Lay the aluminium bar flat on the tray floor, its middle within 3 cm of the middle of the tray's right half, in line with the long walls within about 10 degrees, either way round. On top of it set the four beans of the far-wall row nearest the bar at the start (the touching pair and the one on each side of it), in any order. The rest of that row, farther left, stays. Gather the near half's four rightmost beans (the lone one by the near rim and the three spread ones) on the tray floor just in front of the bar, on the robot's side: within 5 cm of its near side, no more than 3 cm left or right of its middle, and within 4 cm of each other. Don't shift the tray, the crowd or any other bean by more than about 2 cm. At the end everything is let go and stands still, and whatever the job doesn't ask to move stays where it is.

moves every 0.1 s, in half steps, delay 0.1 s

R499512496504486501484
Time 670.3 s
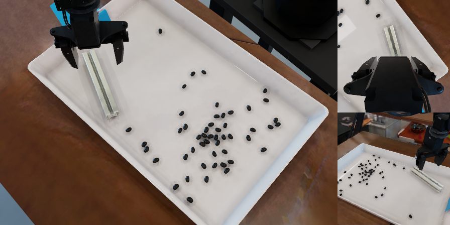C563 R474617330503599489599499513056

R497522490512472505484
R499530488512470505491
R499528490512474505500
R500522485508476506500
R498516486507480504500
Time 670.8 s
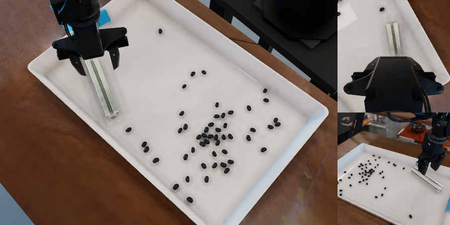C563 R473622330504600495596498527041

R499514490507484504500
R500516492505486505500
R500516492505488505500
R500516494505488505500
R502512491505490503500
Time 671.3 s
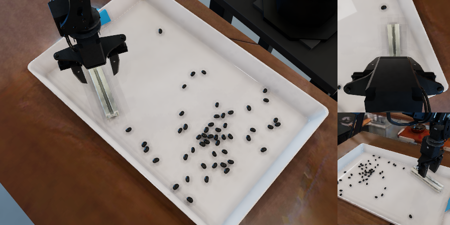C563 R473625330503600498594498534041

R502506491503492503500
R500504494503494503500
R500500494503494503500
R500500494503494503500
R500502494503494503500
R500500494
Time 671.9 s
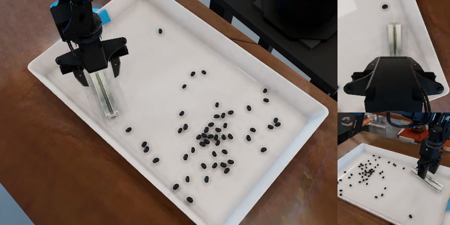C563 R473626329502600499593498537041

R501500496
hold
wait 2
R500508500
R498516501
R500522500
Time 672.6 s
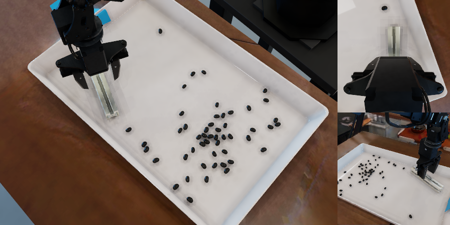C563 R473627328501600499592499538041

R500526500500498500500
R500522500
R502516501
R502510501
R500506500
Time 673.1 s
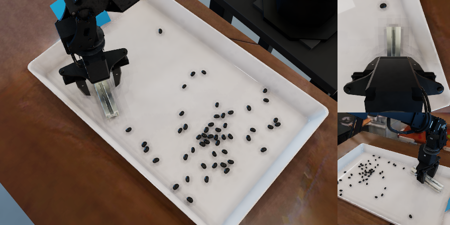C563 R473632328501600499592499539041

R500504500502500499460
R500502500502500499460
R500498500500500500474
R500498500500500500482
R500498500500500500481
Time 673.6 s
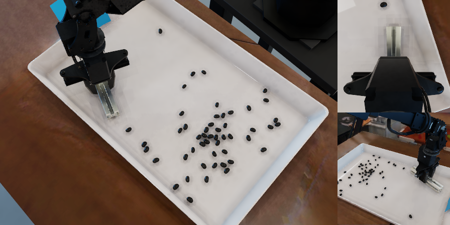C563 R473632329501600500592499539020

R500500500499500498481
R500490500
R500482500
R500476500
R498468499
R498476499
R498484499
R498490499
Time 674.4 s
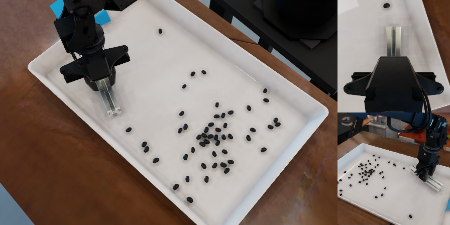C563 R474630329503600501592497539020

R498490501
R498490499
R499490498
R500494500
hold
hold
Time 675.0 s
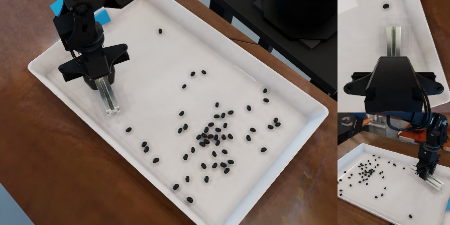C563 R473629329503600501592497540020

hold
R507492511501488502490
R516484521501478502490
R530490538498474501490
R537502548500474500490
R531506541500482500490
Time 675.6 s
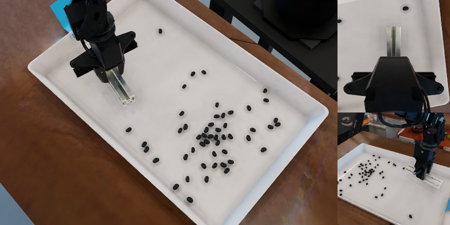C563 R479627332502600501583498556020

R518510537500486500490
R512514532499484502490
R516518529500486500490
R513514526500490500490
R506510517
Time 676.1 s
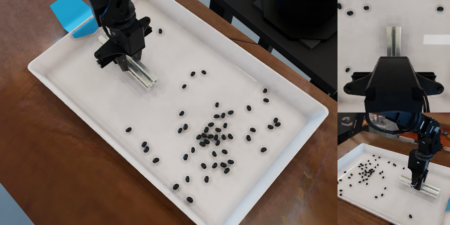C563 R484629338502600500572498569020

R503514512500496500490
R501516510500492500490
R501518510500492500490
R501518510500494500490
R500518508
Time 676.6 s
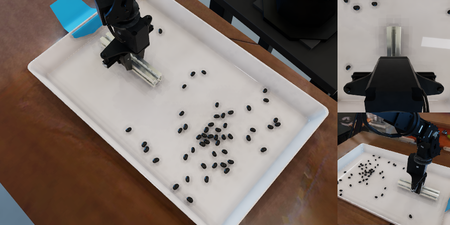C563 R485630339501600500567499574020

R500518508
R500514508
R500510508
R500510508
R498508507
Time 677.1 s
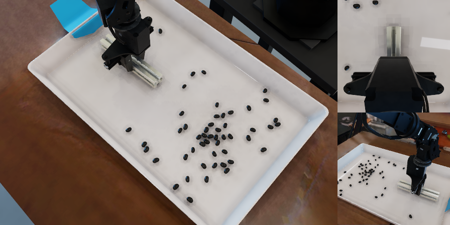C563 R485631340501600500565500576020

R500508506
R500510508
R500506506
hold
hold
hold
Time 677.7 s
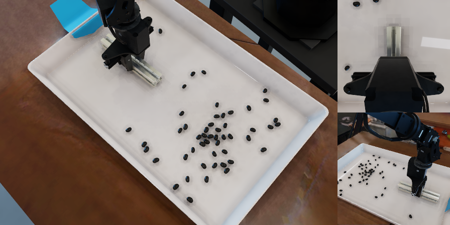C563 R485632340501600500566499575020

R500500500500500500517
R500500500500500500517
R500500500500500500515
hold
hold
hold
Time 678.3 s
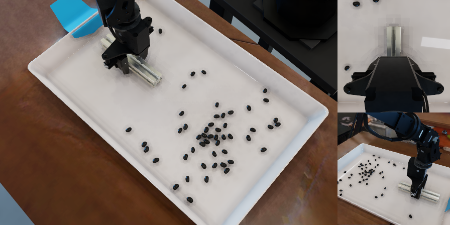C563 R485632340501600500566499575036

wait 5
R498484499
R496468499
R499452498
R499440496499498502500
R527438493499490502481
R557440487499484502481
R573456485500484500488
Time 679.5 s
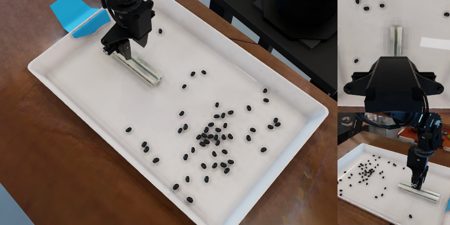C563 R485624341501600500565500576029

R580476481500484500500
R576488482499486498500
R574496483500486500500
R571504486500486500500
R564510483500488500500
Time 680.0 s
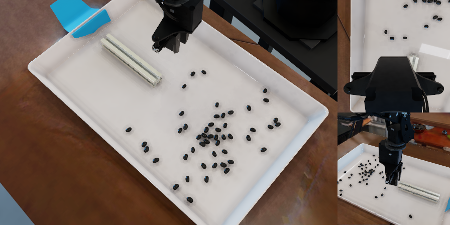C563 R504618339502600500554499584017

R544506487501492502500
R532510490501492502500
R527518491498492501500
R523520494500492500500
R519514495500492500500
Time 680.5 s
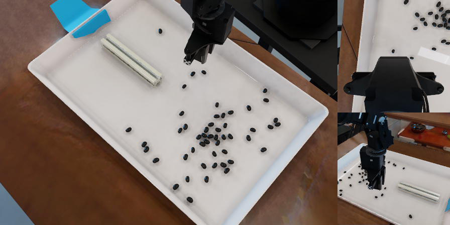C563 R513622337502600501549499587017

R517510494500494500500
R515508494
R511510495500496500500
R507512494
R505514497
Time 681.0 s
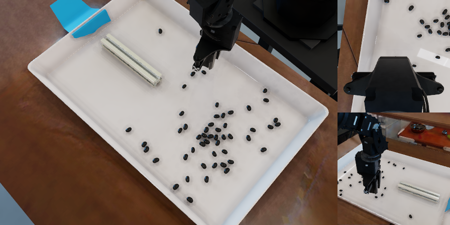C563 R516625337501600500546499589017

R503510497
R505506497
R503502497
R505502497
R503502497
R503500497
hold
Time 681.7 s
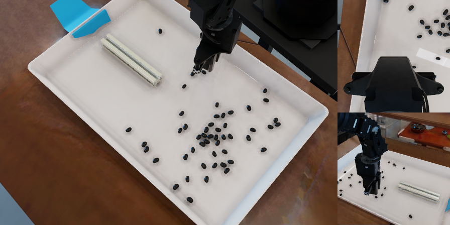C563 R516626336501600500546500589017

hold
hold
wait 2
R500510500
R502522499
R501530498
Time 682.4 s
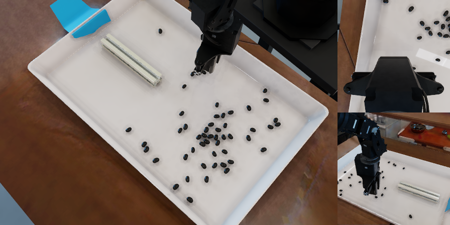C563 R516627336501600500545500589017

R502532499
R502520499
R502514499
R499512498
R500510500
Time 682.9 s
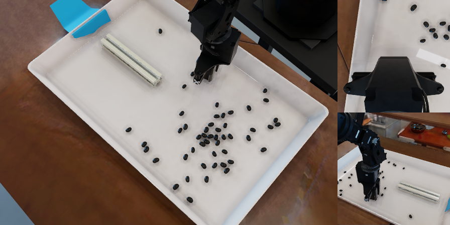C563 R516633336501600500545499589017

R500506500
R500502500500500500483
R498502501498500501483
R500502500500500500495
hold
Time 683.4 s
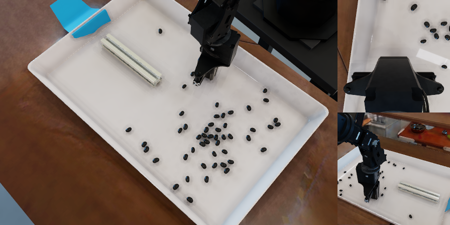C563 R516633336501600500545500589005

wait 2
R500494500
R500486500
R501480502
R500472500
R498478499
R498486499
R498490499
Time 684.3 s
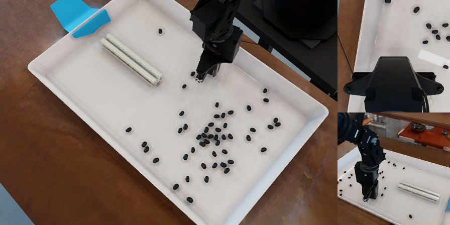C563 R517632337502600501545498589005

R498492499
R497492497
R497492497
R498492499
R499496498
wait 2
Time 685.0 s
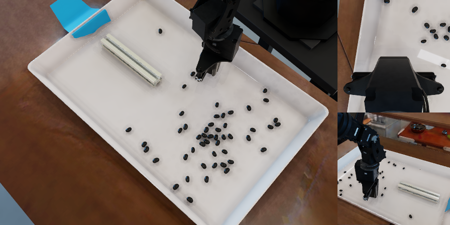C563 R517631336502600501545498589005

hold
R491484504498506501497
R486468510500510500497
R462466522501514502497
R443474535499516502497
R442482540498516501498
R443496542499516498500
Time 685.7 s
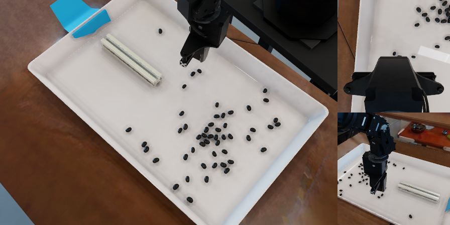C563 R512625338501600500551500586000

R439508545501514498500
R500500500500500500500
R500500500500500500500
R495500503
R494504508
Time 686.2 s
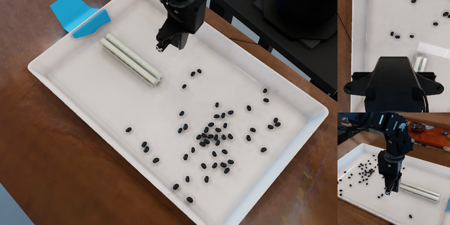C563 R503623342499600499554502584000

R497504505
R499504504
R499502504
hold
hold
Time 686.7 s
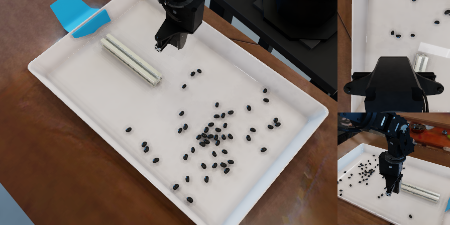C563 R503623343500600499555501583000

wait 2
R500500500500504500517
R501498498500510500517
R503498497500520500513
R503498495500530500500
R505498495500534500500
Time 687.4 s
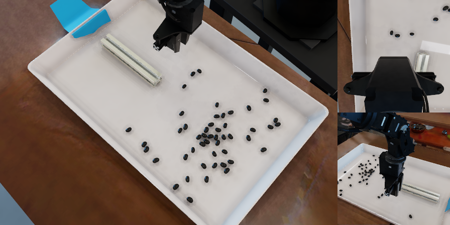C563 R503623343500600500563500578017

R506498492500536500500
R506498492500536500500
R506498492500536500500
R508498490500536500500
R511500485500534500500
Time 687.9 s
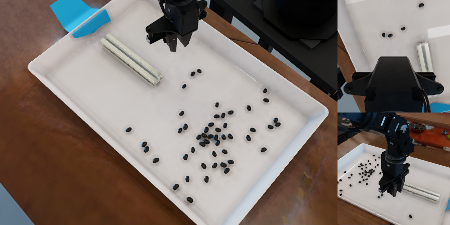C563 R503623343501600500586499550017

R511500485500534500500
R511500485500534500500
R513502486499536498500
R512502484500536500500
R514502484500534500500
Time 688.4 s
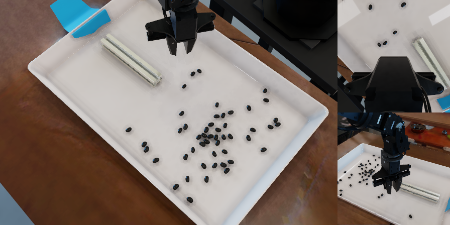C563 R504623341501600500598499518017

R514504484500534500500
R512506482500534500500
R512506482498534501500
R512506484500536500500
R511508487500536500500
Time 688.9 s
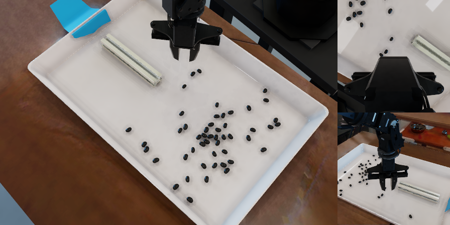C563 R506623338502600500599498483017

R509510487500534500500
R510510489500536500500
R510512489500534500500
R508512490498534501500
R506510492498536501500
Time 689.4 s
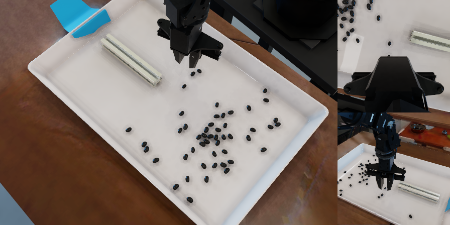C563 R507625336502600500587498451017

R507510494500536500500
R507510494500526500500
R505510495500520500500
R505514495501512502500
R505518495
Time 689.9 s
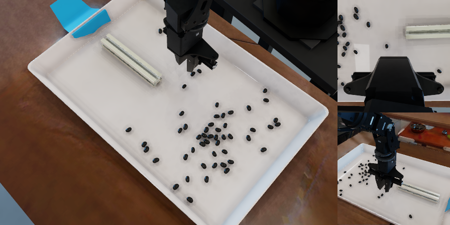C563 R507626335502600500572498430017

R505514497
R505506497
R505502497
R505504497
R505504497
R503502495
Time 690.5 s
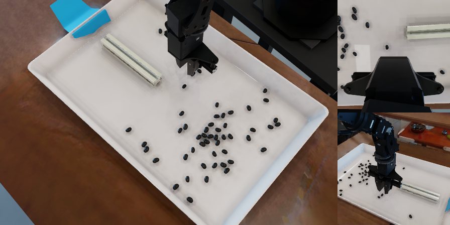C563 R508628335502600500571498430017

R501500496
R501502498
hold
hold
hold
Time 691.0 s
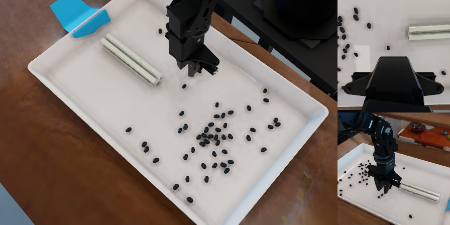C563 R508628335502600500571498430017

hold
R502508499
R501514498
R503522497
R503524497501498498500
R504520499
R502516499
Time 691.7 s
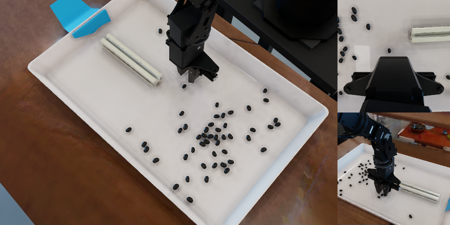C563 R508632334502600500571498430017

R500510500
R501506502
R501502502500498500483
R500502500500500500483
R502502501502500499494
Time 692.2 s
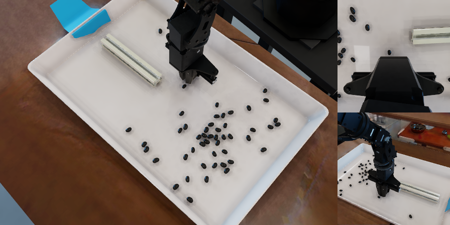C563 R508633334502600500571499430006

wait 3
R500494500
R500486500
R502480499
R500474500
R498478499
R497486497
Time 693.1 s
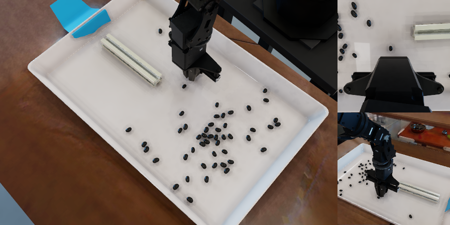C563 R510633335504600501572498430005

R495490497
R495490497
R495490497
R495492497
R496494499
hold
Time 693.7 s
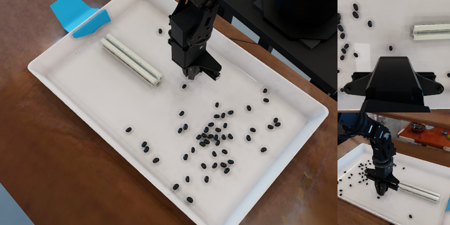C563 R509631334503600501572498430005

hold
hold
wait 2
R493484506500498500496
R487468512
R464470528498498501496
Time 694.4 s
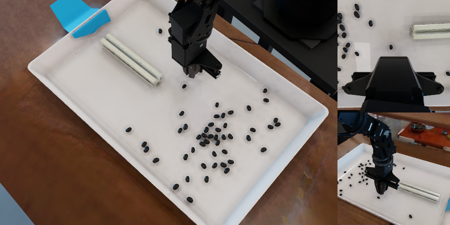C563 R509629334504600501572498430005

R447482543498496501496
R441492552
R452508546500502500496
R464524536
R470528528500498500496
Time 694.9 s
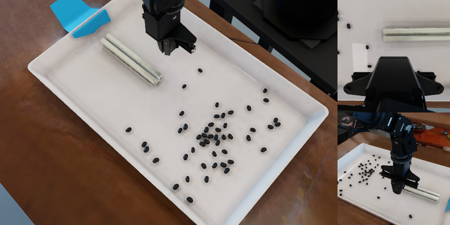C563 R500625341502600500574498433005

R473522524
R478516520
R485516512
R489518507
R493520506500496500496
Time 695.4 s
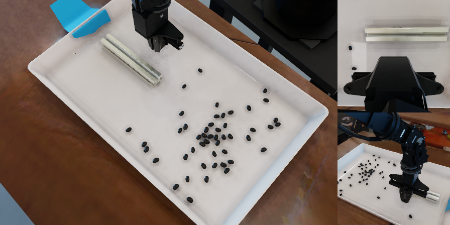C563 R495630346503600500574498433005

R495520505
R495516505
R497516505
R497516505
R497512505
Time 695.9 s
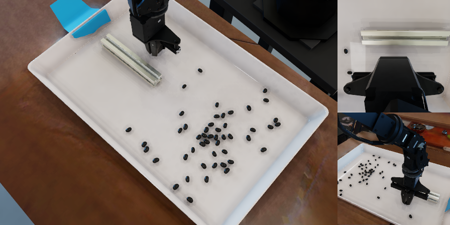C563 R494632346503600500575498434005

R499508504
R499506504
R497506505
R497506505
R497506505
R499504504
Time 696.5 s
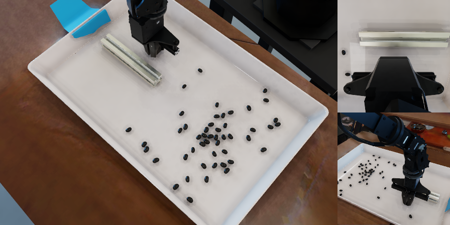C563 R494633346502600500575498434005

hold
hold
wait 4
R500498500500500500514
R500498500500500500508
hold
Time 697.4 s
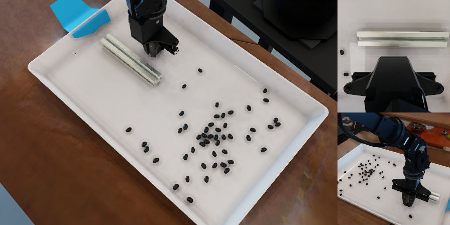C563 R493633347502600500575498434010

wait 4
R498486499
R496470499
R505456486
R513446472499502502500
R527456454
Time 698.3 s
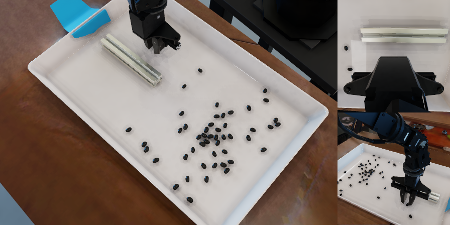C563 R495630347505600501575497434013

R538470440499502504500
R542480438
R532486457
R526494464
R523500469
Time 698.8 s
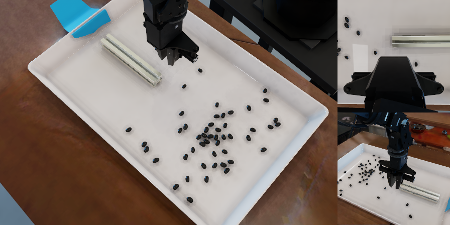C563 R501624336502600500574498432013

R525502469
R522504474499500498500
R519502478
R516502483
R511502487
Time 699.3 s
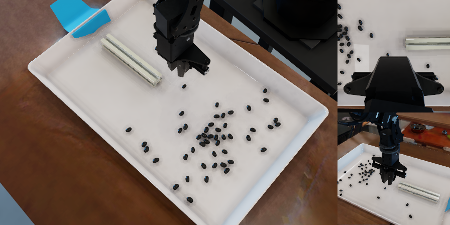C563 R504624331502600500574498432013

R510508489
R508512492
R508514492
R506512492
R504506493
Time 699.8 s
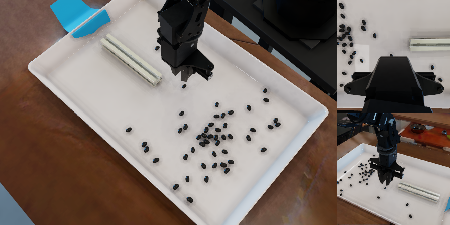C563 R505625330502600500574498432013

R504502493
R505502495
R502502493
R505502495
R503500495
hold
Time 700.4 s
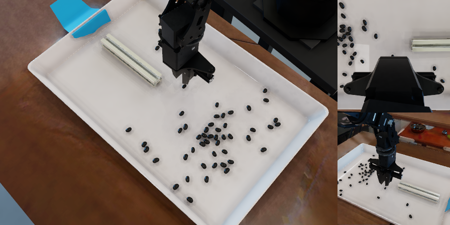C563 R506626330502600500574498433013

hold
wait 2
R500510500502502501500
R500520500
R500528500
R501532502
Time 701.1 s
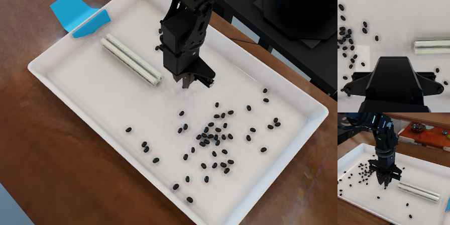C563 R506629329502600500573498431013

R501520502
R502514501
R500514500
R500512500
R502508501
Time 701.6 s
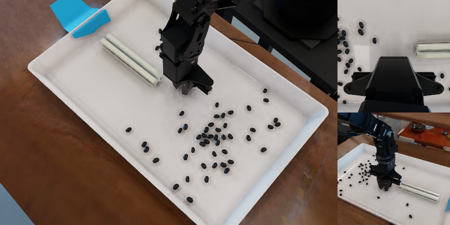C563 R506633329502600500573499431013

R501502502500500500488
R500502500500500500488
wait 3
R502494501
R502486501
R501480502
R500474500
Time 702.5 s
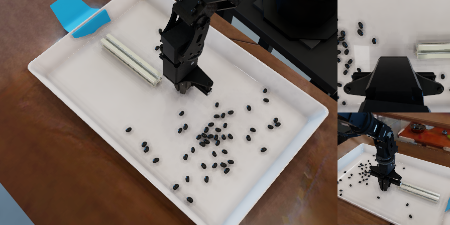C563 R506633329502600500573499431004

R498478499
R498488499
R498490499
R498490499
R498492499
R498492499
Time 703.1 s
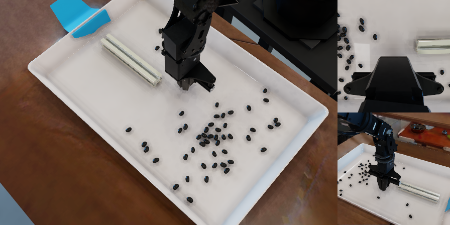C563 R507632330504600501573498431004

R498494499
R498496499
hold
hold
hold
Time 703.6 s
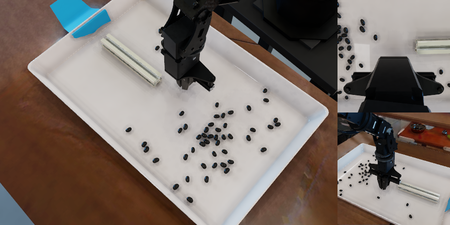C563 R507631329503600501573498431004

hold
R492484508
R486470516
R465472532498498501497
R449484548
R443492558500502500497
R451508552
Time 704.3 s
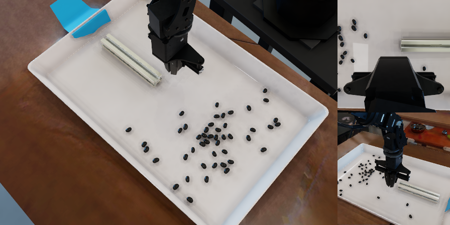C563 R501625334502600500575498434004

R461520541
R469526533
R474520527500500500497
R479516522
R486518516
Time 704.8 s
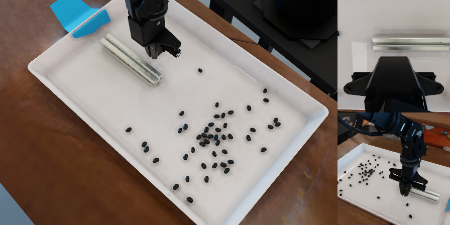C563 R494628342504600501575497434004

R490520509
R491520506
R494518508501498502497
R494516508
R496516507
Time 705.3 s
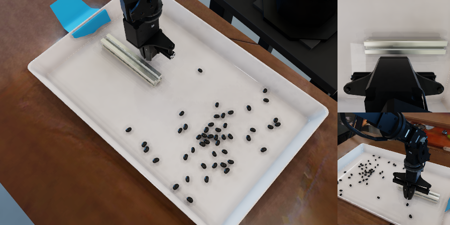C563 R492631343503600500575498434004

R498518507
R498514507
R500510506
R502508508
R500506506
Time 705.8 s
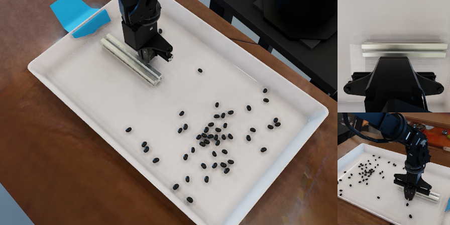C563 R491632343502600500575499434004

R500508506
R500506506
R502506506
R501504504
hold
hold
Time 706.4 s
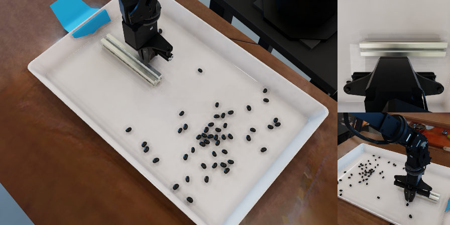C563 R491633343502600500575498434004

hold
hold
R500500500500500500514
R500500500500500500508
hold
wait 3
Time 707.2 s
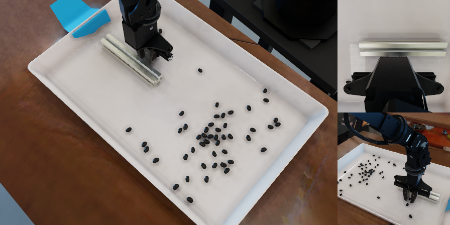C563 R491633344502600500575498434012

hold
R498486499
R495472497
R498466499500490500506
R499464498498482501506
R509462494499474502500
R518462491498468501500
R531464484498464501500
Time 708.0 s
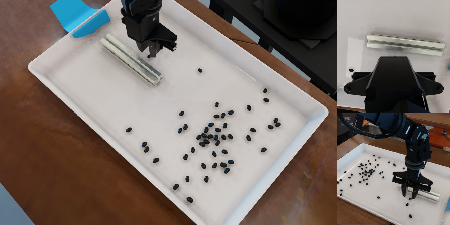C563 R492628344503600500584498446017

R541468481500464500500
R552476478500462500500
R558484475500460500500
R559492474500460500500
R556498475500464500500
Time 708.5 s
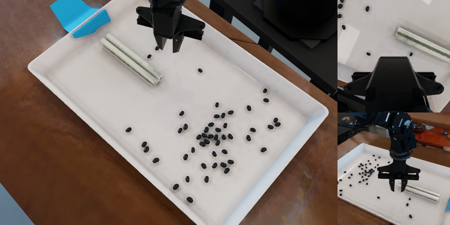C563 R502622341502600500596498473017

R538498480500476500500
R529502484500476500500
R528506487498474501500
R528508487498476501500
R516504490500486500500
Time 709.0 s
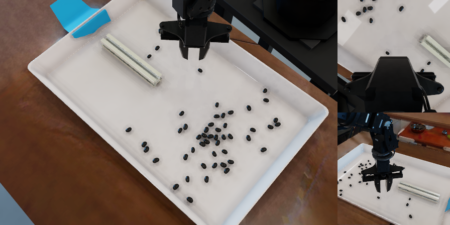C563 R510624338503600501600497496017

R510504491500484500500
R510508491498480501500
R513512493500478500500
R511508493500486500500
R506508492500494500500
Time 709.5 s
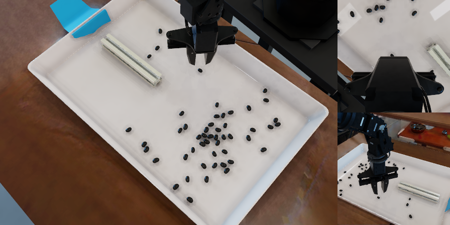C563 R512625338502600501600498509017

R505510495
R505510495500496500500
R505506495
R505502495
R505500497
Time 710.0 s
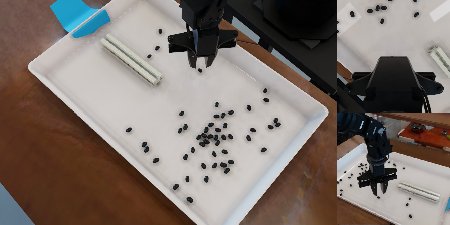C563 R512627337501600500599498511017

R505500497
R505500495
R503500495
hold
hold
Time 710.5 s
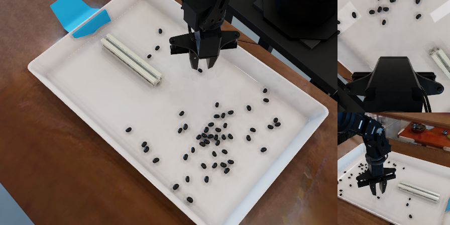C563 R513627337502600501599498512017

hold
R499508502
R500518506
R498526507
R498530507
R500520506
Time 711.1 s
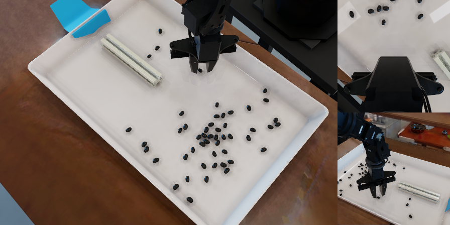C563 R513630337501600500599499513017

R502512506
R499512502
R499510502
R499508502
R499504502500500500483
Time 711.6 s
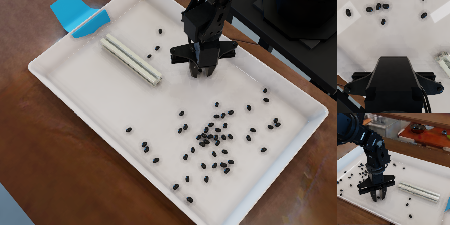C563 R513633337501600501599498514017

R499502502498500501483
R499502504499500498494
hold
hold
hold
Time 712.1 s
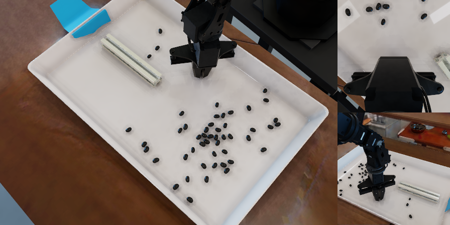C563 R513633337501600500599499515006

R501494502
R501486502
R499480502
R498476501
R496480499
R498488499
R497490497
R497492497
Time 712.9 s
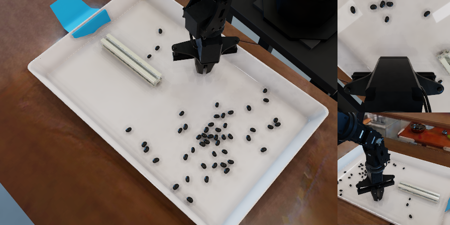C563 R514632338503600502599497515006

R495492497
R495492497
R498494499
hold
hold
hold
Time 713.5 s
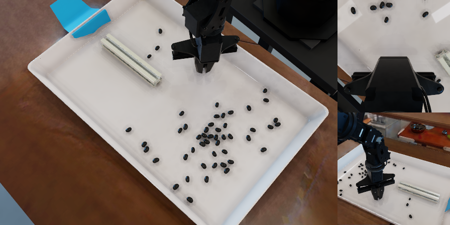C563 R514631338502600501599498515006

hold
R498492501500510500496
R496484501500516500496
R487476507499526502496
R478474512499536502496
R464476522500538500496
R454480529500538500496
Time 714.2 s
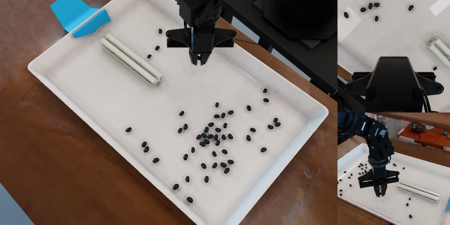C563 R511627339502600501600498498006

R447490536500540500496
R444500539500540500496
R444512539500540500496
R449518536499536498496
R467516525501524498496
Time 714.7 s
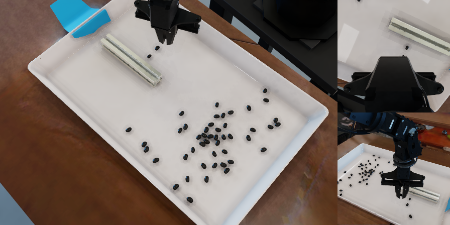C563 R499624346501600500595499469006

R476520519502526499496
R477522514500528500496
R480522511500524500496
R484520510501526502496
R489520505499526502496
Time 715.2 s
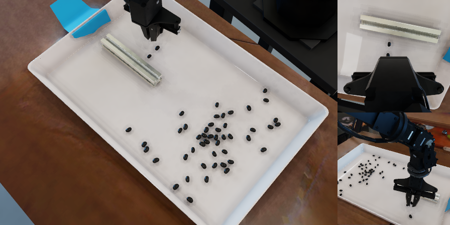C563 R493628351503600500585497447006

R490518503498522501496
R494520502500516500496
R496520501500514500496
R496514499501508502496
R500514500
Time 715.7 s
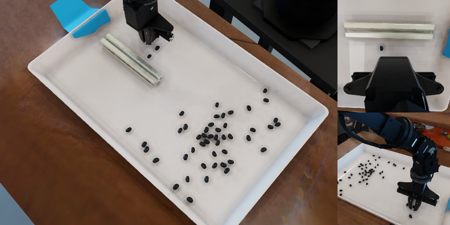C563 R491632352503600500576498435006

R500512500
R500510500
R499508498
R500506500
R500506500
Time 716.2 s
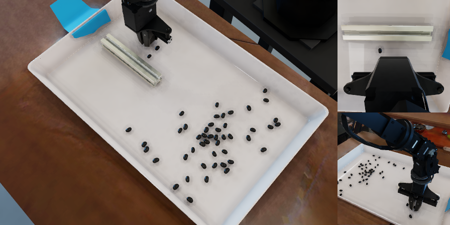C563 R491633351502600500576498435006

R500506500
R500504500
R502504499
hold
hold
hold
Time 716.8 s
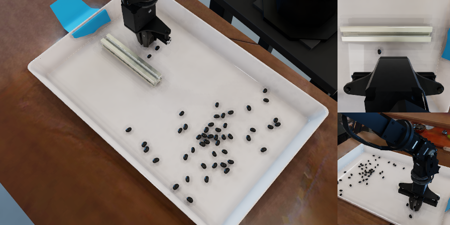C563 R490633351502600500575499434006

R500502500499500498514
R500500500500500500508
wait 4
R498486499
R494470500
R499454502498488501505
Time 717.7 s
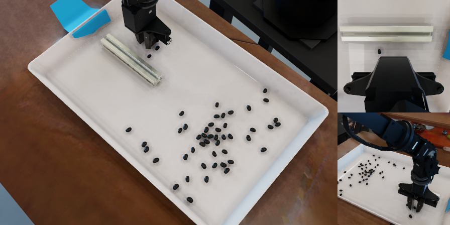C563 R491633351502600500575498434014

R503440505498476501505
R515448517499468502500
R521466524499466502500
R515480519498480501500
R516502514499486498500
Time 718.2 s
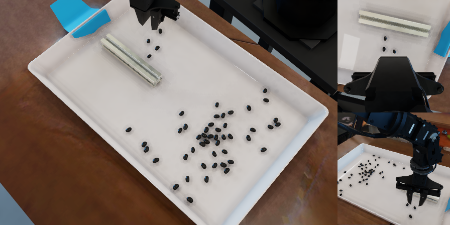C563 R493623354501600499587499451017

R513514511501482498500
R513518509499482498500
R508514506498486501500
R506510509500490500500
R503510505500494500500
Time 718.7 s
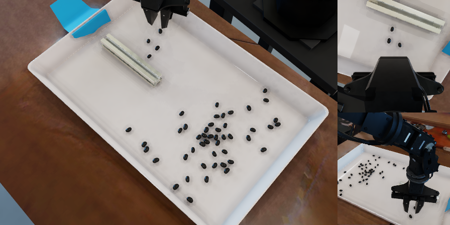C563 R496626357503600500593498463017

R501512502500496500500
R500514500500496500500
R500510500
R502508499
hold
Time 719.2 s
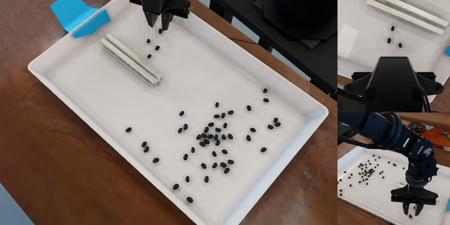C563 R496628357501600500594499465017

hold
hold
R501508502
R502516501498496501500
R502522501
R501524502
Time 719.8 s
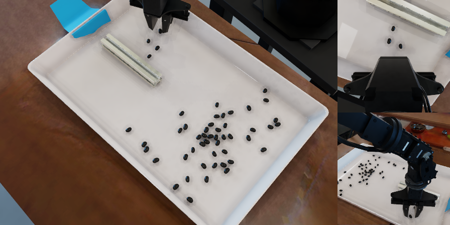C563 R496630357501600500595499468018

R501518502
R502514501
R501508502
R500506500
R500504500499500498483
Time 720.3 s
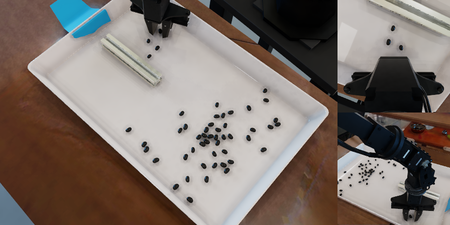C563 R496633357501600500595499468018

R500502500499500498483
R501502502502500499493
R502504501502500499495
R502502499499500498495
R500502500500500500495
R500494500
R500486500
R502480499
R500474500
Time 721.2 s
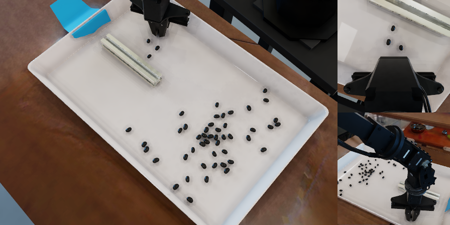C563 R496633357501600500595499468006

R500480500
R498486499
R496490499
R498490499
R498490499
R498490499
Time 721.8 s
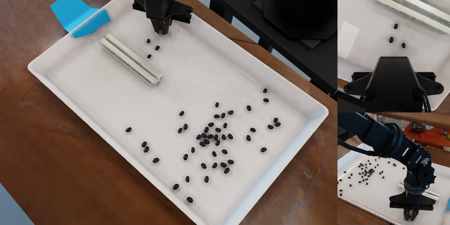C563 R497632358503600500595497468006

R498494499
R498496501
hold
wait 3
R497482495500510500495
R493462489500522500495
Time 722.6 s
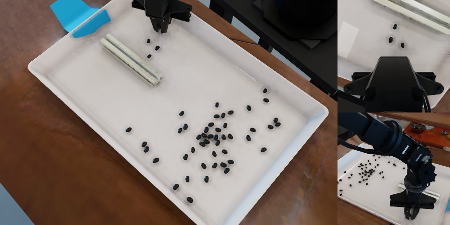C563 R497631357502600500595498468006

R475462469499528502495
R463474454499526502495
R474488463500514500495
R486518471501510498495
R487532474499516498495
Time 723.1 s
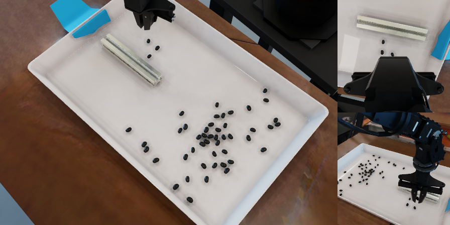C563 R490623352501600500586499448006

R487534474499514498495
R488530478500510500495
R492520484
R496518491500506500495
R498518492501510502495
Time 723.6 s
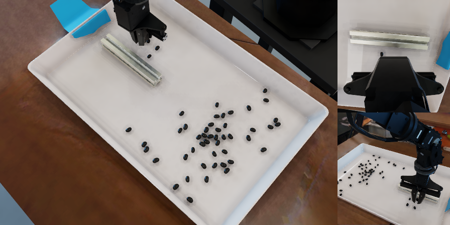C563 R488629349503600500580497439006

R498520492501508502495
R500520494500506500495
R500518494500506500495
R501518496
R503518495
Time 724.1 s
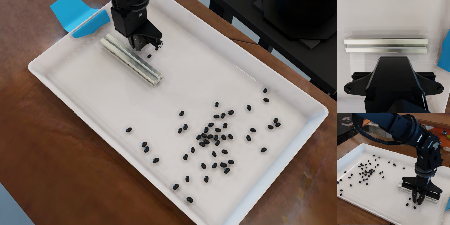C563 R487632348502600500575498434006

R503514495
R505510497
R503508497
R503508497
R503508497
R505508497
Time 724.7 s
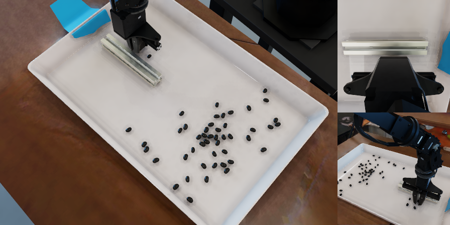C563 R487633348501600499575499433006

R503506497
R501504498
hold
hold
hold
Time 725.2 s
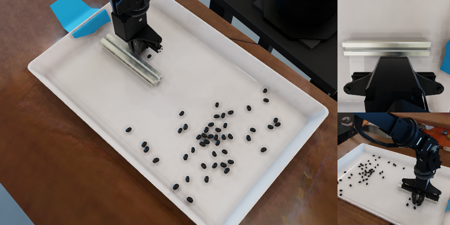C563 R487633347502600500575499434006

R500500500500500500514
R500500500500500500508
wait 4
R498486499
R496470499
R495448489
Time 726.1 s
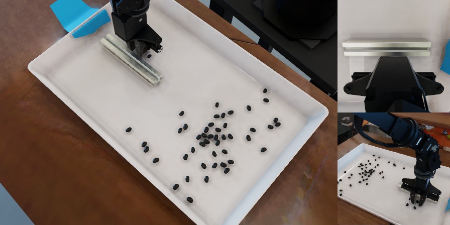C563 R487633347501600500575499434014

R494434479
R492436454
R492448438
R496458435
R498470430
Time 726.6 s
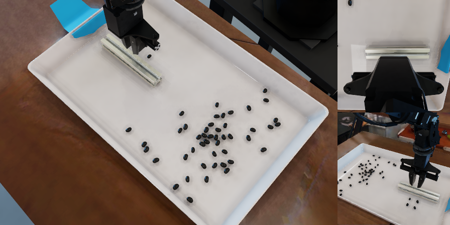C563 R486621339502600500574498433014

R497482426
R499490424
R499500424
R499508426
R499512434
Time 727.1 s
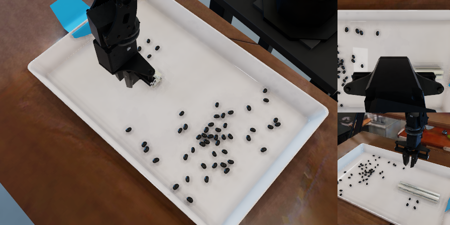C563 R485618323501600499574499433014

R501508456
R500512469
R500518477
R499518480
R499516482
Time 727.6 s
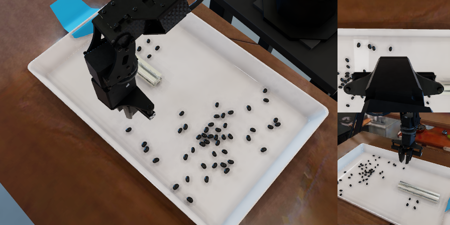C563 R485623313503600500575498434014

R497510482
R496506485
R495508489
R496510493
R497510497
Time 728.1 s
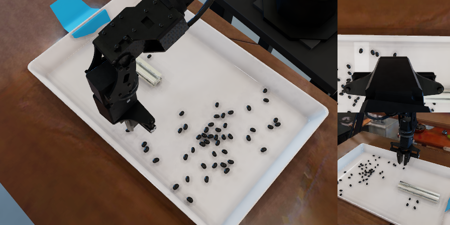C563 R486627310503600501575498434014

R497506497
R499502498
hold
hold
hold
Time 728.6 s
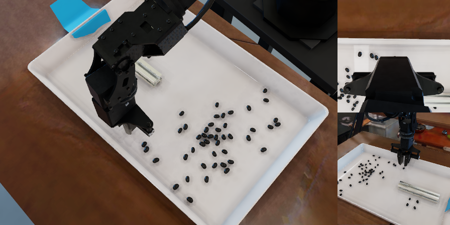C563 R485628310502600500575498434014

hold
R498506501
R497514503
R499524504
R500528506
R500524506
R499518502
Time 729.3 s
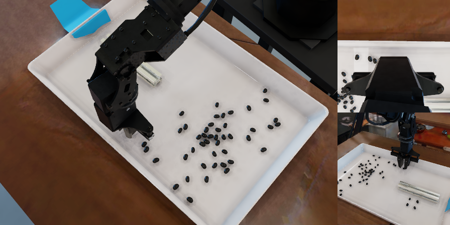C563 R485631309502600500575498434014

R499510502
R497506505
R497504505500500500486
R499504502499500498486
R499502504
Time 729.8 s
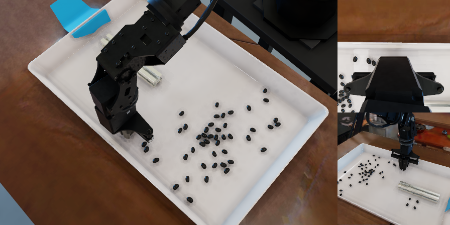C563 R485633309501600499575499434005

R497504505
R499504504
R501494504
R501484502
R500478500
R498470501
R498478499
R495484497
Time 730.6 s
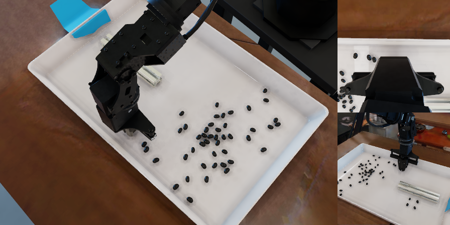C563 R486633310504600501575498434005

R498488499
R498488499
R498488499
R498492499
R500496500
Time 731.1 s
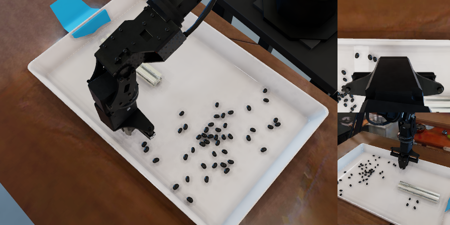C563 R485631310503600501575498434005

hold
hold
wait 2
R498486507500496500496
R497472513
R493464537501494502496
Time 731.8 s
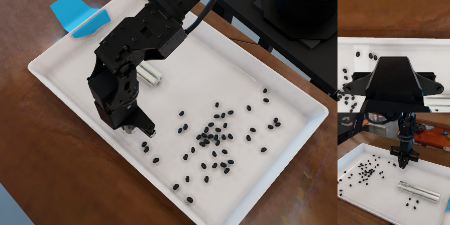C563 R486630310503600501575498434005

R486464557499492502496
R487474555
R488488565500498500496
R488494573501494498496
R486496574502496499496
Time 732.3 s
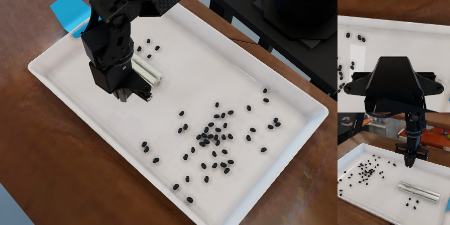C563 R484622321502600500580498441005

R485500576500498500496
R488506573500498500496
R487508568500498500496
R489506546
R491512535498500501496
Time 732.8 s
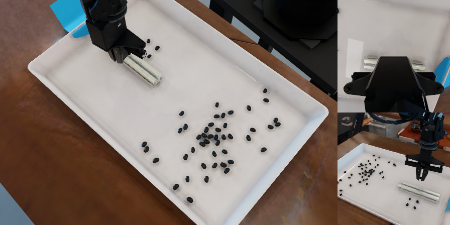C563 R481622337503600500583497444005

R493516531499496502496
R496516532501496502496
R495514528
R497510519
R497512513500498500496
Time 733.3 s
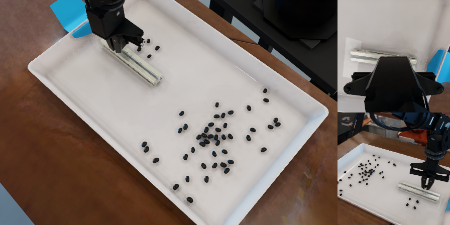C563 R480625342503600500584498446005

R497516511
R498520509
R500516508500498500496
R502516506
R499516504
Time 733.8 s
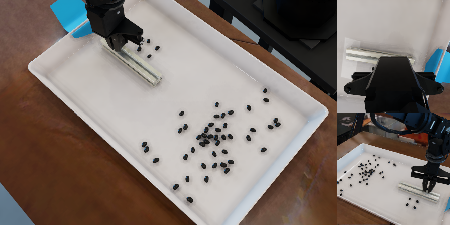C563 R479626344501600500585499447005

R499514504
R501510504
R501508504
R499508504
R499506504
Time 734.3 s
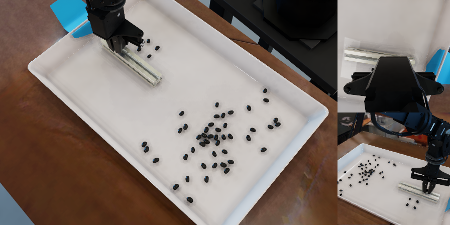C563 R479627344502600500585499447005

R501504504
R501504502
hold
hold
hold
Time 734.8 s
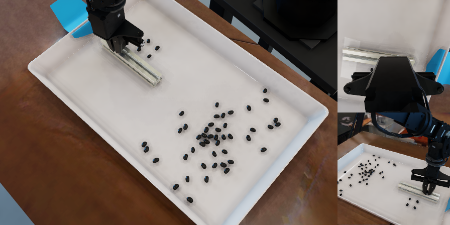C563 R479628345502600500585498447005

hold
R500500500500500500514
R500500500500500500508
R498484499
R496468499
R503454481500508500512
R510444458500514500512
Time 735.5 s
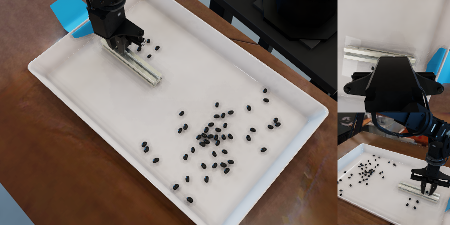C563 R480627345504600500585497447015

R515450438499514502507
R521466422499512502500
R526476417500510500500
R519484446
R519490446501504502500
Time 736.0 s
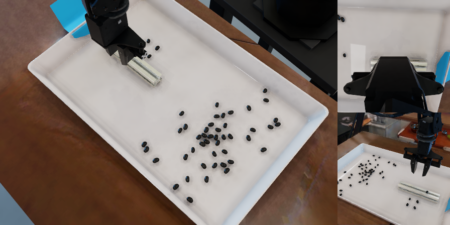C563 R482618332502600500577498436024

R522496434500512500500
R527496421500512500500
R522498443
R521504447499504498500
R523510436499512498500
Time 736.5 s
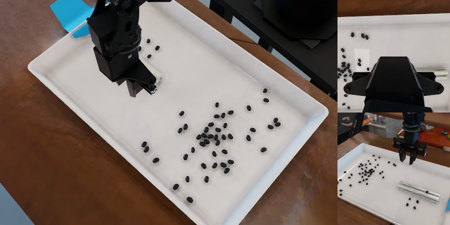C563 R486618320501600499571498430024

R525512429502510499500
R525508444
R520514458501504498500
R514516467500510500500
R513520470500508500500
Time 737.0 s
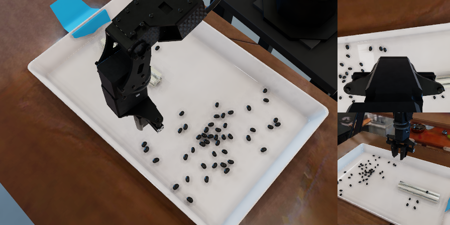C563 R490621308502600500564498423024

R513516472500506500500
R509512473
R508508475500502500500
R506504484
R505506488
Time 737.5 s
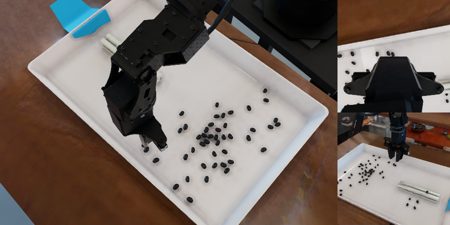C563 R491625305504600501561499420024

R506508490498502501500
R504512491
R504512493
R504508493
R507504494
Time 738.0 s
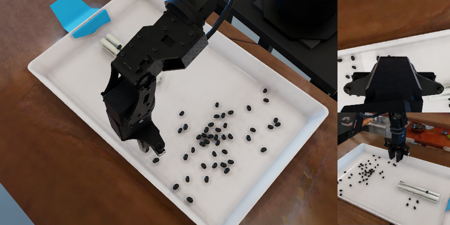C563 R490626303502600500560498420024

R507502494
R507500494
R507500494
R507500494
R503498495
hold
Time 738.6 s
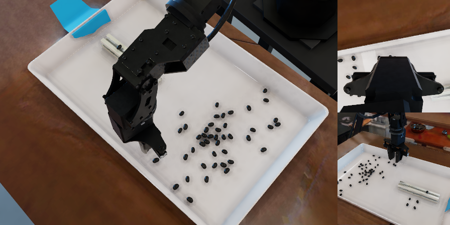C563 R491627303502600500560499420024

hold
hold
R502510499
R502518499
R501526502
R502532501
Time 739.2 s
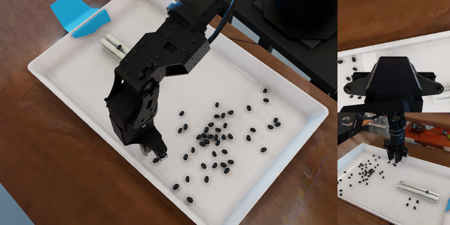C563 R491628302502600499560498420024

R502526501
R502520501
R501512502
R501508502
R501504502502502499476
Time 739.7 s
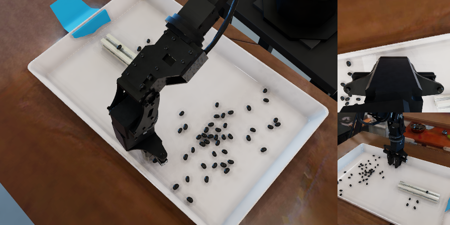C563 R491633303502600500560498420024

R500504500502502499476
R500504500500500500488
R502504501500500500488
R501504502500500500489
R500494500
R500484500
R501478502
R500470500
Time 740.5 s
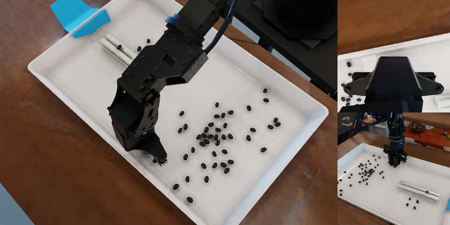C563 R491633302502600499559498419012

R501478502
R500484500
R498488499
R498490499
R498490499
R500490500
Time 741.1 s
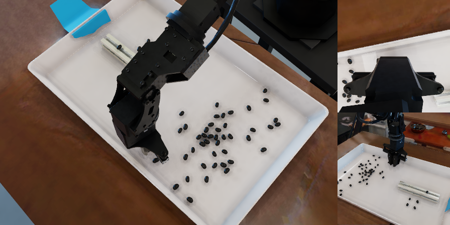C563 R492632303503600501559499419012

R500492500
R500494500
hold
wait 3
R498486507
R497470513
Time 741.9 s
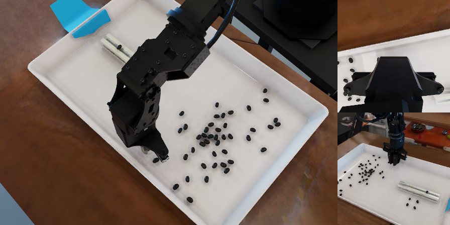C563 R492631303503600501559499419012

R491464537
R484464560
R486474557
R481488569502506499490
R483494577
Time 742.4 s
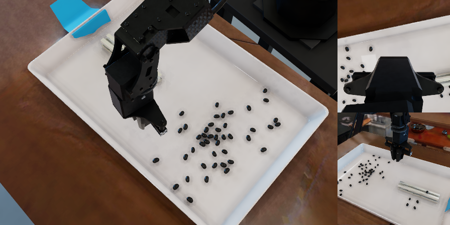C563 R491622310501600499559498419012

R483494579
R480500582499506498490
R480508582500506500490
R481510577
R489508552
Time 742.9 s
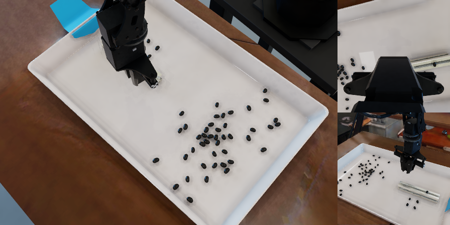C563 R488622328503600500558498419012

R490512540
R491518537
R491518537
R492516533
R494512524500504500490
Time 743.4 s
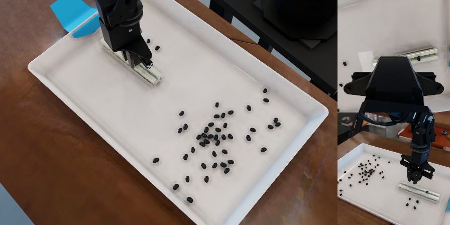C563 R486624335503600500558498418012

R495514520
R495518514
R497520513
R499518513
R499518511
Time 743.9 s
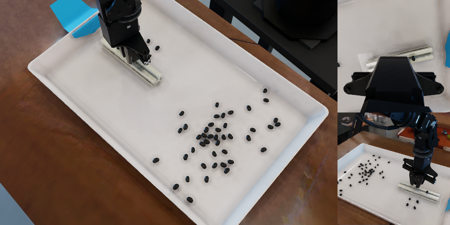C563 R485626338502600499556498417012

R500520508
R498516507
R500512506
R500508506
R498508507
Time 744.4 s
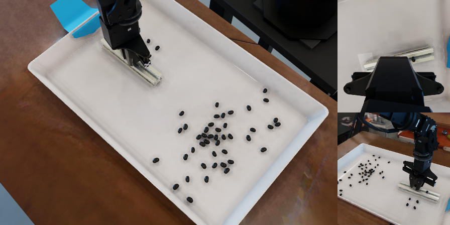C563 R485627339502600500556498417012

R498508507
R498508509
R500506506
R499502504
hold
hold
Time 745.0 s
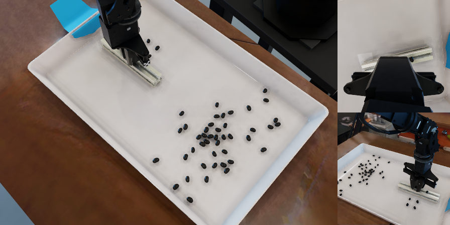C563 R485628339502600500556498417012

hold
R500500500500500500514
R500500500500500500508
R500500500500500500505
hold
R498484499
R497470497
R503454479
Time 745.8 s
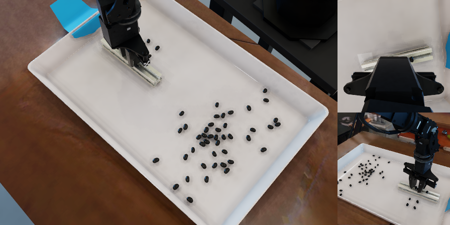C563 R485628340503600500556498417020

R508444459
R513452437
R519468423
R526476417
R519484446
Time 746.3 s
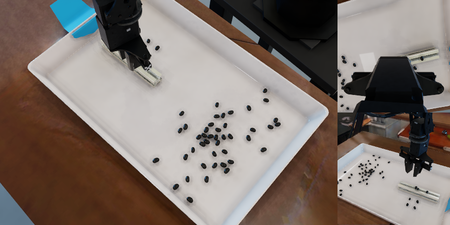C563 R486619332503600500555498417020

R519494446
R520498435
R525498419500500500500
R522500443
R521506445
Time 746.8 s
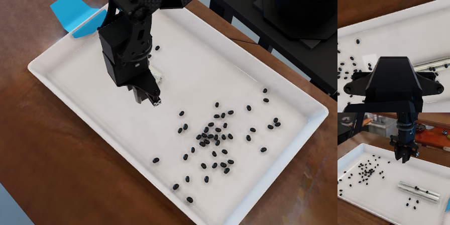C563 R490618316502600499555498417020

R521510437
R525512428
R523510446
R519514460
R514520467
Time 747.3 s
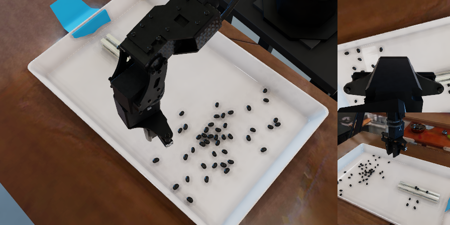C563 R493621304502600500556498417020

R512520468
R513516470
R510512475
R509510477
R508504482
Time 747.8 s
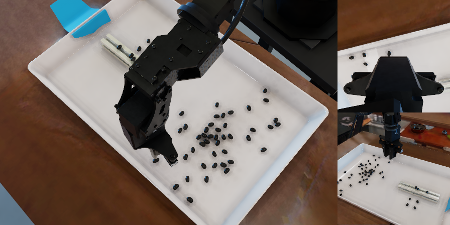C563 R495625300504600501556499417020

R507504486
R503508489
R504512491
R506512490
R506506492
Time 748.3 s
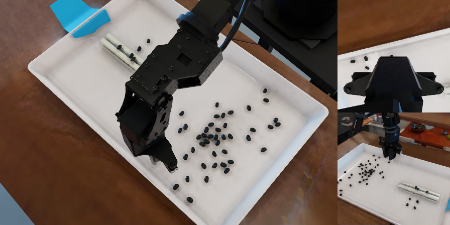C563 R495627298503600501556499417020

R506502492
R506500492
R506498492
R506500492
R506500492
R505500495
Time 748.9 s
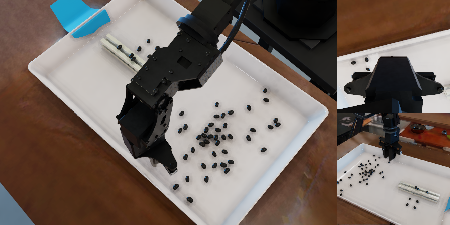C563 R495628298503600500555499417020

hold
hold
hold
R500508500
R500516500
R502524501
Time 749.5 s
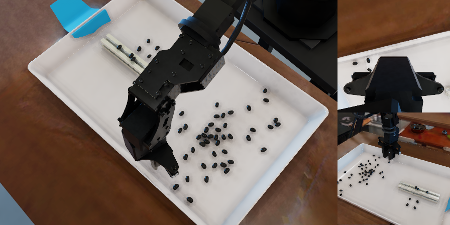C563 R495628297502600499556498417020

R503530503
R503524503
R503518503
R503510503
R503508503
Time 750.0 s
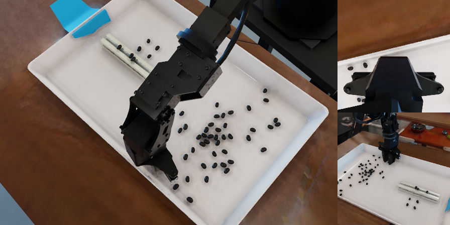C563 R495633297502600499555498417020

R502504501500502500480
R501504502500502500480
R503504503501500498492
R502504506
R501502504
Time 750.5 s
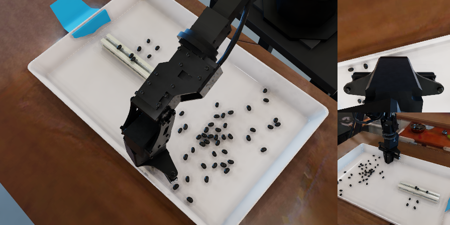C563 R495633297501600499555498416005

R501502504
R501494502
R501486502
R499478502
R500470500
R498476499
R497482497
R497486497
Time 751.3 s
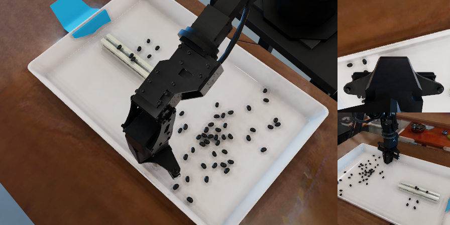C563 R496632298504600502555499416005

R495488497
R497488497
R497488497
R497490497
R498494499
hold
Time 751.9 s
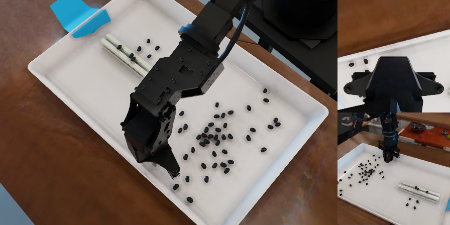C563 R496631298503600501555499416005

hold
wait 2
R498484507500496500496
R497468513500492500496
R494460534499490502496
R489462554499490502496
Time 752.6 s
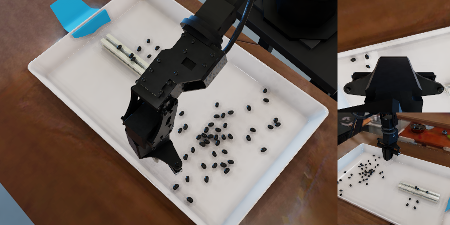C563 R497628298503600501556499417005

R490472556500494500496
R486486566499496498496
R487492576502494499496
R487494578500494500496
R485500576498494501496
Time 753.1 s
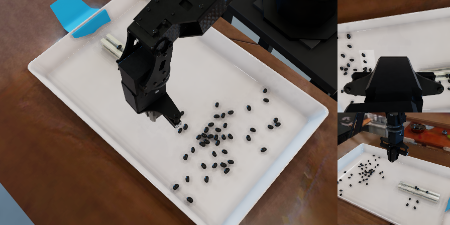C563 R495621313503600501565498424005

R483506577498494501496
R486510572500496500496
R490508548
R491512537501498502496
R494518534501494502496
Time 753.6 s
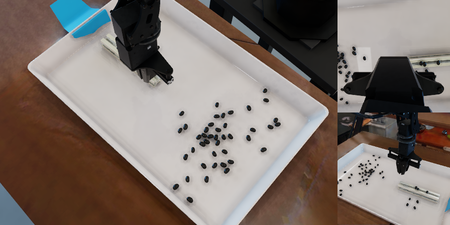C563 R492622327503600501569498427005

R494518534500494500496
R493516531
R495512522498498501496
R498514515
R496516509500498500496
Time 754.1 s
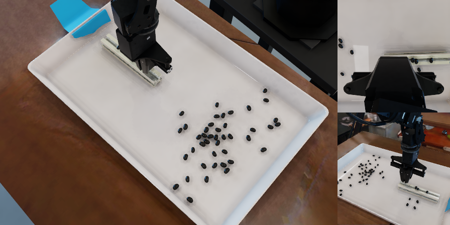C563 R491625333503600501572498431005

R498518509500496500496
R498518509
R500518506
R499518504
R501514504
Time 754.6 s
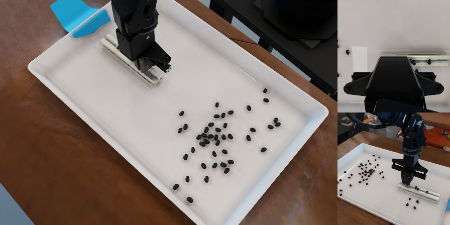C563 R491626334502600500573499432005

R501510504
R501508504
R501508504
R499508502
R499506502
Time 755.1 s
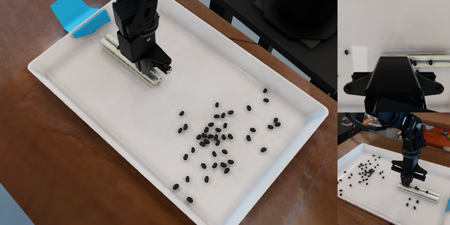C563 R491628334502600500573498432005

R501504502
hold
hold
R500500500500500500514
R501500502500500500508
R499492498
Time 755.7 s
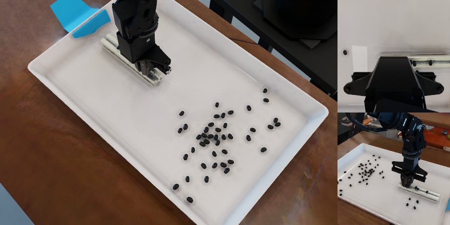C563 R491628334502600500573498432011

R498484499
R497468495
R494454493
R483438484499500502517
R479428474499500502517
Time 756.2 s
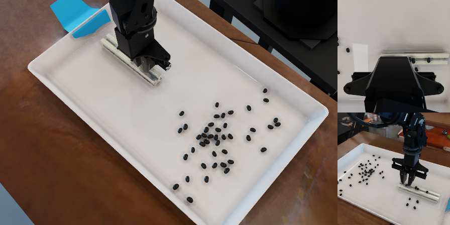C563 R491626334504600501573498432013

R478436471499500502510
R478446471
R486462477
R492478484
R499488490
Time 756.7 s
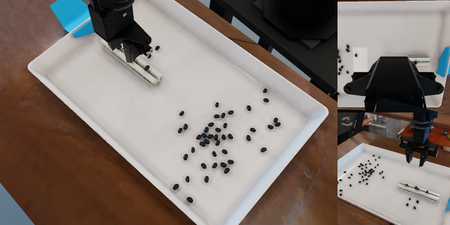C563 R484611331501600499574499432029

R502494491
R504496493
R504496493
R504494493
R504494493
R503496495
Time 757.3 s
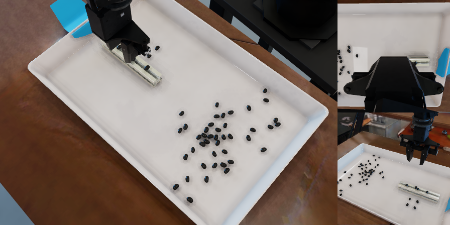C563 R484611330502600499574498432029

R501498496
hold
hold
hold
hold
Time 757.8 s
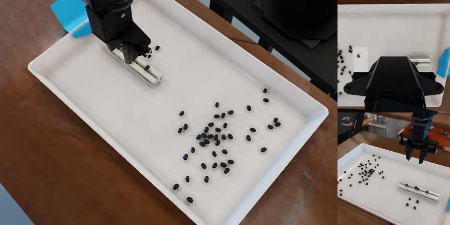C563 R484610329502600499574498433029

hold
hold
hold
hold
hold
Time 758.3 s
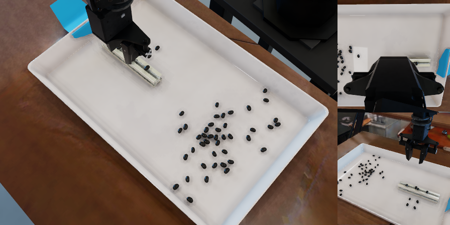C563 R484610329502600499574498433029

hold
hold
hold
hold
hold
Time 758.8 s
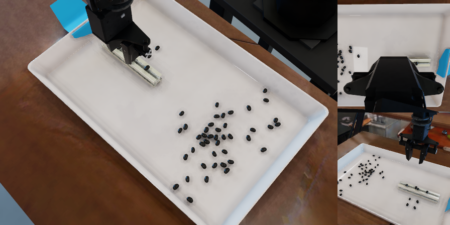C563 R484610329502600499574498433029

done
